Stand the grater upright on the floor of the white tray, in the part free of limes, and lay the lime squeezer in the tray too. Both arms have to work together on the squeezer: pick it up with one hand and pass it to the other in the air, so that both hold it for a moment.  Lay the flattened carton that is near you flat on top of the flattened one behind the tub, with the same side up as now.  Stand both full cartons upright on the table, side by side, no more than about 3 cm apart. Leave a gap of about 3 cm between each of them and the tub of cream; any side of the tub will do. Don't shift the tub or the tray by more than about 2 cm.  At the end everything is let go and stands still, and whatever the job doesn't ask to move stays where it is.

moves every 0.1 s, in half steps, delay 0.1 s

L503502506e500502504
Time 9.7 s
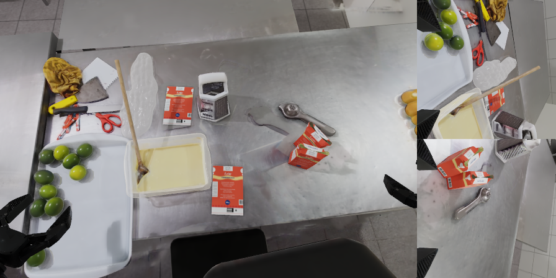C570 R620662291465559573590499543103e594641176 L400662269524556579596499471104e446644164

L513506524503504494500e498510516
L528512550508508487500e496520536
L543516576512512481500e494530554
L565514600514518480500e493536574
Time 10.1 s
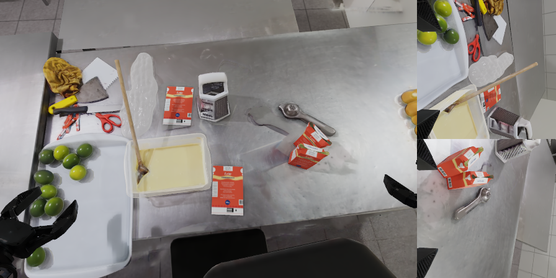C570 R620662291465559573590499543103e594641176 L404664275530552580595494468104e445647168

L585510621515524478500e491538592
L606500639515528476500e487536607
L625490652517534476500e488530621
L645478656516540480500e488522634
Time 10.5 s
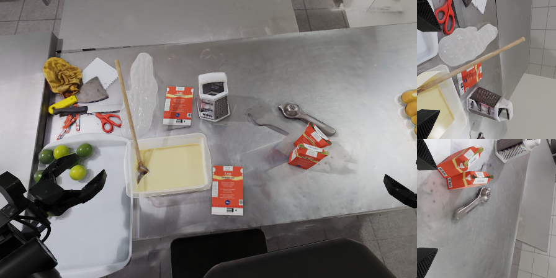C570 R620662291465559573590499543103e594641176 L426667303555536576584481449104e443653189

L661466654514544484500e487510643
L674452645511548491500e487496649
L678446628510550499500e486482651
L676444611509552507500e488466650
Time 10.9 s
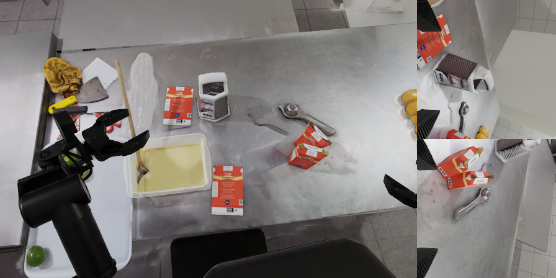C570 R620662291465559573590499543103e594641176 L460661330579527556561479424104e441653216

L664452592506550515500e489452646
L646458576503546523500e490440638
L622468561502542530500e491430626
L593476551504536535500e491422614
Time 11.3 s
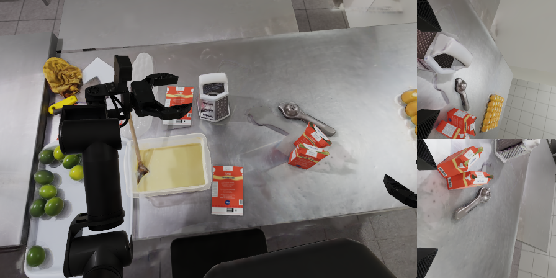C570 R620662291465559573590499543103e594641176 L491656345588538528535486407104e440644242

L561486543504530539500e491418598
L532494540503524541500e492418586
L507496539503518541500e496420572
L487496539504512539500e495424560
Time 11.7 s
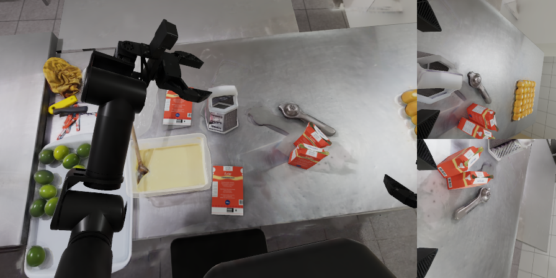C570 R620662291465559573590499543103e594641176 L499656352578561513520494402104e439629259

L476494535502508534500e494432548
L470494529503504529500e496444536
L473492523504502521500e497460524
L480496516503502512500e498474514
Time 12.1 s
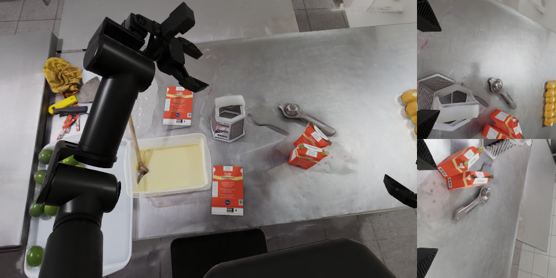C570 R620662291465559573590499543103e594641176 L495656358565575511517499401104e438619267

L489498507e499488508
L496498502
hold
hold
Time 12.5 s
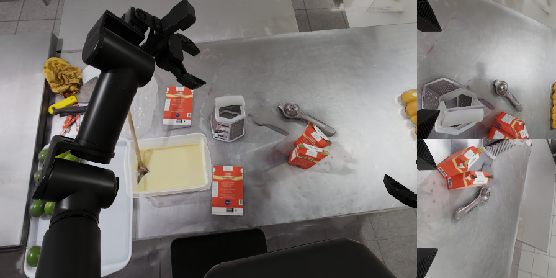C570 R620662291465559573590499543103e594641176 L494656359564576511516500401104e438618267

hold
L509504489498502496500e499512494
L537510458500508484500e497544471
L559516424502512470500e495582443
L558520404502512462500e495600421
L539516406502508466500e496592417
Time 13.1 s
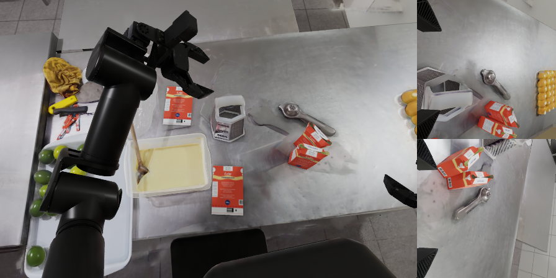C570 R620662291465559573590499543103e594641176 L504656347577564507509500400104e437627261

L518512434501502478500e495562437
L506508468499500490500e498528470
L499504492
hold
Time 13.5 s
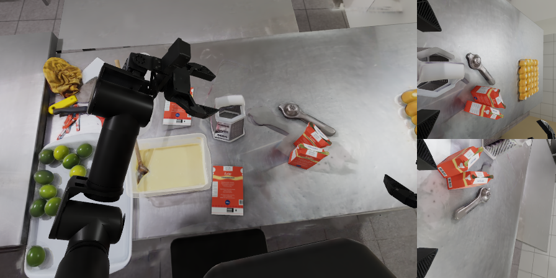C570 R620662291465559573590499543103e594641176 L506657338583556506508500400104e437637251

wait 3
L518520504500496500500e511508495
L555554509500488500500e534524484
L568564500498488500500e543530481
L546538489e526518487
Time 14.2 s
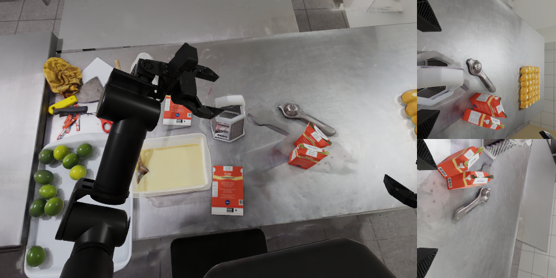C570 R620662291465559573590499543103e594641176 L514665340582556512515500401104e440639250

L515512494
hold
hold
hold
L502500500500500500460
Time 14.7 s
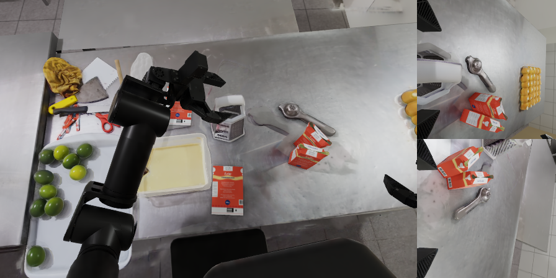C570 R620662291465559573590499543103e594641176 L515666340582556512515500401104e442641249

L502500500500500500460
L502500500500500500460
L500500500500500500460
L500500500500500500460
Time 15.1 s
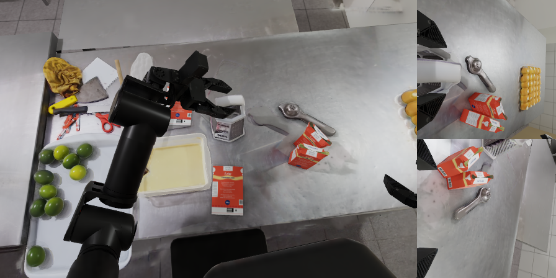C570 R620662291465559573590499543103e594641176 L515666340582556512515500401058e443641249

L500500500500500500460
L500500500500500500460
L500502500500500500468
L500502500500500500468
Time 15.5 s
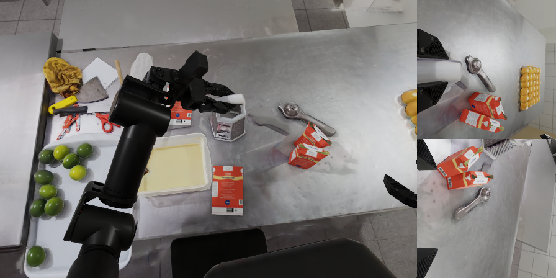C570 R620662291465559573590499543103e594641176 L515666340582556512515500401034e443641249

L500500500500500500468
L500488500
L500476500
L500476500
L500470502e477486509
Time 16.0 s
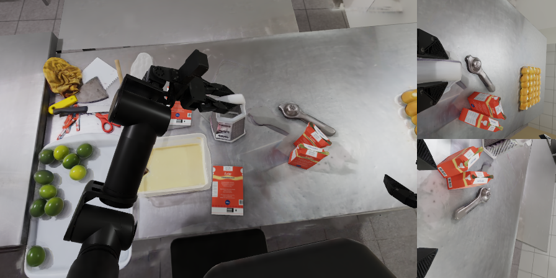C570 R620662291465559573590499543103e594641176 L515664339582556512515499401034e442640250

L500468502e473482511
L495474505
L498484504
L500492502
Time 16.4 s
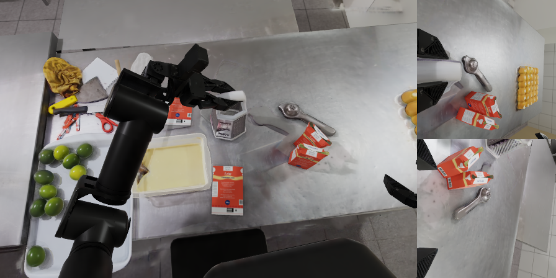C570 R620662291465559573590499543103e594641176 L515661339582556512515499401034e439638251

L500492500
L502492500
L502492500
L500494502
hold
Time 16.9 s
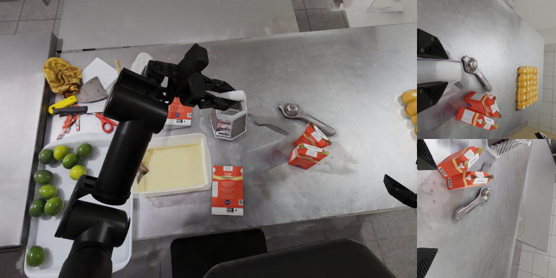C570 R620662291465559573590499543103e594641176 L515660339582556512515499401034e439638251

hold
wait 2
L500498498e498502496
L501490490e495506491
L501480476502498500490e490510483
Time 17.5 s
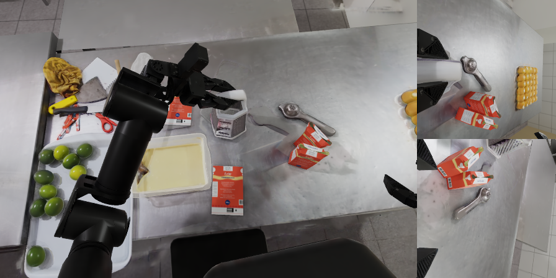C570 R620662291465559573590499543103e594641176 L515659339582556512515500401034e439638251

L502472464e485514474
L502468452504500498490e483516470
L503462442e480518463
L502460430502500498490e478520461
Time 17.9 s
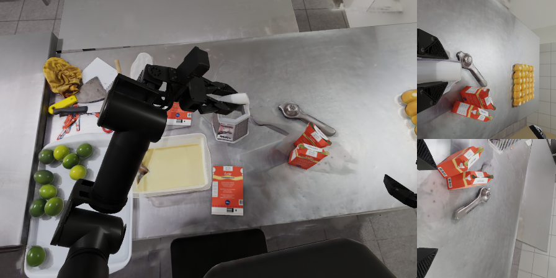C570 R620662291465559573590499543103e594641176 L516652330582555514516502401034e436641245

L503458420504500498490e477520457
L502460412504500498490e477518455
L503460408504502498490e477516455
L501464407e479514457
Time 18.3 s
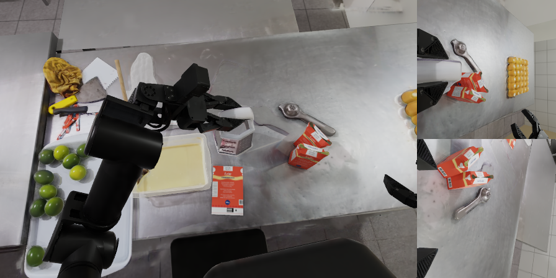C570 R620662291465559573590499543103e594641176 L517642313583554515515504401034e431644238

L501468409504502498490e481512459
L502474416e482510462
L498482429e485506470
L498486447e488504479
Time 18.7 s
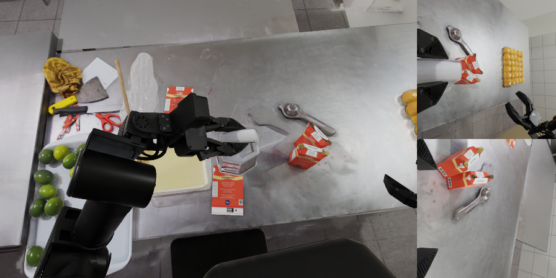C570 R620662291465559573590499543103e594641176 L517637298584553515514506401034e428645232

L498492468502500500490e493502487
L499498488e497502494
hold
hold
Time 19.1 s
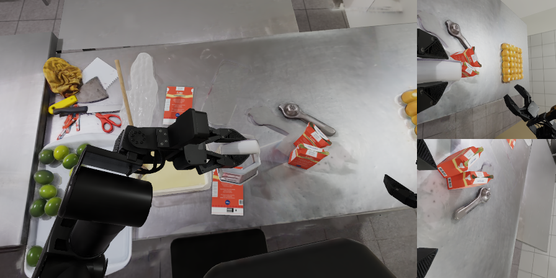C570 R620662291465559573590499543103e594641176 L517635292584553515514507401034e427646229

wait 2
L496502504e498500498
L483500508498496498490e497502492
L466498516496490496490e496504483
L447498522495484495490e493506473
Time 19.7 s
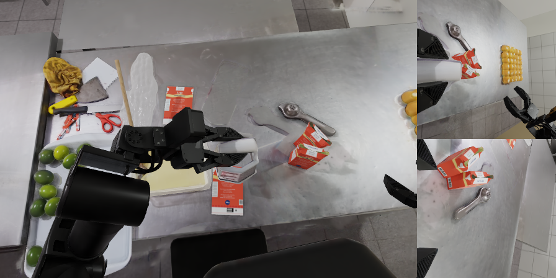C570 R620662291465559573590499543103e594641176 L514635294584551518517506402034e426646227

L429498526495480495490e492508465
L412500526495476493490e489508452
L396502524495472493490e487508442
L381508518493470495490e485506438
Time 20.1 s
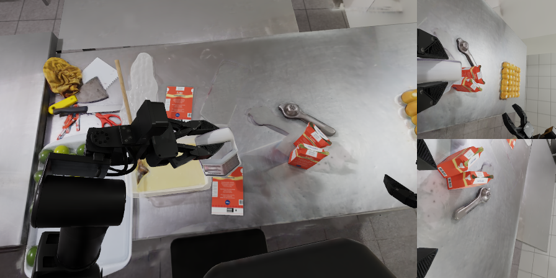C570 R620662291465559573590499543103e594641176 L497634300582549530533502406034e424648219

L370510511493468495490e486504432
L361514504492466497490e485500426
L354516491492464501490e485496424
L350516478494464503490e485492422
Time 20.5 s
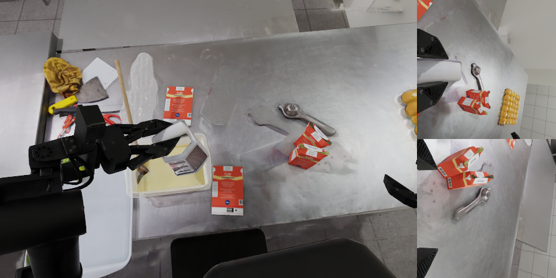C570 R620662291465559573590499543103e594641176 L469636301574549546554497416034e421647205

L351514468493466505490e487488420
L356512459493468507490e487484424
L363506452493470509490e487480426
L376502445493472509490e488478430
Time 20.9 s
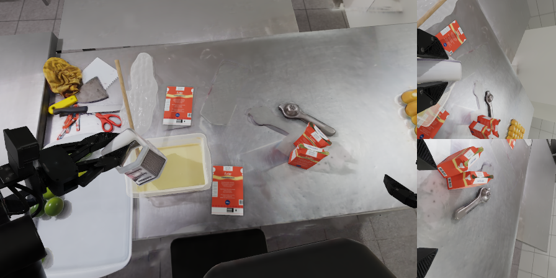C570 R620662291465559573590499543103e594641176 L443637295561553558570497429034e419645193

L388498445495474511490e491476437
L402496446495476511490e493476443
L419494450495480509490e493478453
L437492456495486509490e494480463
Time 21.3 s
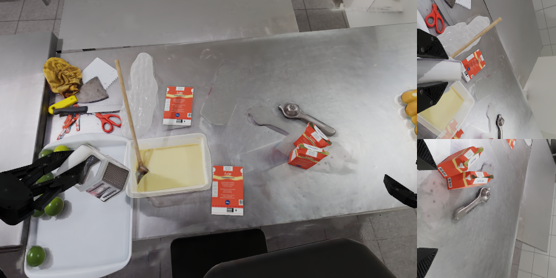C570 R620662291465559573590499543103e594641176 L419636284545560567583501444034e417641180

L456494467495490507490e495484473
L474496481498494504490e496490483
L491500491e499496492
hold
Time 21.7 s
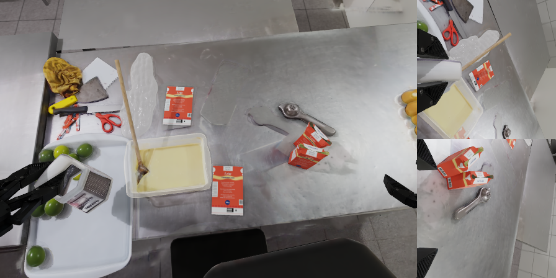C570 R620662291465559573590499543103e594641176 L414635279540562568585503447034e417638176

hold
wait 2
L494512501e507502495
L486542500500498498490e529508479
L478582497501494494490e555514460
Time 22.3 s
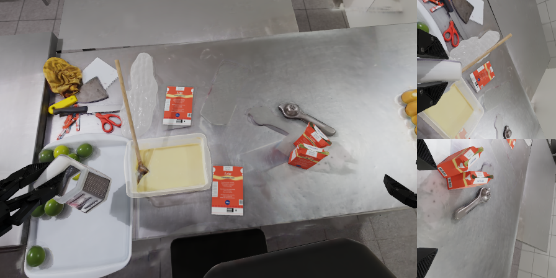C570 R620662291465559573590499543103e594641176 L412637280539562568585504448034e420639173

L477610487503490488490e577514447
L482616478504486486490e583510441
L487604472501484488490e574502450
L495570477501490492490e550500468
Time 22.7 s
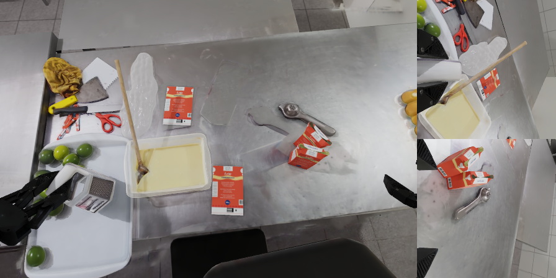C570 R620662291465559573590499543103e594641176 L407658277536557574590501456034e431641165

L502532486500496496490e524498485
L504508496
L504500500
L504500500
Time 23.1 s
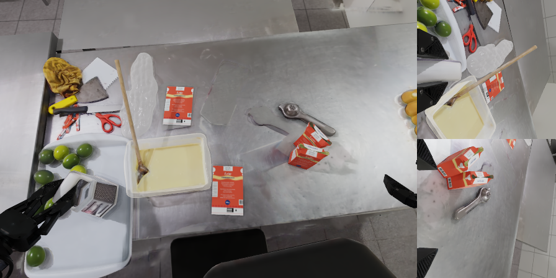C570 R620662291465559573590499543103e594641176 L407662276535556575590500457034e436641162

L504500500
L504500502
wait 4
L500502500
L500506500
L500508500
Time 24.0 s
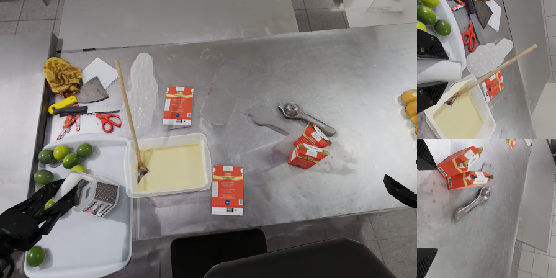C570 R620662291465559573590499543103e594641176 L407662276536556575590500457034e436641162

L498512498e491488489
L498512498e488484484
L499514494
L500512496
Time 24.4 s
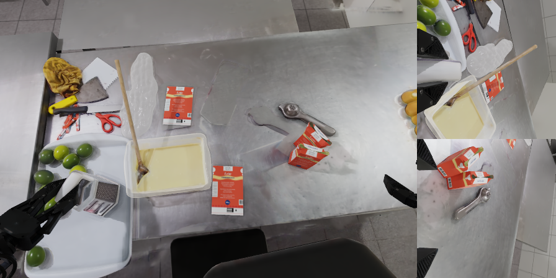C570 R620662291465559573590499543103e594641176 L407664276536556575590500457034e435639160

L500510498
L498510498
L498508498e487486488
L498506498e487486488
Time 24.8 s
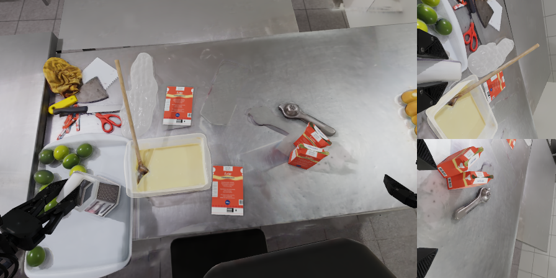C570 R620662291465559573590499543103e594641176 L407664276536555575590500457034e435639160

L498506496
L498504498498500500540
L498502498500500500540
L498504498500500500540
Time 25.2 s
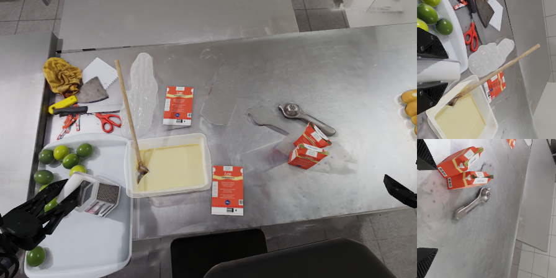C570 R620662291465559573590499543103e594641176 L407665276536556575590500457055e434637159

L498504498498500500540
L500504498498500500535
L500502498500500500525
L500500500500500500512
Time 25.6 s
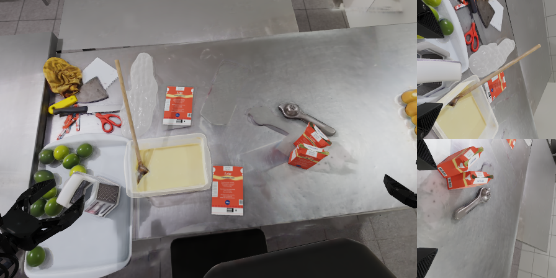C570 R620662291465559573590499543103e594641176 L407665276536556575590500457099e434637159

hold
hold
hold
hold
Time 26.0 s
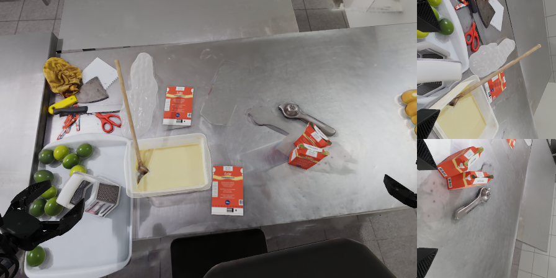C570 R620662291465559573590499543103e594641176 L407665276536556575590500457103e434637158

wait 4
L493478487e499496494
L480438461e496486485
L477428455e494482481
L485460474e497488488
L495490493
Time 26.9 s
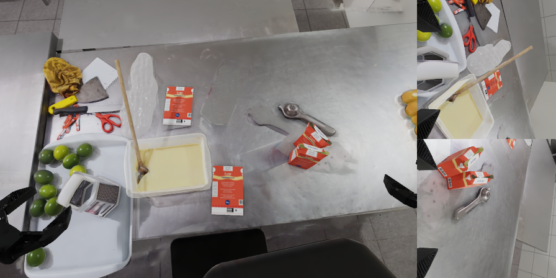C570 R620662291465559573590499543103e594641176 L404655270536556575590500457103e433635157

hold
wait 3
L505500505500502498500e500500500
L520502520504504498500e494500503
L541502545509508495500e489502509
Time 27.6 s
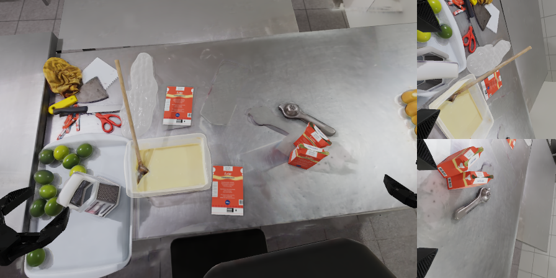C570 R620662291465559573590499543103e594641176 L405655271537555575590500456103e432635157

L567502564511512493500e480504516
L589500579513514489500e473504521
L613496584516516486500e469504525
L631496582514518484500e464502528
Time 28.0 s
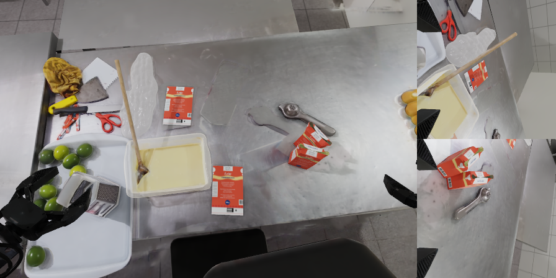C570 R620662291465559573590499543103e594641176 L422655286546544577586498449103e427635160

L646498576512516479500e462500530
L656500563509514477500e462500532
L662506543503512474500e462498532
L662510525497510471500e462496532
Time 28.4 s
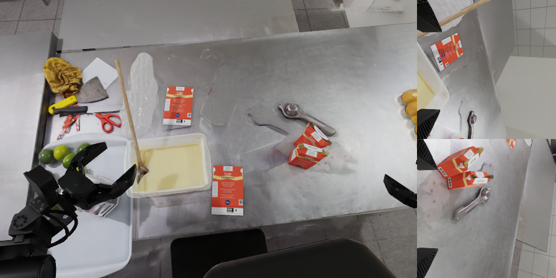C570 R620662291465559573590499543103e594641176 L447654299557532575581489443103e421635165

L656522506489508471500e462494532
L644532489483506474500e464492530
L630542473478504477500e466490528
L613550461474502481500e469488525
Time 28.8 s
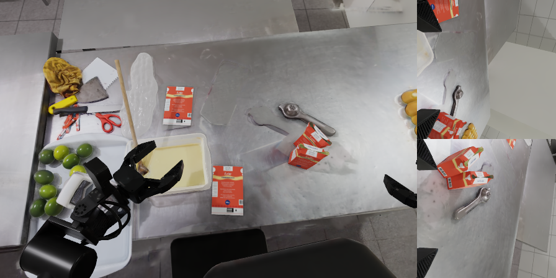C570 R620662291465559573590499543103e594641176 L480660299565526571575466443103e413633171

L596558451470500484500e471488523
L577560445469498490500e476488517
L561558443473498493500e478488514
L546546447476498495500e482488512
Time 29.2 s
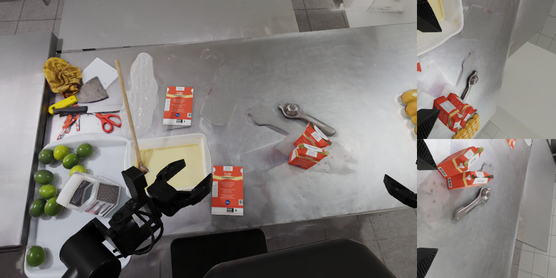C570 R620662291465559573590499543103e594641176 L496672289567535566572448454103e409631175

L531540457480500498500e487492509
L519522474490500499500e493496507
L507508493e498498504
hold
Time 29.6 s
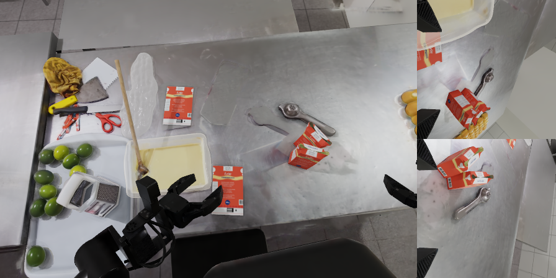C570 R620662291465559573590499543103e594641176 L500677283567540563572444459103e406630176

hold
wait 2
L502498502e500502504
L509492509498498498500e501508510
L522484519497494492500e506516519
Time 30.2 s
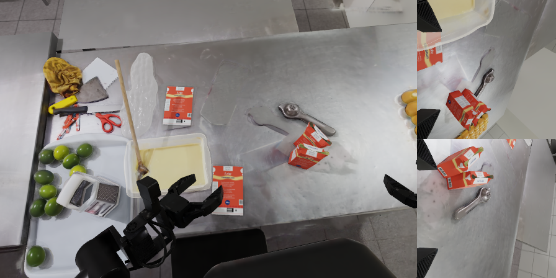C570 R620662291465559573590499543103e594641176 L501677284566540563572443461103e407631178

L535476528497492488500e511526529
L546472536496490485500e515532540
L558468539492490483500e518538552
L568464538490492481500e521540565
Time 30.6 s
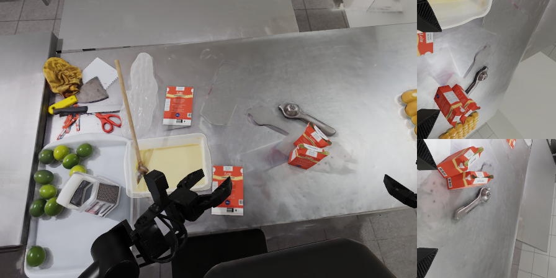C570 R620662291465559573590499543103e594641176 L509673289565538566569434470103e409636185

L577466533488494482500e521538575
L584472524486496486500e522534585
L589478512481500490500e523528595
L593488499478506495500e524520605
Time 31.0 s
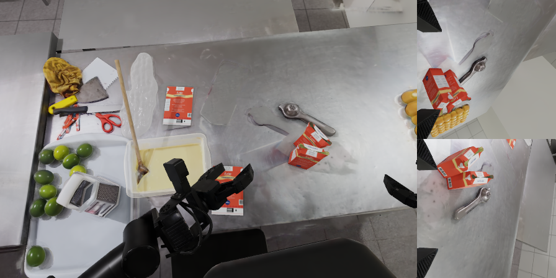C570 R620662291465559573590499543103e594641176 L524670293566540564563424483103e413642201

L588498486477510503500e525512612
L580514473477512511500e525500616
L565530461478514520500e522488617
L544544453479516528500e523478615
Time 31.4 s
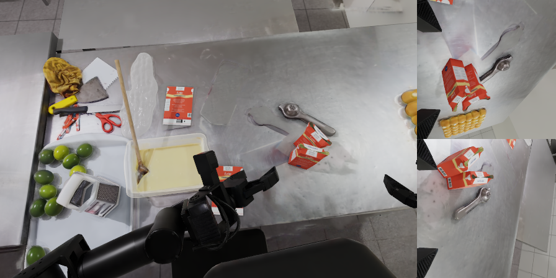C570 R620662291465559573590499543103e594641176 L539676286565557549568427494103e418643222

L518556452480516536500e521468611
L491564455483514542500e520460605
L464570462486512549500e519452597
L439568471488510551500e516446588
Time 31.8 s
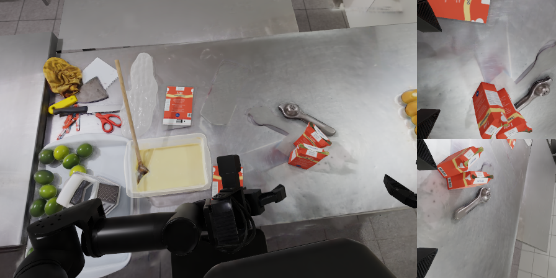C570 R620662291465559573590499543103e594641176 L537691275547582533587451498103e421636241

L423560483492508549500e513444576
L414550494497506546500e511446564
L413538502497504542500e508450553
L421528507498502536500e507458541
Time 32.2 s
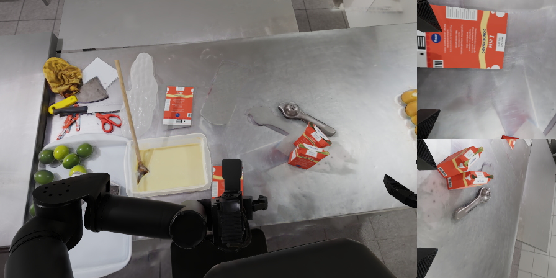C570 R620662291465559573590499543103e594641176 L519703271518595525598482497103e423627254

L440516511501500526500e507468529
L465508506502500514500e504480519
L490502503e503492508
hold
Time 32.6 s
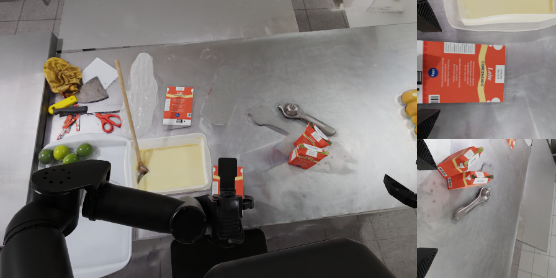C570 R620662291465559573590499543103e594641176 L511705273506596526600495497103e424622259

L502498498
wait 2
L502506498
L502514498
L502518498
L502518496e511494511
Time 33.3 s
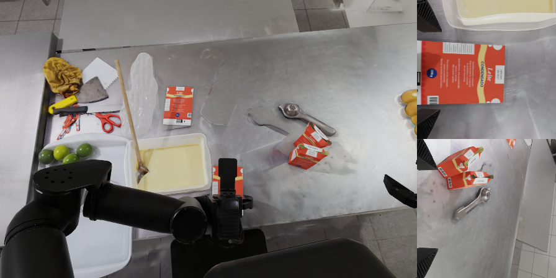C570 R620662291465559573590499543103e594641176 L511707273506596526600495497103e425622259

L502516496e511490513
L500514500
L500512502
L502512500
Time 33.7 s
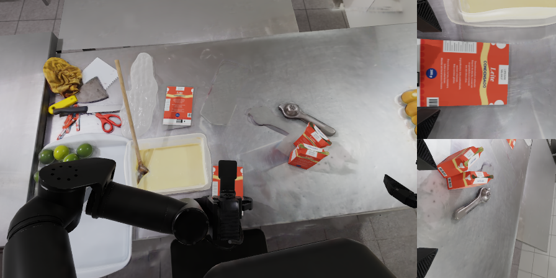C570 R620662291465559573590499543103e594641176 L511709273506596526600495497103e426621260

L502510498
L502510496e509490511
L502510498e511488513
L500508502
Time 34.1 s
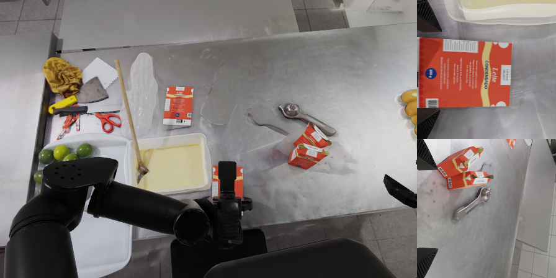C570 R620662291465559573590499543103e594641176 L511711272506596526600494497103e427621261

L500508502500502500500
L502510500
L502510500
L500508498
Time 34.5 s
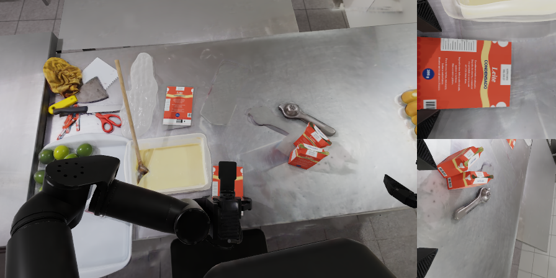C570 R620662291465559573590499543103e594641176 L511713273506596526600495496103e428620262

L500508496e509494509
L500510498e511492511
L502508502
L502504502
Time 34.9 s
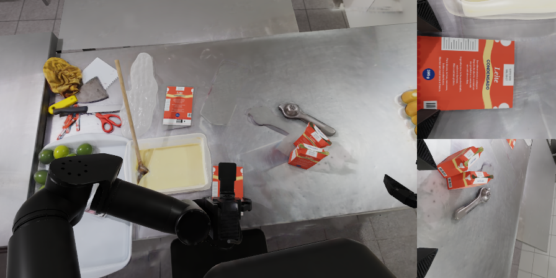C570 R620662291465559573590499543103e594641176 L511714272506596526600495496103e429620263

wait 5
L502500498
L504496498
L508498499
L510498499
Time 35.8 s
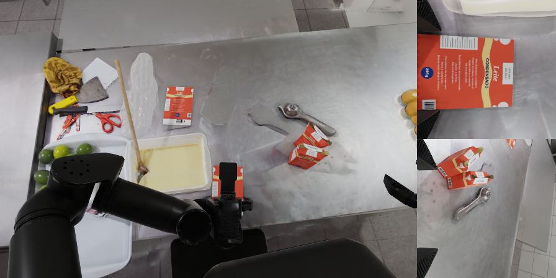C570 R620662291465559573590499543103e594641176 L512714272506596526600495496104e431620264

L508500499499500506500
L502504498501500512500e536496516
L504502498501502508500e526494515
hold
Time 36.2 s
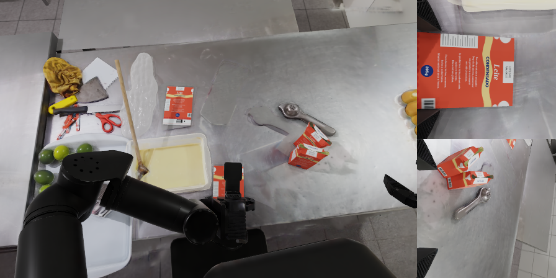C570 R620662291465559573590499543103e594641176 L513715272501597526600500496104e434620265

L500498500500500500494
L500498502500500500494
L500498500500500500494
L500500500500500500504
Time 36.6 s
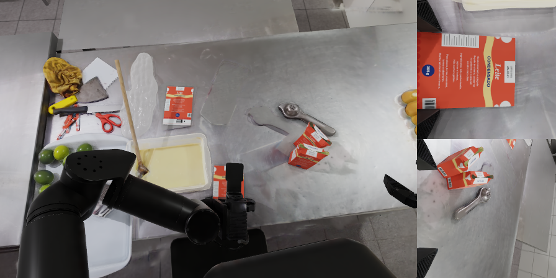C570 R620662291465559573590499543103e594641176 L513715272501597526600500496103e435619266

hold
L500488500
L500476500
L502474502
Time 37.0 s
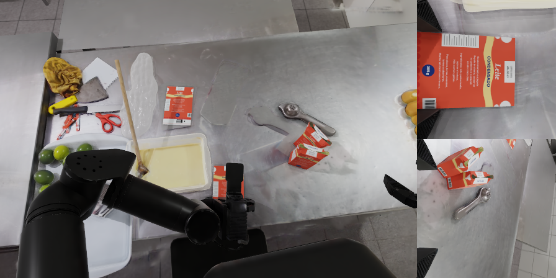C570 R620662291465559573590499543103e594641176 L513714271501597525600500495103e434619266

L502472504
L502470502
L502474502e504474515
L502486504e507478513
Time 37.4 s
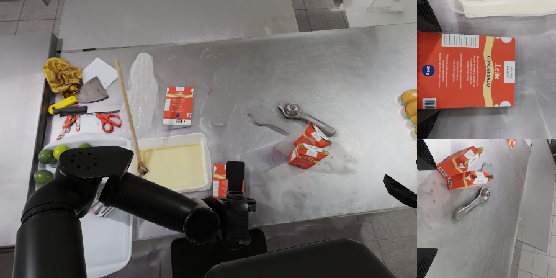C570 R620662291465559573590499543103e594641176 L513709272501597525600500497103e434616267

L502492504
L504496500
L504496498
L502496498
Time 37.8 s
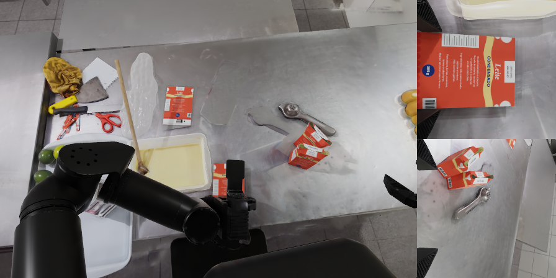C570 R620662291465559573590499543103e594641176 L513708272501597526600500496103e434614268

hold
hold
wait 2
L528490501502504496500e512508499
L576472503507514493500e534520500
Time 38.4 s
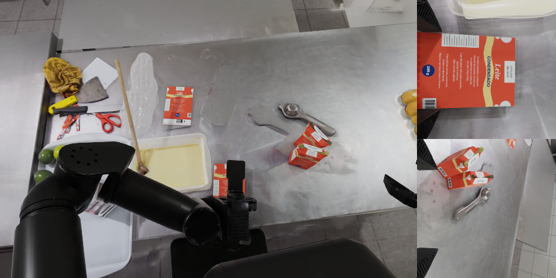C570 R620662291465559573590499543103e594641176 L514707272502596527600500495103e436615268

L591468499505516491500e542524501
L557482497503508494500e526514499
L516498498
L502504496
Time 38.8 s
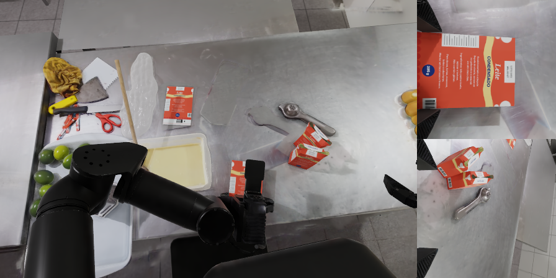C570 R620662291465559573590499543103e594641176 L526703273507595529599496488103e440617268

hold
hold
L503500506e498500500
L509500529504502496500e498498500
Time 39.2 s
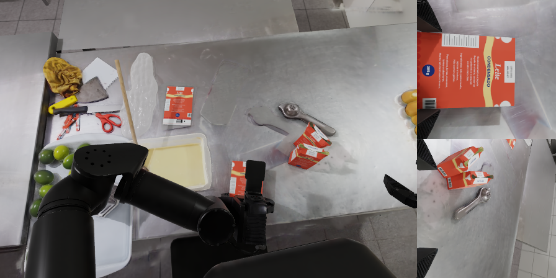C570 R620662291465559573590499543103e594641176 L526703273507595529599496488103e441618268

L517498562509504495500e496498500
L517496595515502496500e496498500
L516490623519500494500e498498502
L508490640519502496500e496496502
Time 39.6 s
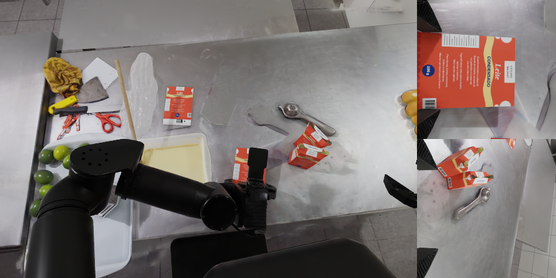C570 R620662291465559573590499543103e594641176 L530702290512592538599494484103e440617268

L492488656518502498500e494496501
L474488666518500500500e494496499
L450490665514498504500e494498499
L429492661509496505500e494496499
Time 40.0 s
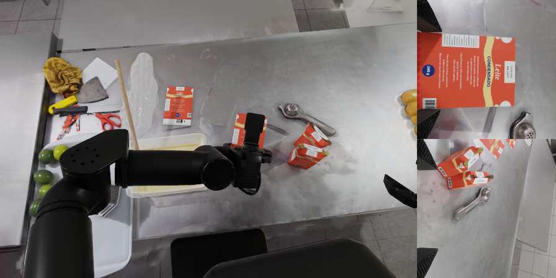C570 R620662291465559573590499543103e594641176 L526700322513587548598497480103e440616269

L406496650503494506500e492496501
L384504627497492508500e492496499
L371512604493488507500e492496499
L364520577487488507500e492496499
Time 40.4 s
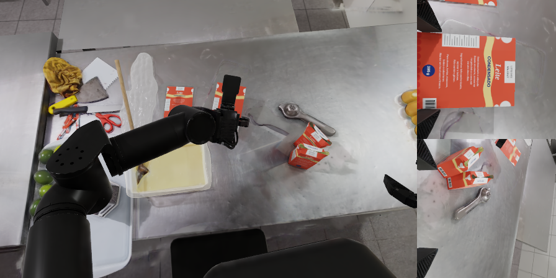C570 R620662291465559573590499543103e594641176 L508700345507587549598501483103e439616269

L363524550481488506500e494496499
L368524527480486502500e492496499
L384526507480486500500e490498499
L400526490480488498500e492498499
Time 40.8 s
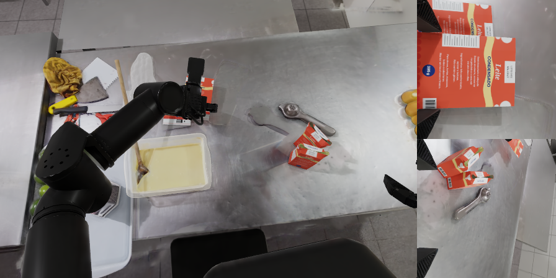C570 R620662291465559573590499543103e594641176 L479706354501593536600503491103e437615269

L421522483482490496500e494498499
L442516483486492496500e496498500
L467510488490494499500e500500500
L489504495e502500500
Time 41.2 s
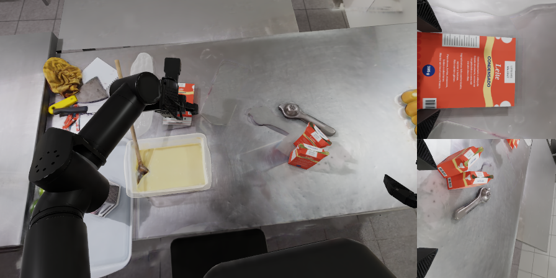C570 R620662291465559573590499543103e594641176 L466709351500597526600501496103e436614269

hold
hold
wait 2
L500506498500500498490
L500510500
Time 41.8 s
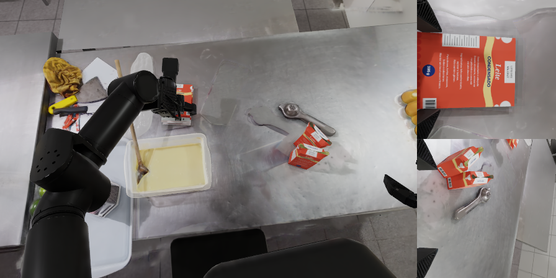C570 R620662291465559573590499543103e594641176 L467710351501597526600500496103e436614269

L498512500
L498512500
L500510498
L500510498
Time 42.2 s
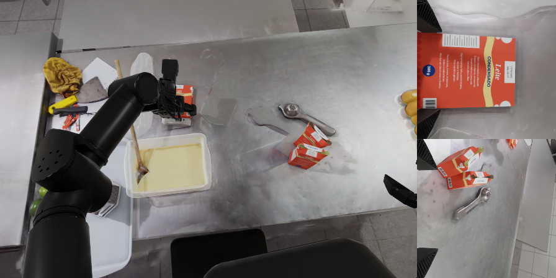C570 R620662291465559573590499543103e594641176 L467711351501597526600500496102e437615269

L500510498
L500510498
L500510500
L500510500
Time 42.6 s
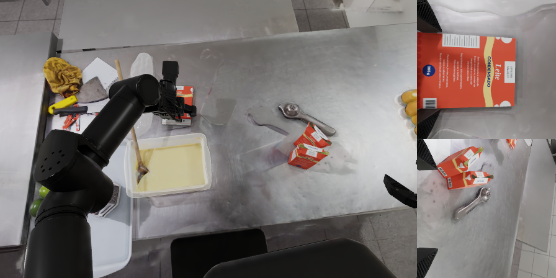C570 R620662291465559573590499543103e594641176 L467713351501597526600500496102e438615269

L500508500
L500504500500500500514
hold
hold
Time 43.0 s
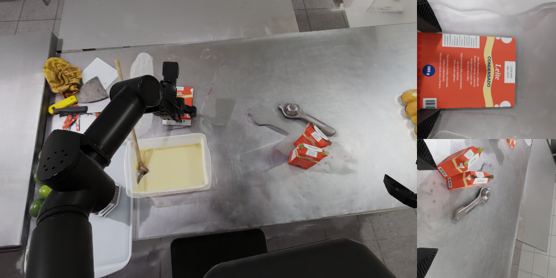C570 R620662291465559573590499543103e594641176 L467714351501597526600500497103e438616269

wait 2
L500504500
L500506500
L498508498
L498510498
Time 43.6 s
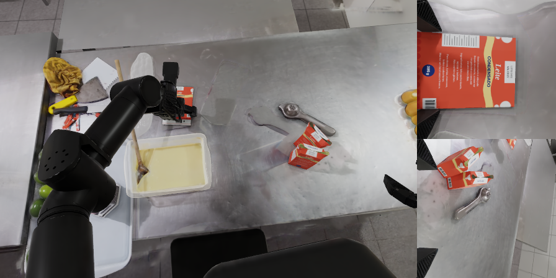C570 R620662291465559573590499543103e594641176 L467715351501597526600500497103e439616269

L498508498
L498506498
L498504496
L498504496
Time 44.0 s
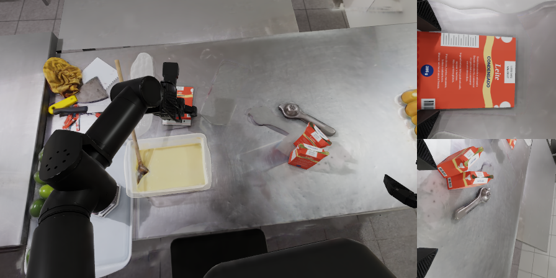C570 R620662291465559573590499543103e594641176 L467715351502597526600499497105e439616269

L498504496
L498504496
L498504496
L498504496
L498504498
L498504498
L498502498
L498502498
L498502496
L498502496
hold
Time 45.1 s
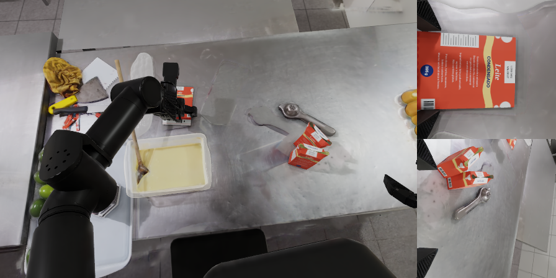C570 R620662291465559573590499543103e594641176 L467715351501597526600500497105e439616269

hold
L498496498
L498488498
L498480500
L499472506
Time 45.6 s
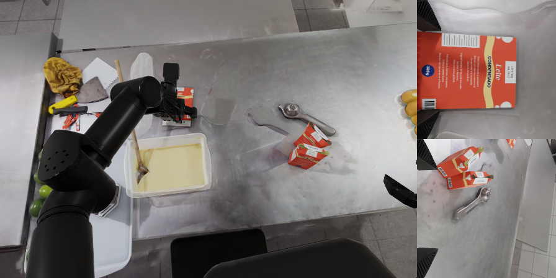C570 R620662291465559573590499543103e594641176 L467714349501597524600500496105e438616269

L503462510
L503458512
L500456514
L501468512
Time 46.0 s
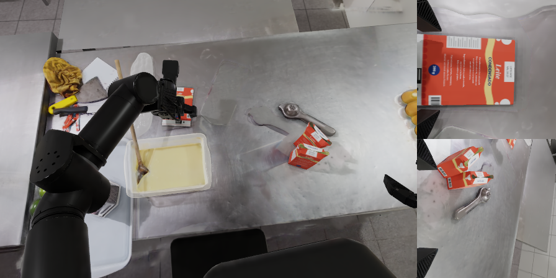C570 R620662291465559573590499543103e594641176 L467709349501597524600500496104e436615268

L501480512
L501486510
L501488510
L501488510
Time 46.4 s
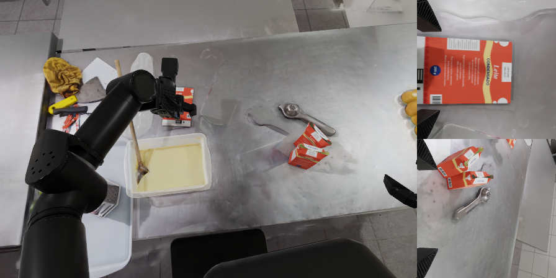C570 R620662291465559573590499543103e594641176 L467708349501597525600500496104e435614268

L501492508
L501494506
L500496504
hold
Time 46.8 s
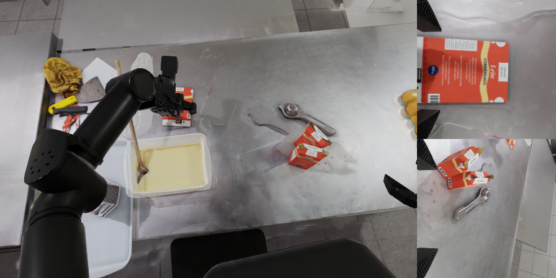C570 R620662291465559573590499543103e594641176 L467707351501597525600500496104e435614268

hold
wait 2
R498502502e500500498
R491506509e500498496
R482514518502502498500e501494492
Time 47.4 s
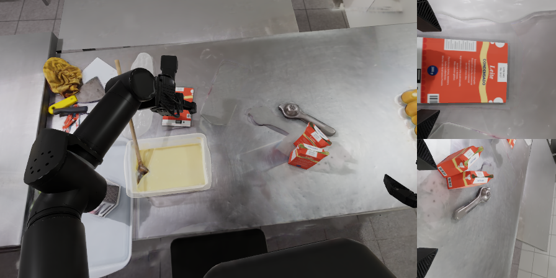C570 R620662291466559573590499543103e594640176 L467707351501597526600500496104e435614268

R471522525502502496500e500490486
R457528525502502496500e500488482
R446532528504502498500e498486480
R438534527504504500500e499484478
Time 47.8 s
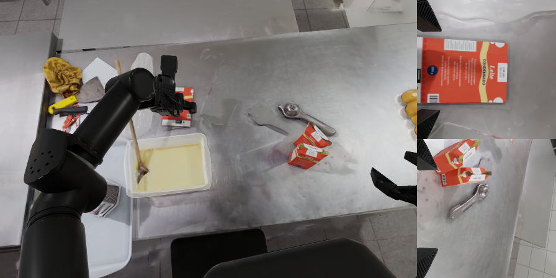C570 R613667298470557577592494540103e594638173 L467707351501597526600500496104e435614268

R433538522502506500500e501480476
R428538516502508502500e499478474
R422538509502510504500e497478471
R423536501501510506500e497476471
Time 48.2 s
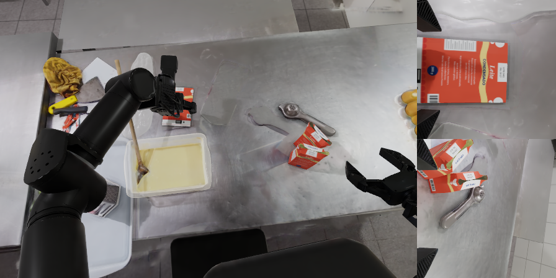C570 R601674302477555581595494531103e594635168 L467707351501597526600500496104e435614268

R424534493501512508500e499476474
R431534486497514508500e497474473
R434532478495514509500e499476476
R443526475495514507500e499478478
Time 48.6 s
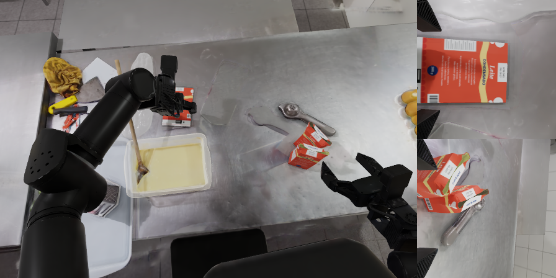C570 R589680301484554583598499520103e593630164 L467707351501597526600500496104e435614268

R451524474495512507500e496478479
R458518477495510507500e498482484
R470514480495508505500e499486488
R479508488e499490492
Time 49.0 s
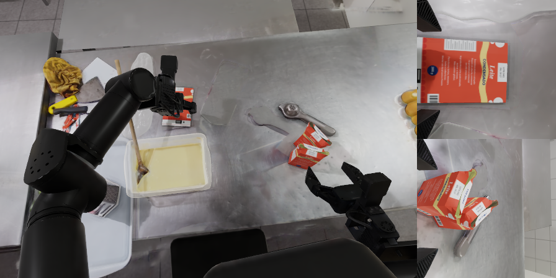C570 R582683297488555582599503512103e593627161 L467707351501597526600500496104e435614268

R491504493e498496496
hold
hold
hold
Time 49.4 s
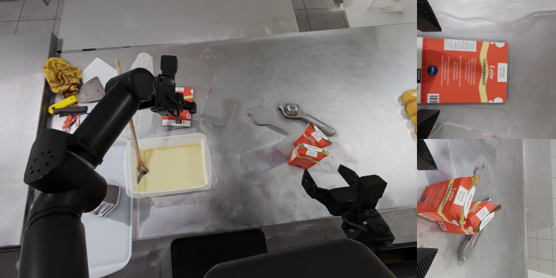C570 R580684296488556582599504512103e593627160 L467707351501597526600500496104e435614268

hold
R498500502500502500500e498502500
R495498507502506500500e498506504
R492498515502512500500e501510508
R488498519502516502500e502516514
R482498520504518502500e504518519
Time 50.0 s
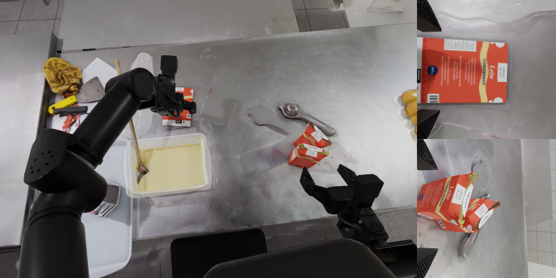C570 R580684297494555583600503505103e593628161 L467706351501597526600500496104e435614268

R480498520502520502500e506520521
R474502513500520502500e505524525
R475502509498522500500e505524525
R474504501496522502500e505522527
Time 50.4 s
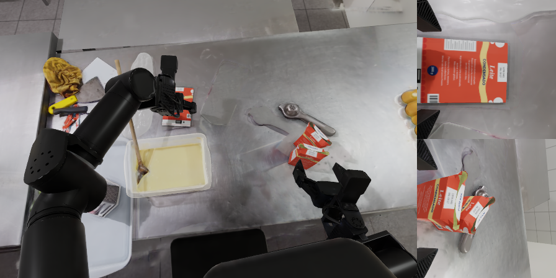C570 R577684300510555583599503486103e594632165 L467706351501597526600500496104e435614268

R474504497496520502500e505522525
R477506491494518499500e505518525
R477506487494514499500e505516523
R481504488494512497500e504514519
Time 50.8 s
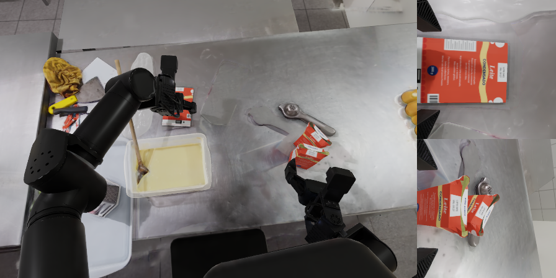C570 R574685299521558579596502473103e594635169 L467706351501597526600500496104e435614268

R487504488494510497500e502510514
R489502493e503506510
R494502497e502502504
hold
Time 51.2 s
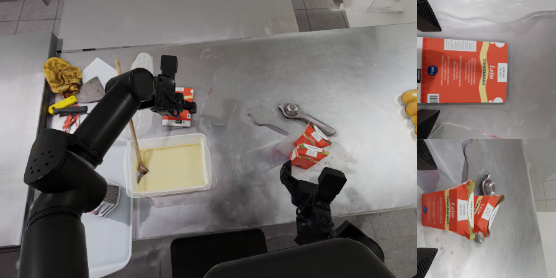C570 R572686297526560576595500468103e595638173 L467706351501597526600500496104e435614268

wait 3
R507520523e498514518
R525554565500498500500e496538552
R533556578e495542560
R527524547e498524536
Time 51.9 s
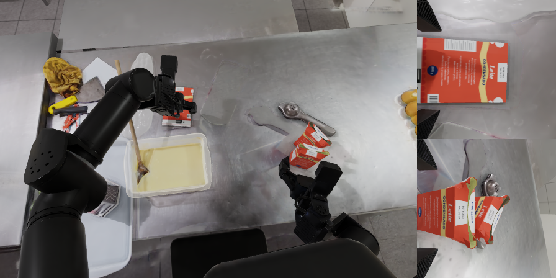C570 R575694305525560576595500469103e594641177 L467706351501597526600500496104e435614268

R508504517
hold
hold
hold
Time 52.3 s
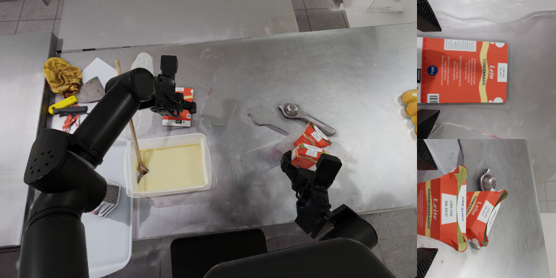C570 R576695307525560576595500469103e594643180 L467706351501597526600500496104e435614268

hold
R500500500500500500460
R500500500500500500460
R500500500500500500460
R500500500500500500460
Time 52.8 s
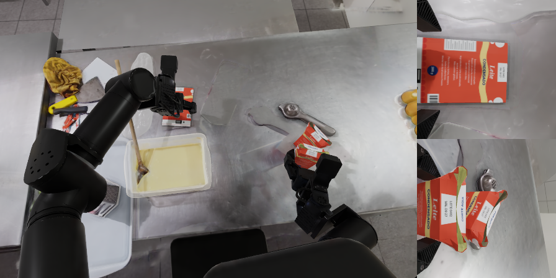C570 R576695307525560576595500469066e594643181 L467706351501597526600500496104e435614268

R500500500500500500460
R500500500500500500460
R500500500500500500460
R500500500500500500460
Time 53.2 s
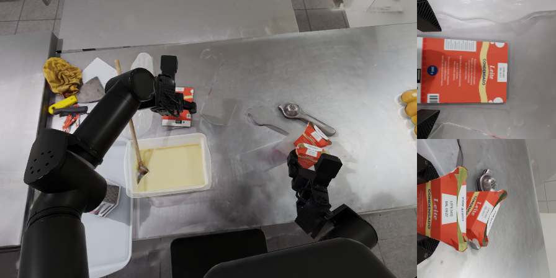C570 R576695307525560576595500469061e594643180 L467706351501597526600500496104e435614268

R500500500500500500460
R499490494
R497478490
R497474490e526490501
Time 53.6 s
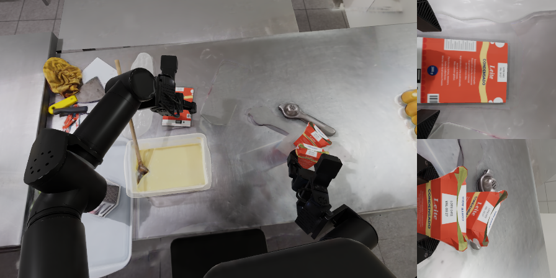C570 R576694307525560576595500469061e595643180 L467706351501597526600500496104e435614268

R499466494e532490506
R497466494
R495470495
R498482498
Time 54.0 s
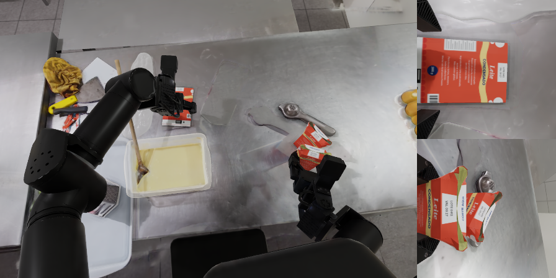C570 R575689304525561576595500469061e598641180 L467706351501597526600500496104e435614268

R502490502
R504492502
R502492502
R502492502
R502492502e509498505
R502494502e509498505
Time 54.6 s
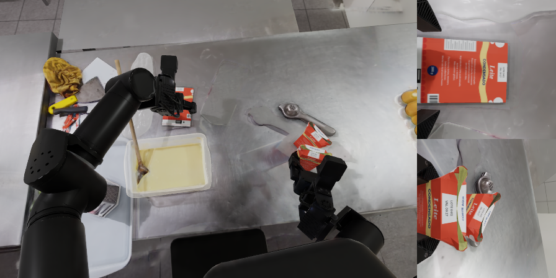C570 R575688304525560576595500469061e599641180 L467706351501597526600500496104e435614268

R498496502
hold
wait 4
R493500505500496500490e503502506
R471498521502488502490e508506517
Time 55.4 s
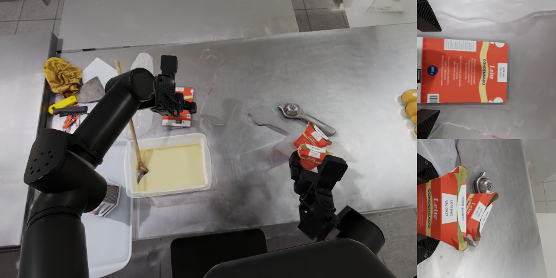C570 R575688305524560576595500470062e600641182 L467706351501597526600500496104e435614268

R441496539505476505490e514512534
R415494554507464505490e520516551
R396492562509454505490e525516565
R386488563509446505490e529514578
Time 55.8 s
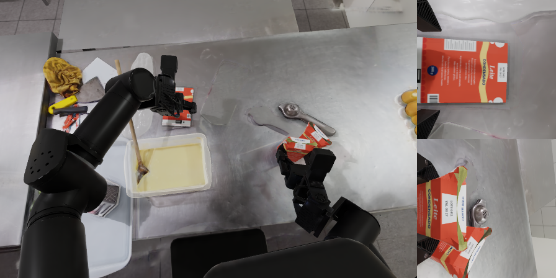C570 R558687314502557582600505494062e604643191 L467706351501597526600500496104e435614268

R381490556510442501490e534510589
R386490547508440499490e535504595
R393496536504438496490e535496599
R414500526503440492490e535488599
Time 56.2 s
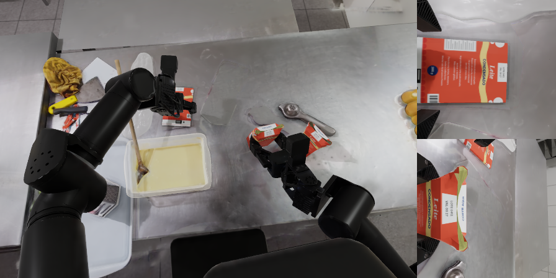C570 R533686322465553577592506538062e610644208 L467706351501597526600500496104e435614268

R435504519501444490490e535480597
R460510513497450488490e532472590
R483512510496456485490e529468582
R501510510494462485490e526466571
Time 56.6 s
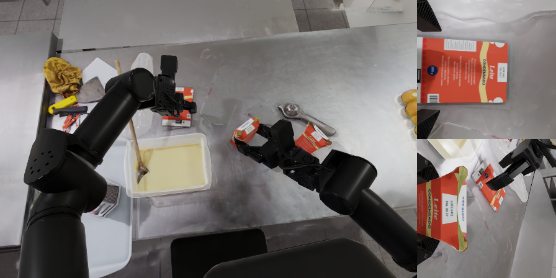C570 R523688323443559558572502570063e617639225 L467706351501597526600500496104e435614268

R513508510493470487490e523466561
R519506510493478487490e518470548
R519506508495484491490e512476534
R513500508496492496490e508486519
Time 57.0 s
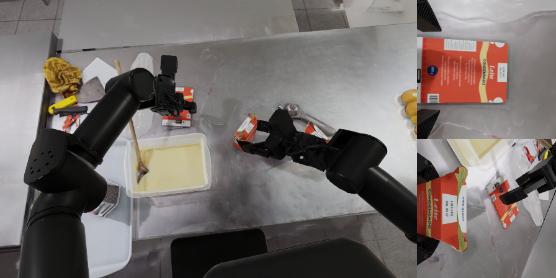C570 R525690324438566543558500581063e621634234 L467706351501597526600500496104e435614268

R509500505e503494508
hold
hold
hold
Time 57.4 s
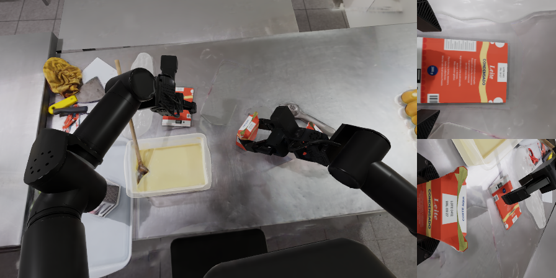C570 R526690324439567543557500582063e621633236 L467706351501597526600500496104e435614268

hold
R494500501500496502490e500500504
R477498505501490506490e494500513
R457496507503480510490e489500527
R439494503503470512490e481500540
R432494500503464512490e476496550
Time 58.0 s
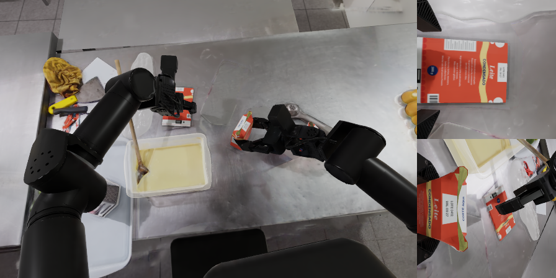C570 R518690324429562533545503589063e619632241 L467706351501597526600500496104e435614268

R434494494505458511490e475492556
R445498486505452507490e473488557
R462504477506450501490e475486556
R479508475506454497490e476482552
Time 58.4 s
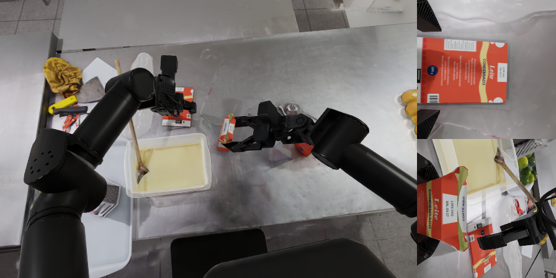C570 R507689319418557508512502599062e615630251 L467706351501597526600500496104e435614268

R493510477505460495490e481482544
R502512482503468494490e484484534
R503508490502480496490e489490521
R502504498502492498490e495496509
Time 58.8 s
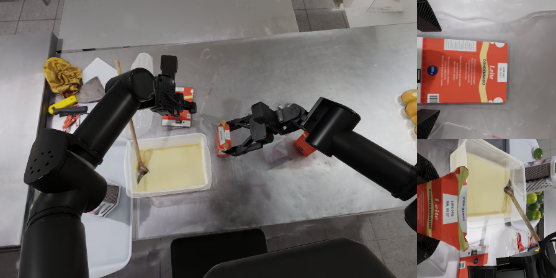C570 R506691315420560491490500599062e612628258 L467706351501597526600500496104e435614268

hold
hold
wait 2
R498510500
R498520500
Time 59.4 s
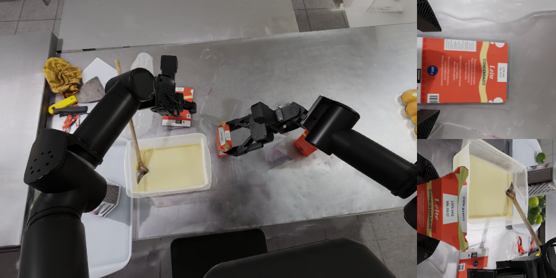C570 R506692315421560490487500599062e611628259 L467706351501597526600500496104e435614268

R500520498
R500516498
R500508500
R500504498
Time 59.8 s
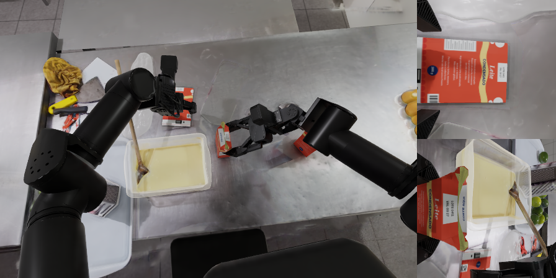C570 R506695315421560490487499599062e610628259 L467706351501597526600500496104e435614268

R500502498500500500529
R500502498500500500529
R500502498500500500526
R502504498498502500511
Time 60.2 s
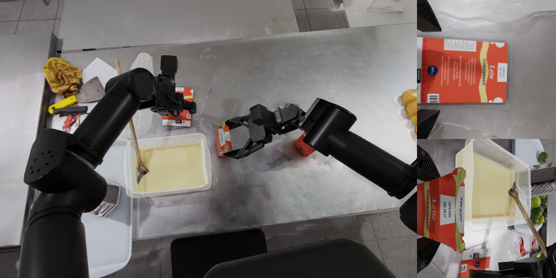C570 R506694315420560490487499599087e610629259 L467706351501597526600500496104e435614268

R502504498
R502504498
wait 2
R510494501
R518486502
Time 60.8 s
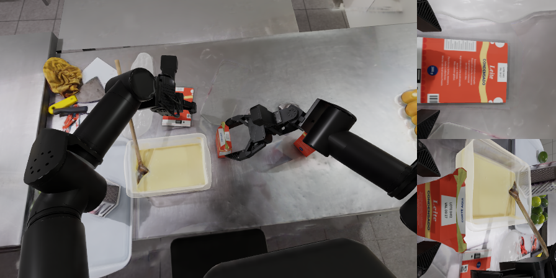C570 R507694315420560490488500599090e611628258 L467706351501597526600500496104e435614268

R524482503
R524482503
R516488502
R516486502
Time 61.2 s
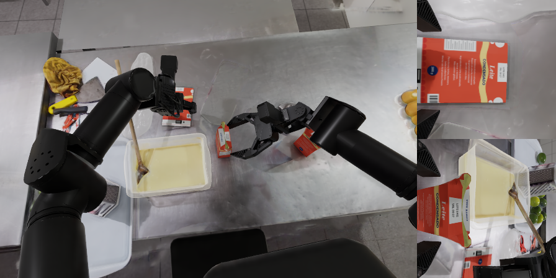C570 R511691316420560491488500599090e614626257 L467706351501597526600500496104e435614268

R520482502
R524480505
R522480505
R514488504
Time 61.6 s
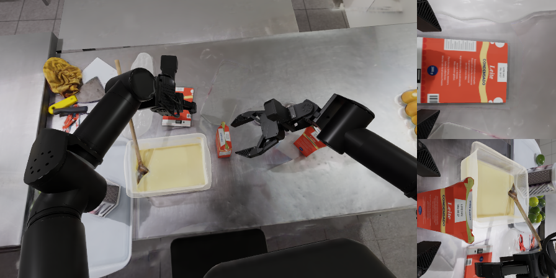C570 R515688316420560490488500599090e616625257 L467706351501597526600500496104e435614268

R504496502
hold
hold
R506496503500502500500e506496499
R521488509502510502500e523482491
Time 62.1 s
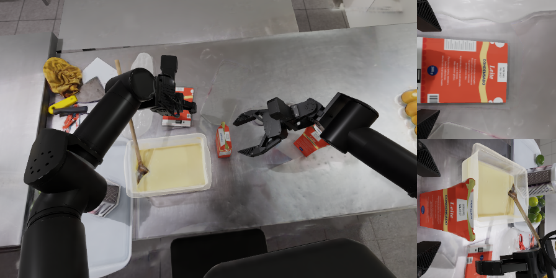C570 R516687316420560491489500599090e619622256 L467706351501597526600500496104e435614268

R547478516504520504500e547464477
R573472517502530504500e564448465
R592468519500538502500e574432452
R607468515498546500500e575416442
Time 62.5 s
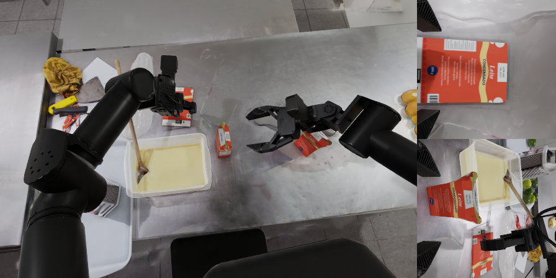C570 R528681322418556510511499599090e629613249 L467706351501597526600500496104e435614268

R620464510496550500500e572404436
R627468503494552497500e562398431
R629472499495554493500e548398431
R622476490493550491500e536404436
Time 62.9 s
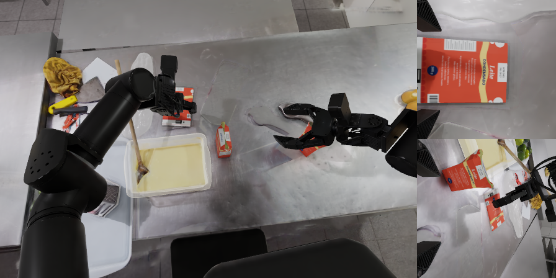C570 R553673325428558539549501587090e641595237 L467706351501597526600500496104e435614268

R606480488493544491500e523416444
R582484489495534493500e513436457
R550492488496520496500e505460474
R521500492498506498500e501482490
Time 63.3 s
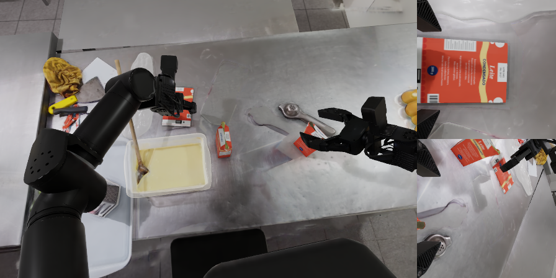C570 R571670323443562553569501572090e645582229 L467706351501597526600500496104e435614268

R502500496
hold
hold
hold
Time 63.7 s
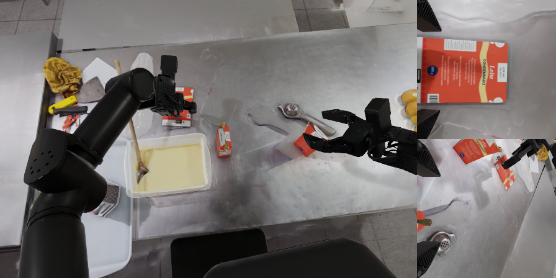C570 R571670323443563553569501572090e645579227 L467706351501597526600500496104e435614268

R531522477496510496500e501486488
R588558434489526489500e502458468
R605570414486530486500e500452462
R561546443489516491500e500474480
R512514481
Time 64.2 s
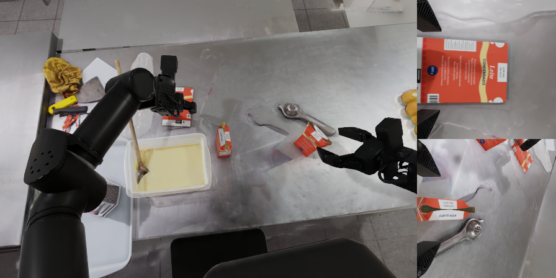C570 R586679312457570557579500561090e645574223 L467706351501597526600500496104e435614268

hold
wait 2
R490522515e500528514
R468560547500502500500e499578542
R459568556502504502500e494590550
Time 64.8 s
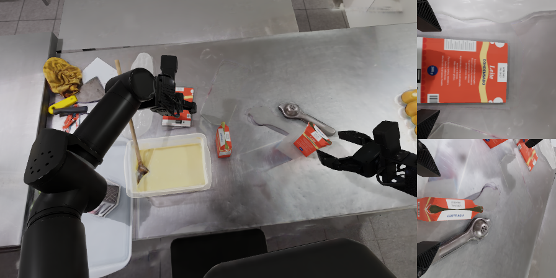C570 R584685316458570557580499560090e645577225 L467706351501597526600500496104e435614268

R472534531e495550530
R493508509
hold
hold
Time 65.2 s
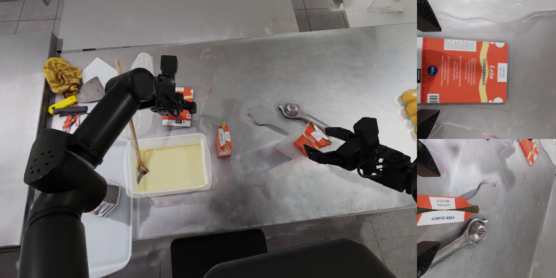C570 R581689319457569558581500559090e644586229 L467706351501597526600500496104e435614268

hold
R502502500500500498460
R502502500500500498460
R500500500500500500460
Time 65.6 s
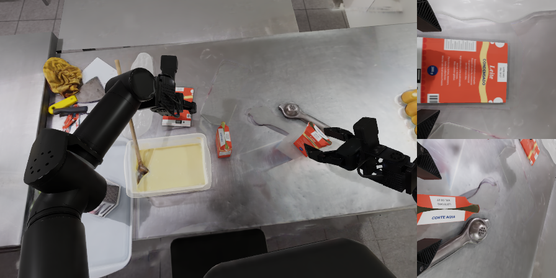C570 R581689319458569558581500559064e644586229 L467706351501597526600500496104e435614268

R500500500500500500460
R500500500500500500460
R500500500500500500460
R500500500500500500462
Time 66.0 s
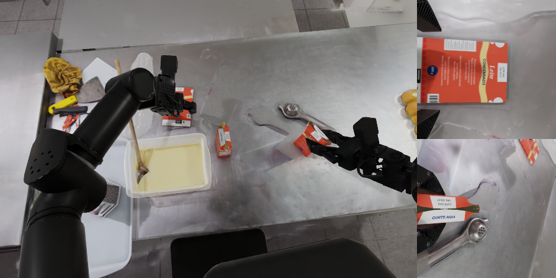C570 R581689320458569558581500559038e644586229 L467706351501597526600500496104e435614268

R500500500500500500463
R500500500500500500464
R500500500500500500464
R500488500
R500476500
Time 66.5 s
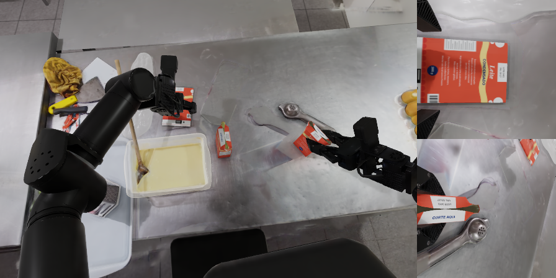C570 R581689319458569558581500559037e644585229 L467706351501597526600500496104e435614268

R500474502
R497466508
R495462507
R497468510
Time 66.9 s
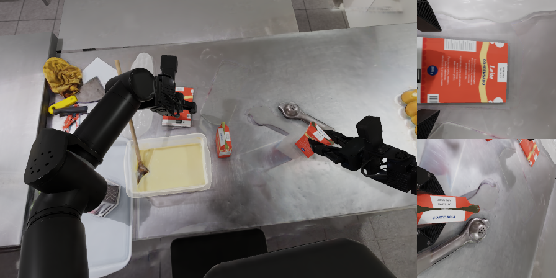C570 R581685318458570557581500559037e645583228 L467706351501597526600500496104e435614268

R495478509
R497488508
R497490508
R497490508
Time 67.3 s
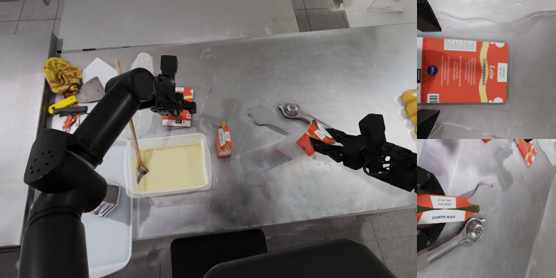C570 R581683319458570558581500559037e645582227 L467706351501597526600500496104e435614268

R497490508
R497492506
R498494504
hold
hold
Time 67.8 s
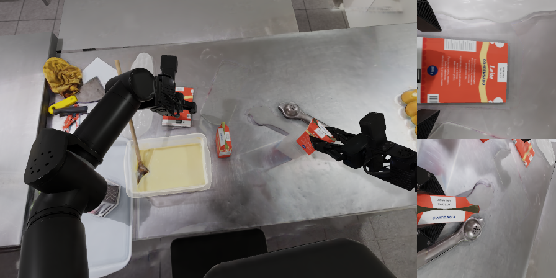C570 R581683319458569558581500559037e645582227 L467706351501597526600500496104e435614268

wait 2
R477504489498498500490e500504504
R422510459496496502490e499516512
R357514417495492505490e496534518
R317502380493490511490e494548519
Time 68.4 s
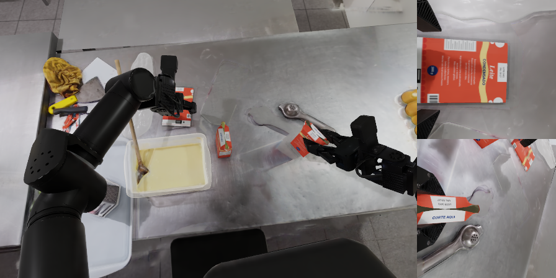C570 R567683313457569557580500560037e644585229 L467706351501597526600500496104e435614268

R322482368492492513490e492550513
R357466383495494511490e493546507
R413472421497496508490e496534500
R464490462e498518496
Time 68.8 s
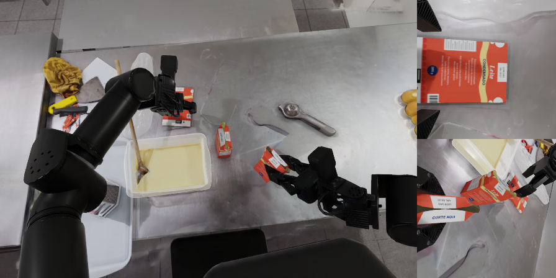C570 R539677292450567554577508563037e643592231 L467706351501597526600500496104e435614268

R494504485
R501506494
hold
hold
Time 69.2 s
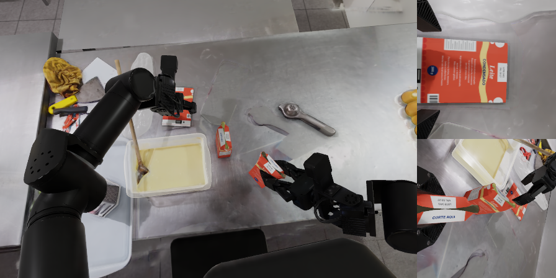C570 R538678291449568554577508563037e643594231 L467706351501597526600500496104e435614268

R494504497e498510502
R482510496500502500490e494530503
R466516498502504500490e485556504
R452522496504506500490e475582503
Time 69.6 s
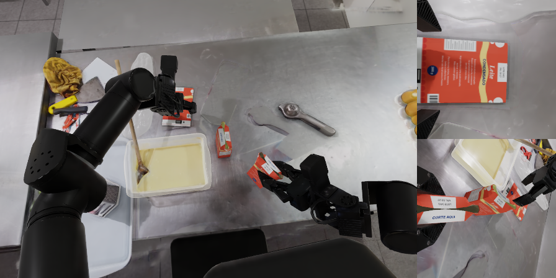C570 R535680291451568555578507562037e641601231 L467706351501597526600500496104e435614268

R440522497504510502490e464602496
R432522496504514502490e451616488
R432518498504518502490e436624476
R434514498502524502490e424622463
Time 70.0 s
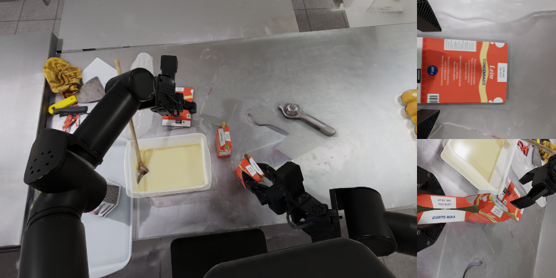C570 R523684291457565562584504554037e631621228 L467706351501597526600500496104e435614268

R443508501502530502490e411616451
R452504498500532502490e404604442
R466504496496532500490e399588438
R476504495494532497490e399570436
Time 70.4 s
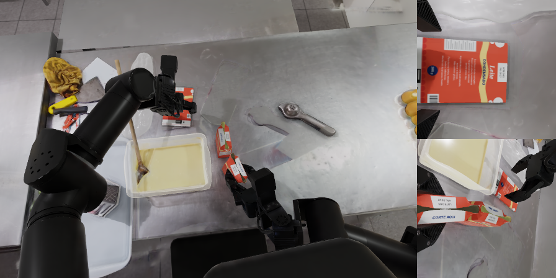C570 R515685291472565571594502534037e614641219 L467706351501597526600500496104e435614268

R489504495492532497490e404554440
R495504491492528497490e419538448
R501504492492520497490e438524461
R501504494494512497490e463512475
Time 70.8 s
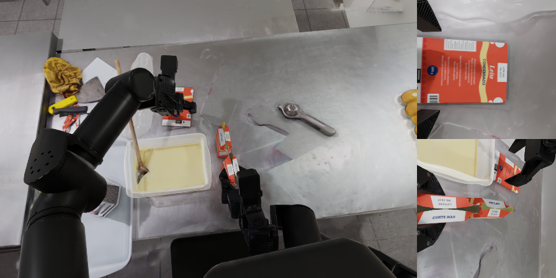C570 R514685291488568572599501516037e599651210 L467706351501597526600500496104e435614268

R500502498e483504488
hold
hold
R502504498
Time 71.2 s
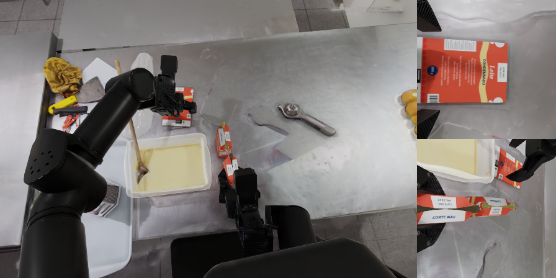C570 R514685291491569572599500513038e595652208 L467706351501597526600500496104e435614268

R502502498
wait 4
R495508507
R490516515
R490514519
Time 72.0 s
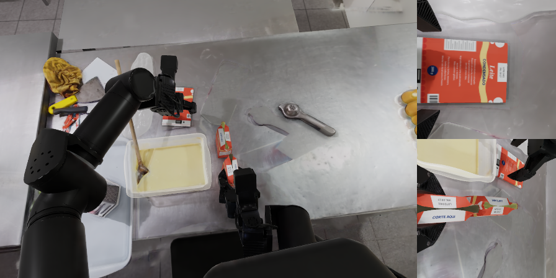C570 R513687291491570571599500513038e594652208 L467706351501597526600500496104e435614268

R493510511
R495510507e491502491
R496506504e493500489
R498504498
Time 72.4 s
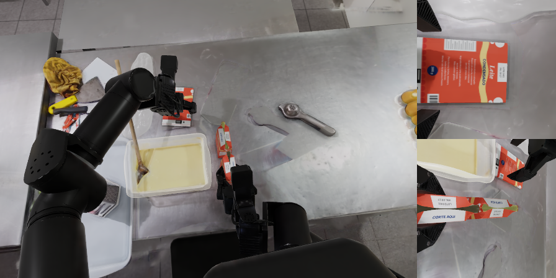C570 R512689293491569572599500513038e593653208 L467706351501597526600500496104e435614268

R500502500500500500521
R500500500500500500521
R500500502500500500518
R500502500500500500508
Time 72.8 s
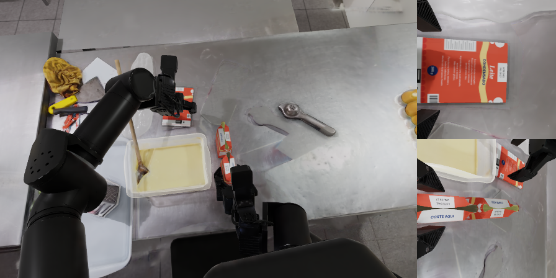C570 R512689293491569572599500513053e592653208 L467706351501597526600500496104e435614268

hold
hold
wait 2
R501494490
R502484482
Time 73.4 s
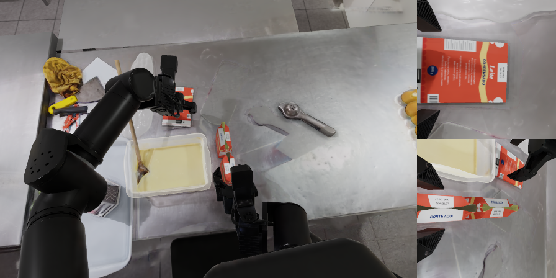C570 R512689293491569572599500513058e592653208 L467706351501597526600500496104e435614268

R503478478
R501478476
R500486482
R500488482e493498473
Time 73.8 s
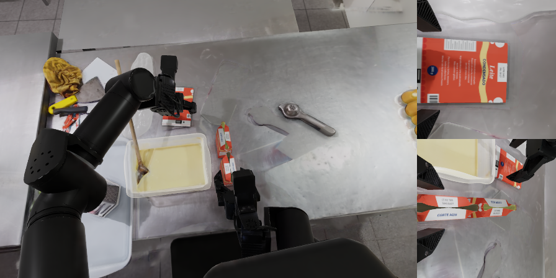C570 R513685289491569572599500513058e593652205 L467706351501597526600500496104e435614268

R502484480e492496469
R503478478
R504478480
R501488488
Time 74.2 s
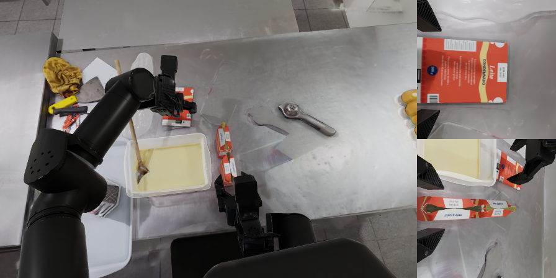C570 R513681285491569572599500513058e592652201 L467706351501597526600500496104e435614268

R499496494
hold
hold
R500494504502496500500e511498507
R498484518510484501500e535494526
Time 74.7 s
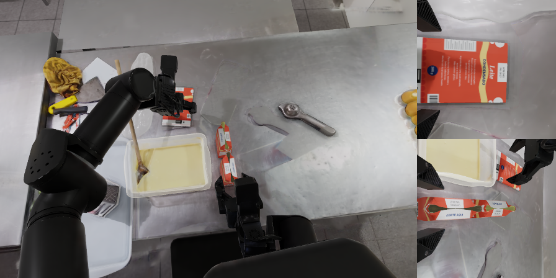C570 R513681285490569572599500514058e595651203 L467706351501597526600500496104e435614268

R494468538518470502500e564484554
R496450550524460499500e585472578
R500436552527452495500e597454596
R503432543527446491500e607432601
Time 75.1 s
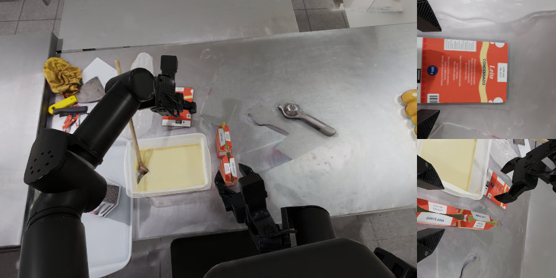C570 R511673291468559574591497542058e608644214 L467706351501597526600500496104e435614268

R512432532526444487500e605412597
R520440516522446482500e597398584
R528448505519452478500e583394568
R530460498513460477500e563400550
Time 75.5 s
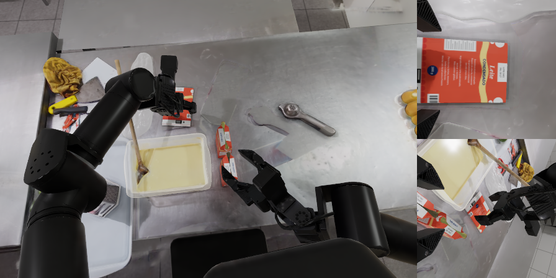C570 R513662293446555564567481572058e627628230 L467706351501597526600500496104e435614268

R529470497508470483500e547418532
R520480500507484489500e526448515
R510490501505494495500e509478507
R500496498
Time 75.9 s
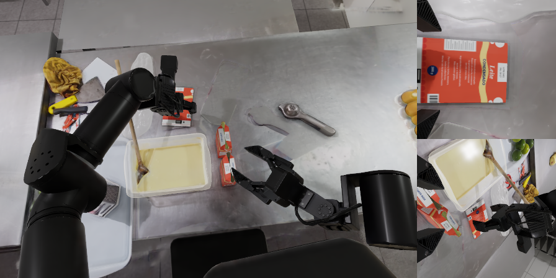C570 R517658292442557559554473580058e634616235 L467706351501597526600500496104e435614268

hold
hold
hold
R501502506e500500502
R508518519498500498500e500498504
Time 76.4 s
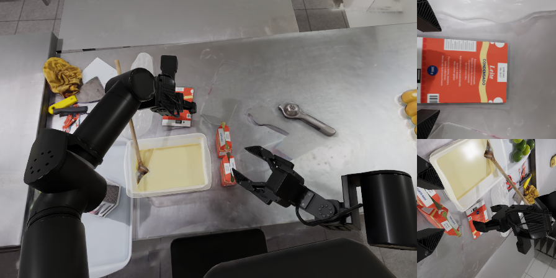C570 R517658292442557558554473580058e634615236 L467706351501597526600500496104e435614268

R521540541495500493500e499496510
R533556560493500489500e498494516
R549568578492502485500e498492520
R564578588490500483500e497488522
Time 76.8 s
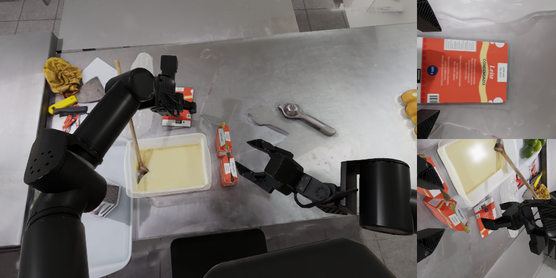C570 R523669302446564554551474582058e634614238 L467706351501597526600500496104e435614268

R583582598490502483500e499486522
R603582603486504480500e499484522
R619578599484504480500e499482524
R633568598484506480500e499480522
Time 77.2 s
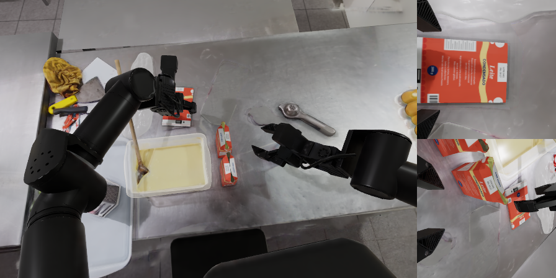C570 R541686321454576547548476585058e634611243 L467706351501597526600500496104e435614268

R647562588484506480500e499480522
R652548578484508480500e500480520
R652536564482510482500e500482518
R641522551484510486500e500482516
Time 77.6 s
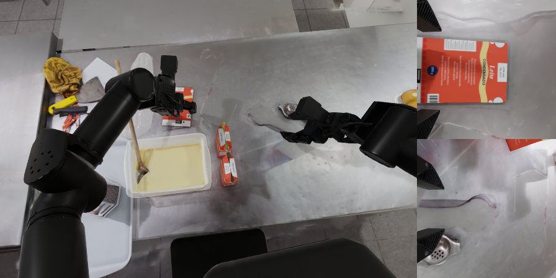C570 R567696334465586538548481586058e634608246 L467706351501597526600500496104e435614268

R628514539485510488500e500484514
R610508527487508488500e501486510
R581502517491506493500e499490508
R547500510495504495500e502494504
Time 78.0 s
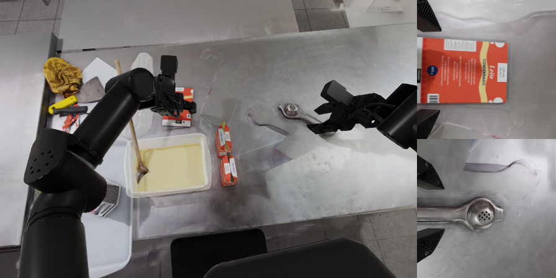C570 R592699341475592530551487585058e633605249 L467706351501597526600500496104e435614268

R522500505e500496502
R506500503
hold
hold
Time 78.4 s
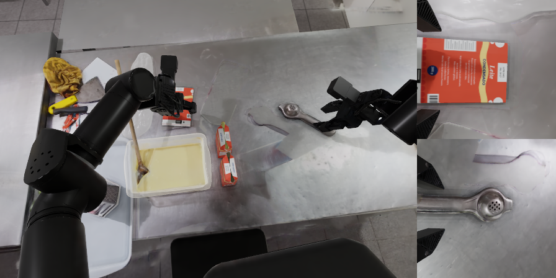C570 R594699341476593529552487584058e633605249 L467706351501597526600500496104e435614268

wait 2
R498518498502504500500e498508498
R499552492502510500500e492522497
R498564484498512502500e490528499
R500540486496508502500e494516499
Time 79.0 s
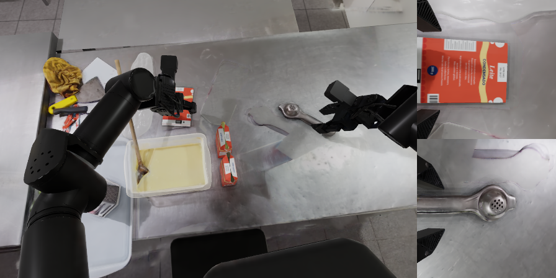C570 R594707340477592531556486581058e632607249 L467706351501597526600500496104e435614268

R500512496
hold
hold
hold
R500500500500500500460
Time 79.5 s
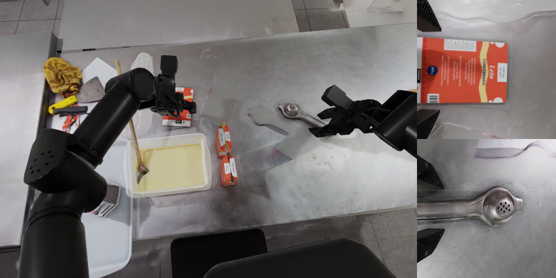C570 R594708340478593531558487581058e632609249 L467706351501597526600500496104e435614268

R500500500500500500460
R500500498500500500460
R502502496500500498467
R502502496500500498467
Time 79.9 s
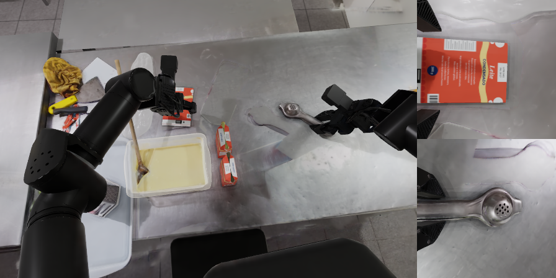C570 R594708340478592531558487581034e632608249 L467706351501597526600500496104e435614268

R502502496500500500467
R502490498
R502478498
R498468502
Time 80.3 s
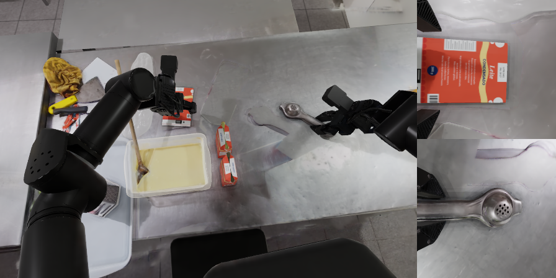C570 R595707338478593530558488581034e632608249 L467706351501597526600500496104e435614268

R495460509
R495458511
R495462509
R495474509
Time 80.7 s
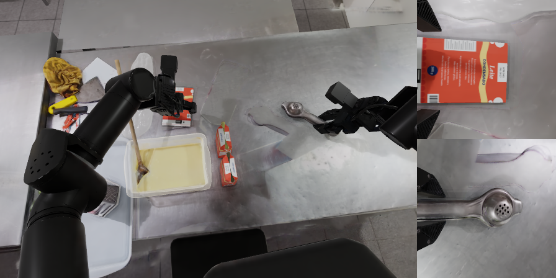C570 R595702338478593530558487581034e634605248 L467706351501597526600500496104e435614268

R495484509
R495490507
R495490507
R495490507
R495490507
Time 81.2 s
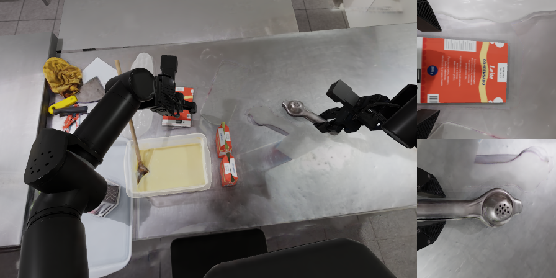C570 R595701339478593530558487581034e634605248 L467706351501597526600500496104e435614268

R497492506
R500496504
hold
hold
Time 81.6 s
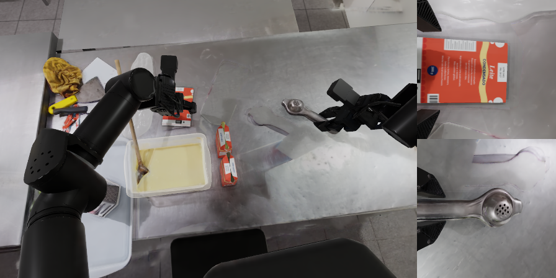C570 R594700339478592531558487581034e633605250 L467706351501597526600500496104e435614268

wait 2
R465488504500496502490e495502509
R378454508501486508490e480504534
R276412500502472514490e462500564
R229374478507458513490e446488584
R250362453510450503490e439474590
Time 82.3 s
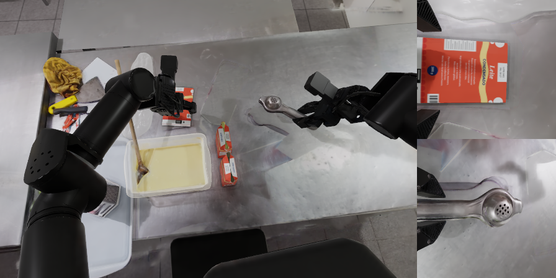C570 R559685337467591526545491589034e628604258 L467706351501597526600500496104e435614268

R312380440511454495490e445466578
R391422453509470493490e460470552
R458466481505486495490e483484522
R492494497
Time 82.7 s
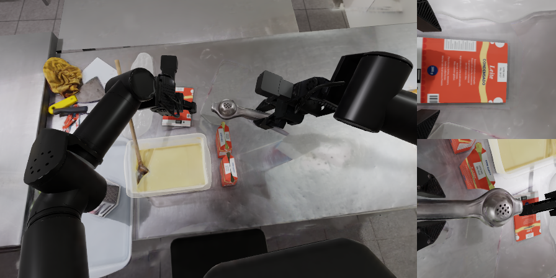C570 R533668328464590523524485596034e620600269 L467706351501597526600500496104e435614268

hold
hold
hold
R481498494500498502490e493500507
R430490480499488506490e470492529
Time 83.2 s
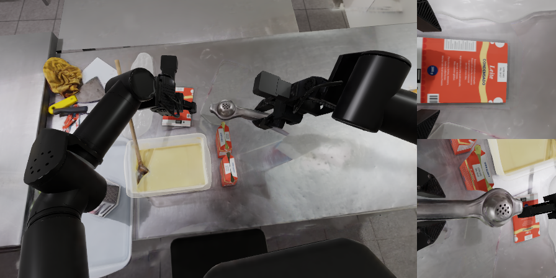C570 R532669328464590523523485596034e617598272 L467706351501597526600500496104e435614268

R370476457497476508490e437478553
R335466434497466506490e409460572
R334462420500462500490e391442574
R359468413501464492490e386428563
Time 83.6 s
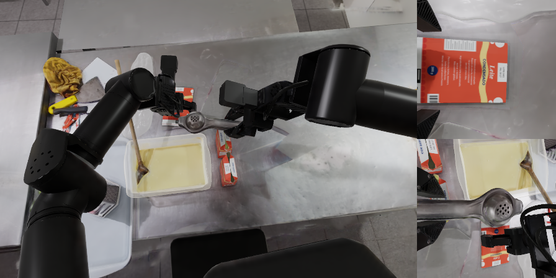C570 R502664314457590511503489599034e603592282 L467706351501597526600500496104e435614268

R392478421503470488490e392424548
R428486441505478489490e412430530
R466496468505488491490e444454514
R489498491505496495490e477478505
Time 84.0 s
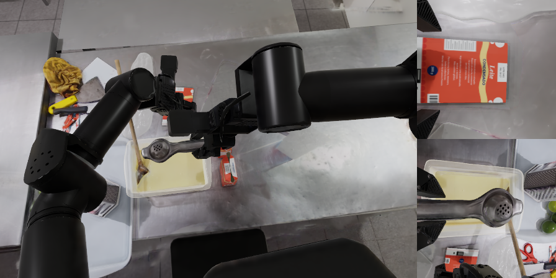C570 R486661301462592506486488598034e587581289 L467706351501597526600500496104e435614268

hold
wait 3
L500498502e498500500
L497492512506504499500e488500497
L493482523513508493500e471498491
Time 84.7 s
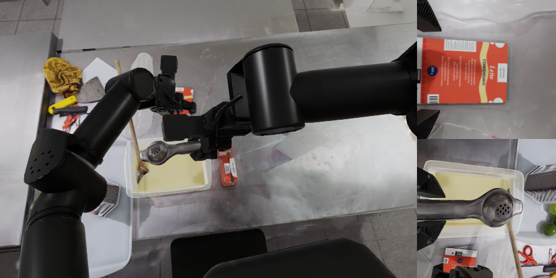C570 R486661301463593507486487598034e584579290 L467706352502596527600499495104e433614268

L484472530519510492500e454496482
L476462533523512491500e442494477
L480450532525518489500e435492470
L479436528529524489500e430488464
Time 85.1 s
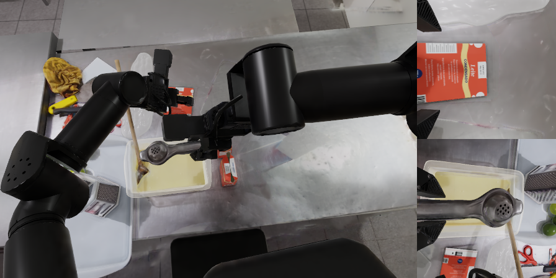C570 R486661301463593507486487598034e584579290 L465698359513590542598493484104e423612264

L486422520532530488500e423484457
L492414503531534490500e421480449
L498408484531538492500e420476442
L508404463529544491500e423472435
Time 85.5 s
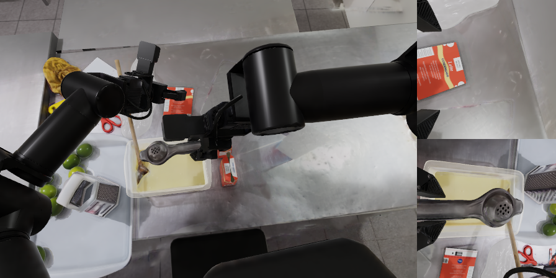C570 R486661301463593507486487598034e584579290 L466680361533576555590492458104e409608254

L513406437527550495500e426470429
L518412416524552499500e432468426
L524422394522552503500e439464422
L524434378517552506500e445462423
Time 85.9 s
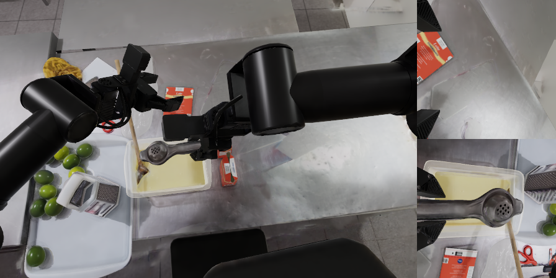C570 R486661301463593507486487598034e584579290 L471661345556565551567501426104e395602241

L524448366513552508500e455462424
L520460365511550509500e462464429
L515474369507544511500e469468436
L510482380503538512500e476472443
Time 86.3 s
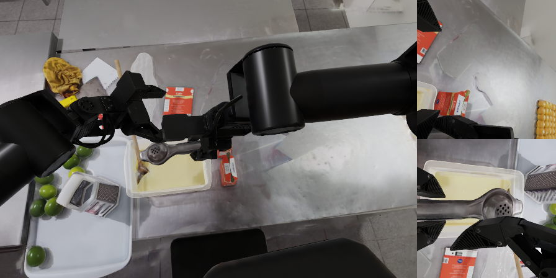C570 R486661301463593507486487598034e584579290 L477652318568566534536511407104e387596227

L506488400503532510500e483476454
L503490426503524508500e488482464
L499498454499512506500e494488479
L500500482e497496492
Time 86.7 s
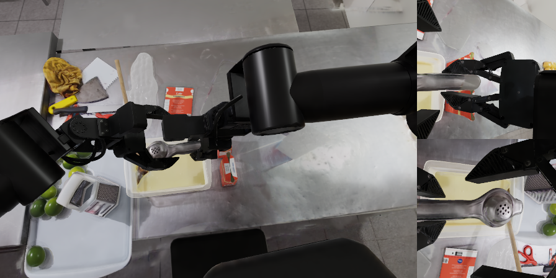C570 R486661301463593507486487598034e584579290 L478650302568569522518514403104e385592220

L498502496
hold
hold
hold
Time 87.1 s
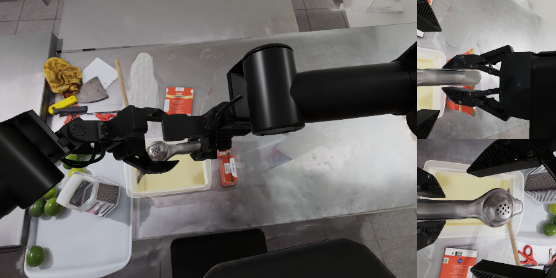C570 R486661301463593507486487598034e584579290 L478650302568570522518513403104e384591217

L489506493510502503500e494490479
L477512477527506509500e488474444
L476512467529506511500e489470436
L487506474513502506500e494482463
L495500491
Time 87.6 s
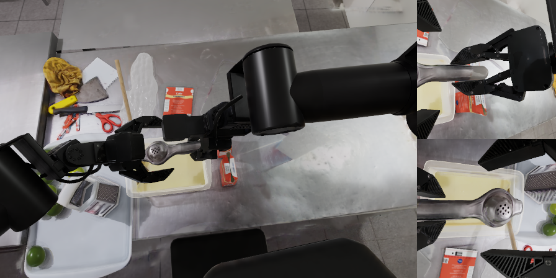C570 R486661301463593507486487598034e584579290 L475651297565569531513530405104e383588211

hold
hold
hold
hold
L504506502500500500487
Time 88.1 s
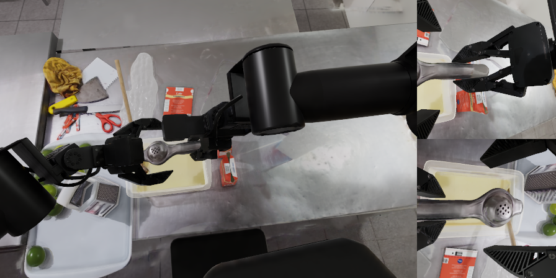C570 R486661301463593507486487598034e584579290 L475651297565569531513530405104e383587210

L507512505500500500487
L508514503498500500489
L506514501498500500475
L506514503500498500479
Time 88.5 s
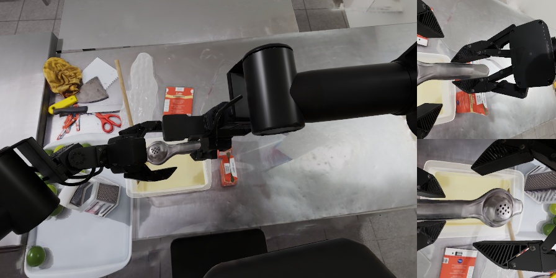C570 R486661301463593507486487598034e584579290 L476653298565569531513530406087e383588211

L508514503500498500484
L508514501498500500494
L506512501
L504510500
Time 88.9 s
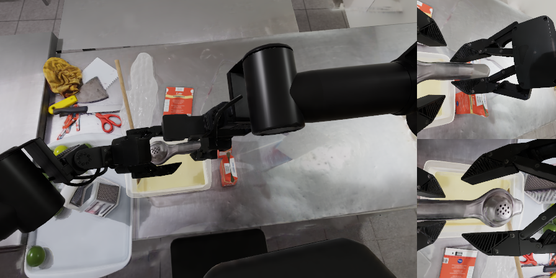C570 R486661301463593507486487598034e584579290 L477655299565569531514530406071e383589213

L504508500
L504508500500500498487
L504510502500500498487
L504512500498500500490
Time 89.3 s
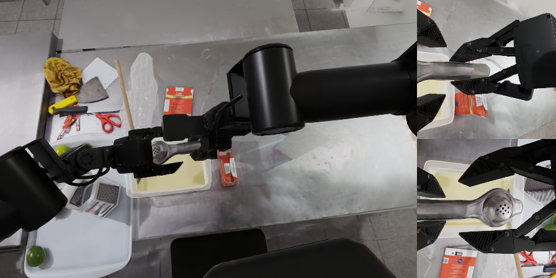C570 R486661301463593507486487598034e584579290 L477656299566568532514530406062e383590214

L506510501
L506510503
L502508502
L502508500
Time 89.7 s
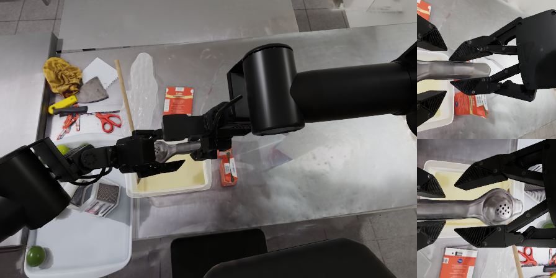C570 R486661301463593507486487598034e584579290 L478658299566569531514530406059e383591215

L504510500
L506510501
L504508500
L502506500
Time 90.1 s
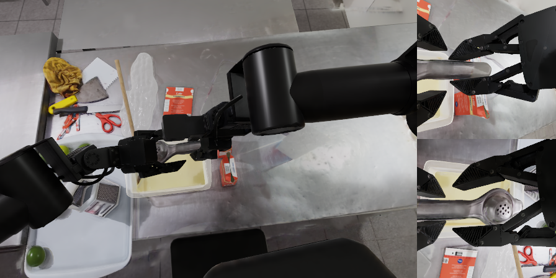C570 R486661301463593507486487598034e584579290 L479659300566569531514530406059e384591215

L500504500
L500502500500498500460
L500502500500498500460
L500500498500500500460
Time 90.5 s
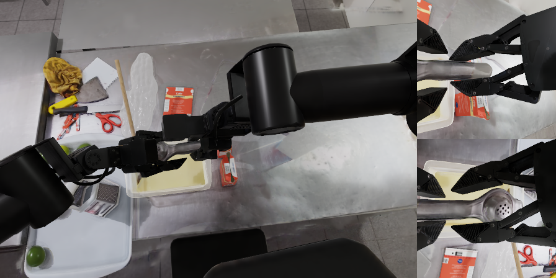C570 R486661301463593507486487598034e584579290 L479659300565569532515530406034e384592216

L500500500500500500467
L500500500500500500467
L500500500500500500467
hold
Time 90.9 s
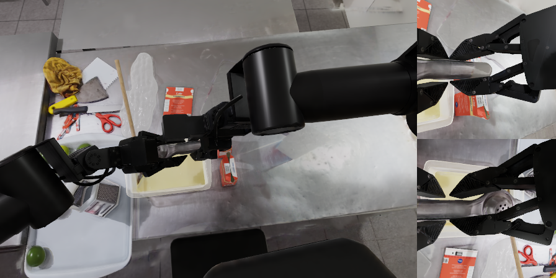C570 R486661301463593507486487598034e584579290 L479659300565569532515530406034e384592215

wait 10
R500500500500500500533
R500500500500500500533
R500500500500500500530
R500500500500500500513
hold
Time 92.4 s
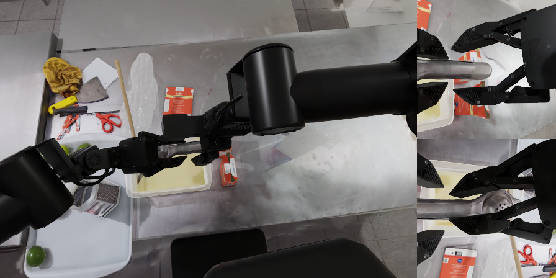C570 R486661301463592507486487598065e584579290 L479660300565569532515529406034e384592215

hold
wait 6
R510494503e512498497
R535478512498500502500e539492491
R570458524e575484479
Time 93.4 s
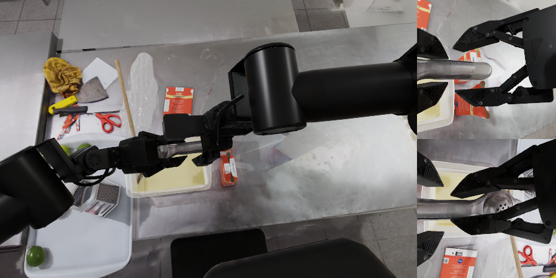C570 R488659301462593506485488598065e589578288 L479660300565569532515529406034e384592215

R597440532500500502500e601478465
R614430527e612476453
R618430520e612478441
R611436511e598484439
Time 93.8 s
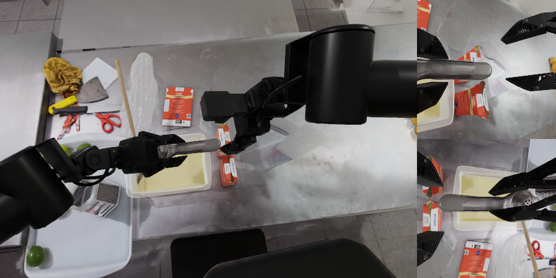C570 R510646306462592505485489598065e607575281 L479660300565569532515529406034e384592215

R590450503504502498500e577490445
R556468501e545494463
R522486499e518496484
R506496501
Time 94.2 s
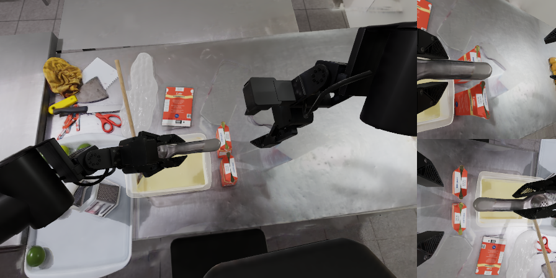C570 R522640306463593506486487598065e619573273 L479660300565569532515529406034e384592215

hold
hold
hold
L493506495e499498494
L472524483500498502490e495492475
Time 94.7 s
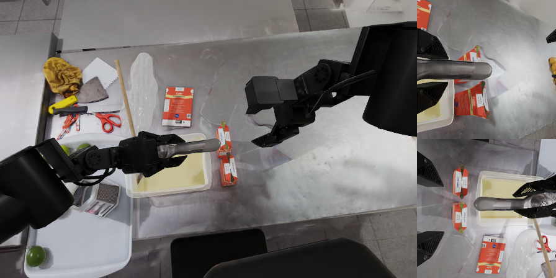C570 R523639307462592507486487598065e619573272 L479659300566568532514530406034e383591213

L440550461e492482449
L415572434496494504490e492470427
L397584403491492505490e496460411
L394584371487494507490e501450403
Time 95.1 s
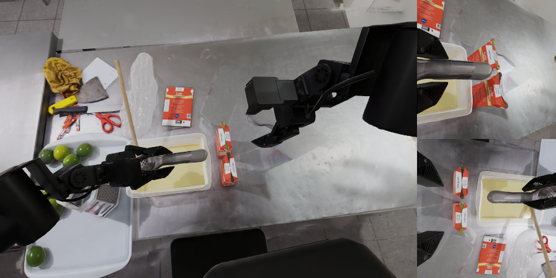C570 R523639306463592507486487598065e619573272 L465670288564569533515531406034e383586202

L397574349485496504490e510442400
L411556334486496502490e517438405
L427542330484496502490e524436414
L448524343484496498490e526442431
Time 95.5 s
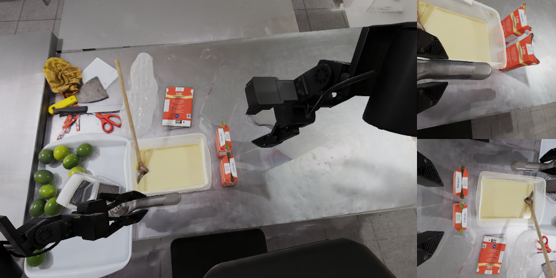C570 R523639306463592507486487598065e619573272 L448681257563573527515523404034e385575185

L466510375488496499490e524452448
L479506419490496499490e518468468
L492502465e508486487
L497502488
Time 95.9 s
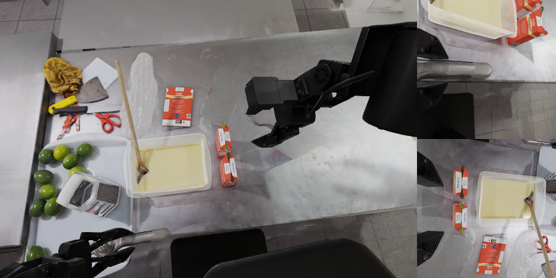C570 R523639306463592507486487598065e619573272 L444682241563574524516518403034e388568177

L501502494
L501502494
L501502494
L500500496
hold
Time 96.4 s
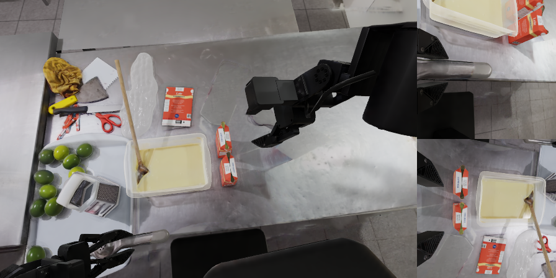C570 R523639306463592507486487598065e619573272 L444682240563574524517517403034e389568177

L498502498e500500500
L490508501e497504506
L475516503502502500490e493510511
L463522506e490516519
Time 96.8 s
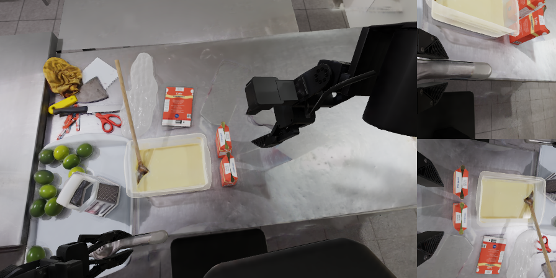C570 R523639306463592507486487598065e619573272 L441683240563573524516518403034e388569178

L453528507504502500490e489520525
L445532508e486524531
L439536507504502500490e486530535
L435536508506504501490e486534537
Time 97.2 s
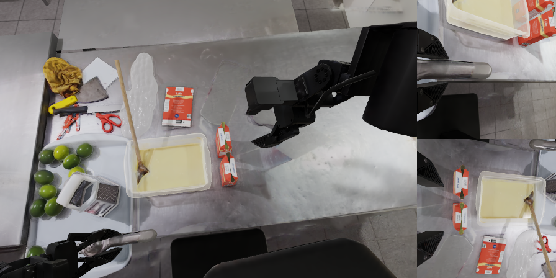C570 R523639306463592507486487598065e619573272 L431689241564573525515521403034e386574183

L433536506506506501490e487538539
L433536504504504500490e489540541
L437534505504504500490e491542541
L439528503504506500490e493544541
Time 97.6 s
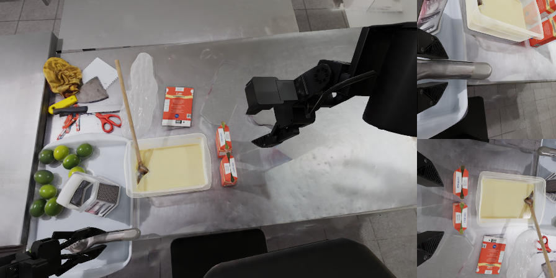C570 R523639306463592507486487598065e619573272 L417695242565571526511525404034e383581191

L443524503504506500490e495544540
L449520502504506500490e498544538
L458516501502506498490e500544534
L464512502502506498490e502542532
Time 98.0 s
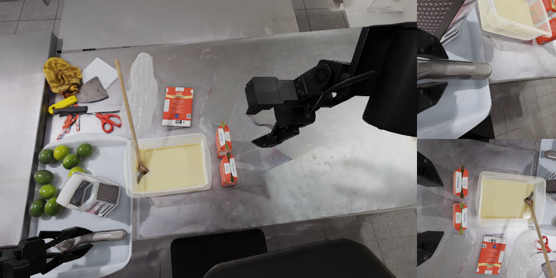C570 R523639306463592507486487598065e619573272 L407698242567570525507527404034e383589198

L470510502e503536529
L475506503502504500490e503530523
L481502504504504498490e504528521
L487502507e504522517
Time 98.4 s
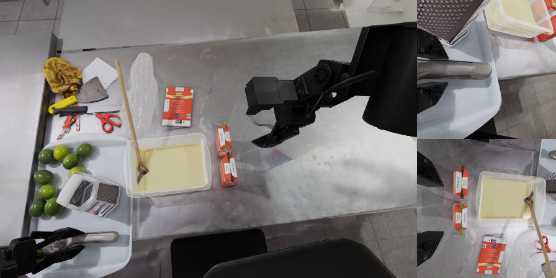C570 R523639306463592507486487598065e619573272 L402699242568569524504529404034e383595202

L494504503e503512508
Le502504504
hold
L500498504
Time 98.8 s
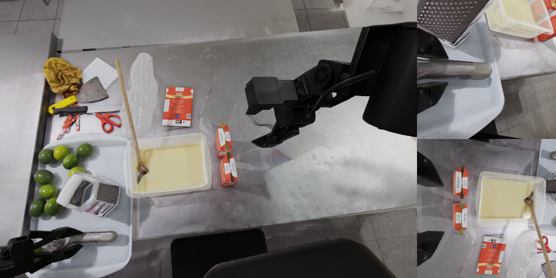C570 R523639306463592507486487598065e619573272 L401699242568569524504529404034e384597204

L500498504
L500500504
hold
hold
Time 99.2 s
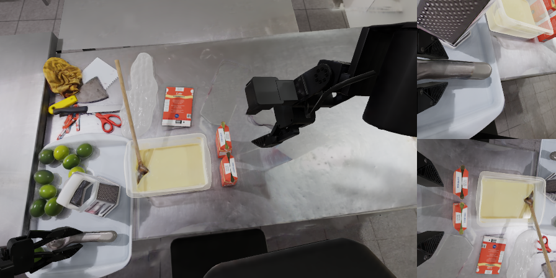C570 R523639306463592507486487598065e619573272 L401699242568569524504529404034e384597204

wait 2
L500504500
L500508500
L500512498
L500512496
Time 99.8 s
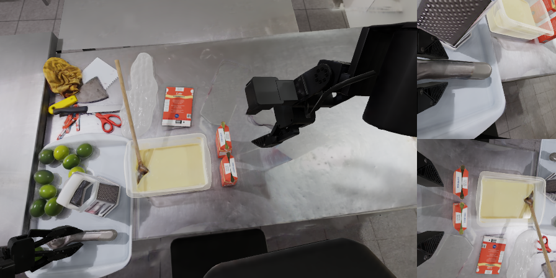C570 R523639306463592507486487598065e619573272 L401700243568569525504530405034e384598205

L502510496
L502510496
L500510496
L500510496
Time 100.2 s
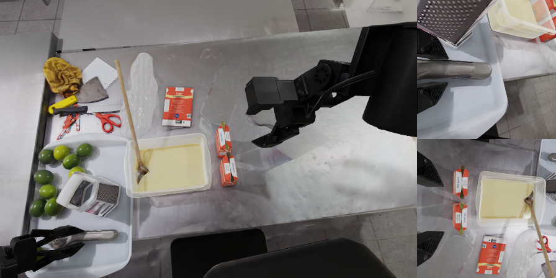C570 R523639306463592507486487598065e619573272 L401702243568569525504530405034e384600206

L500510496
L500510496
L500510496
L500510496
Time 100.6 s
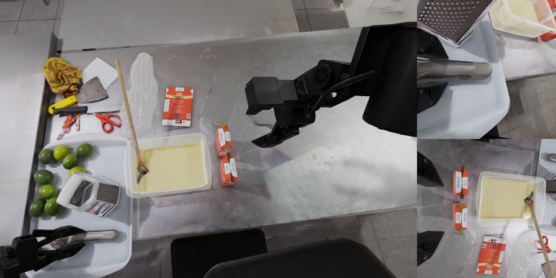C570 R523639306463592507486487598065e619573272 L401703243568569525504530405034e385602207

L500510496
L500510496
L500506496
L502504496
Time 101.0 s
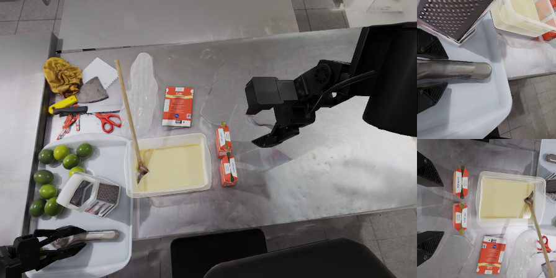C570 R523639306463592507486487598065e619573272 L401705243568569525504530405034e386604208

L500502496498502500521
L500502498498502500521
L500502498500500500518
L500502496500500500508
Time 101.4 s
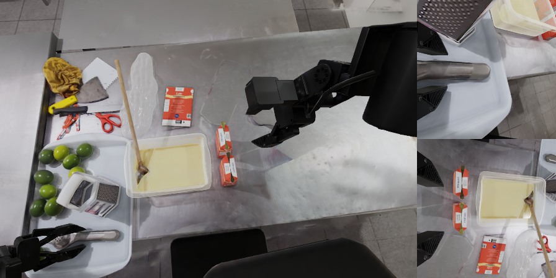C570 R523639306463592507486487598065e619573272 L401705243569568524504530405052e386604208

hold
hold
hold
hold
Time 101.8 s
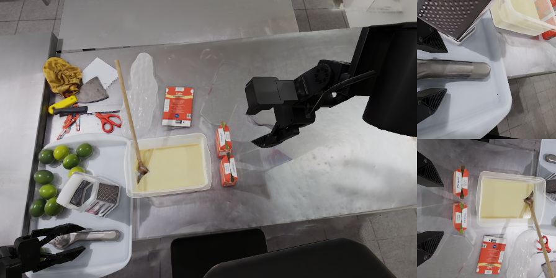C570 R523639306463592507486487598065e619573272 L401705242569569524504529404053e385603207

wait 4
L496488502e495484491
L488458501e487458474
L480420498e481424454
L477398493e483404440
L483400492e489410438
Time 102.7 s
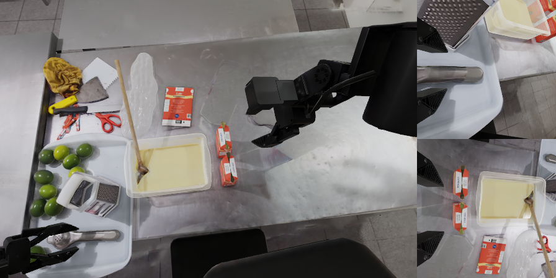C570 R523639306463592507486487598065e619573272 L399692242569568523504529404053e384595202

L491428493e497436453
L496464502e501470476
L498488504
hold
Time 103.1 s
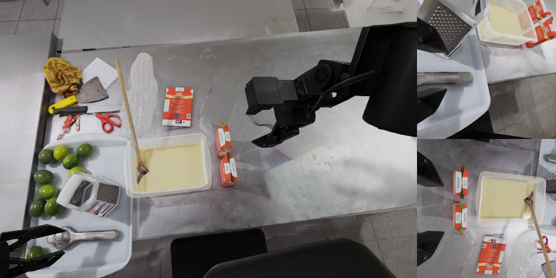C570 R523639306463592507486487598065e619573272 L398683241569568524504529405053e383586196

hold
hold
hold
hold
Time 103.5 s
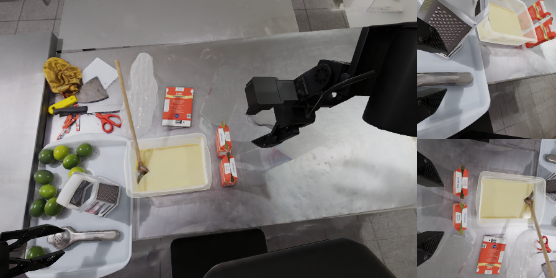C570 R523639306463592507486487598065e619573272 L398683241569568524504529405053e383586196

hold
hold
hold
hold
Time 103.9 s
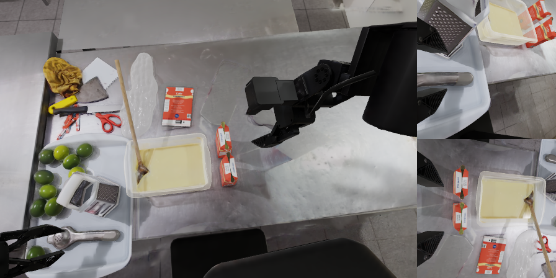C570 R523639306463592507486487598065e619573272 L398683241569568524504529405053e383586196

hold
hold
hold
hold
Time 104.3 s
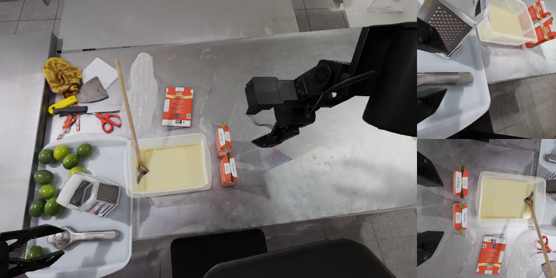C570 R523639306463592507486487598065e619573272 L398683241569568524504529404053e383586196

done
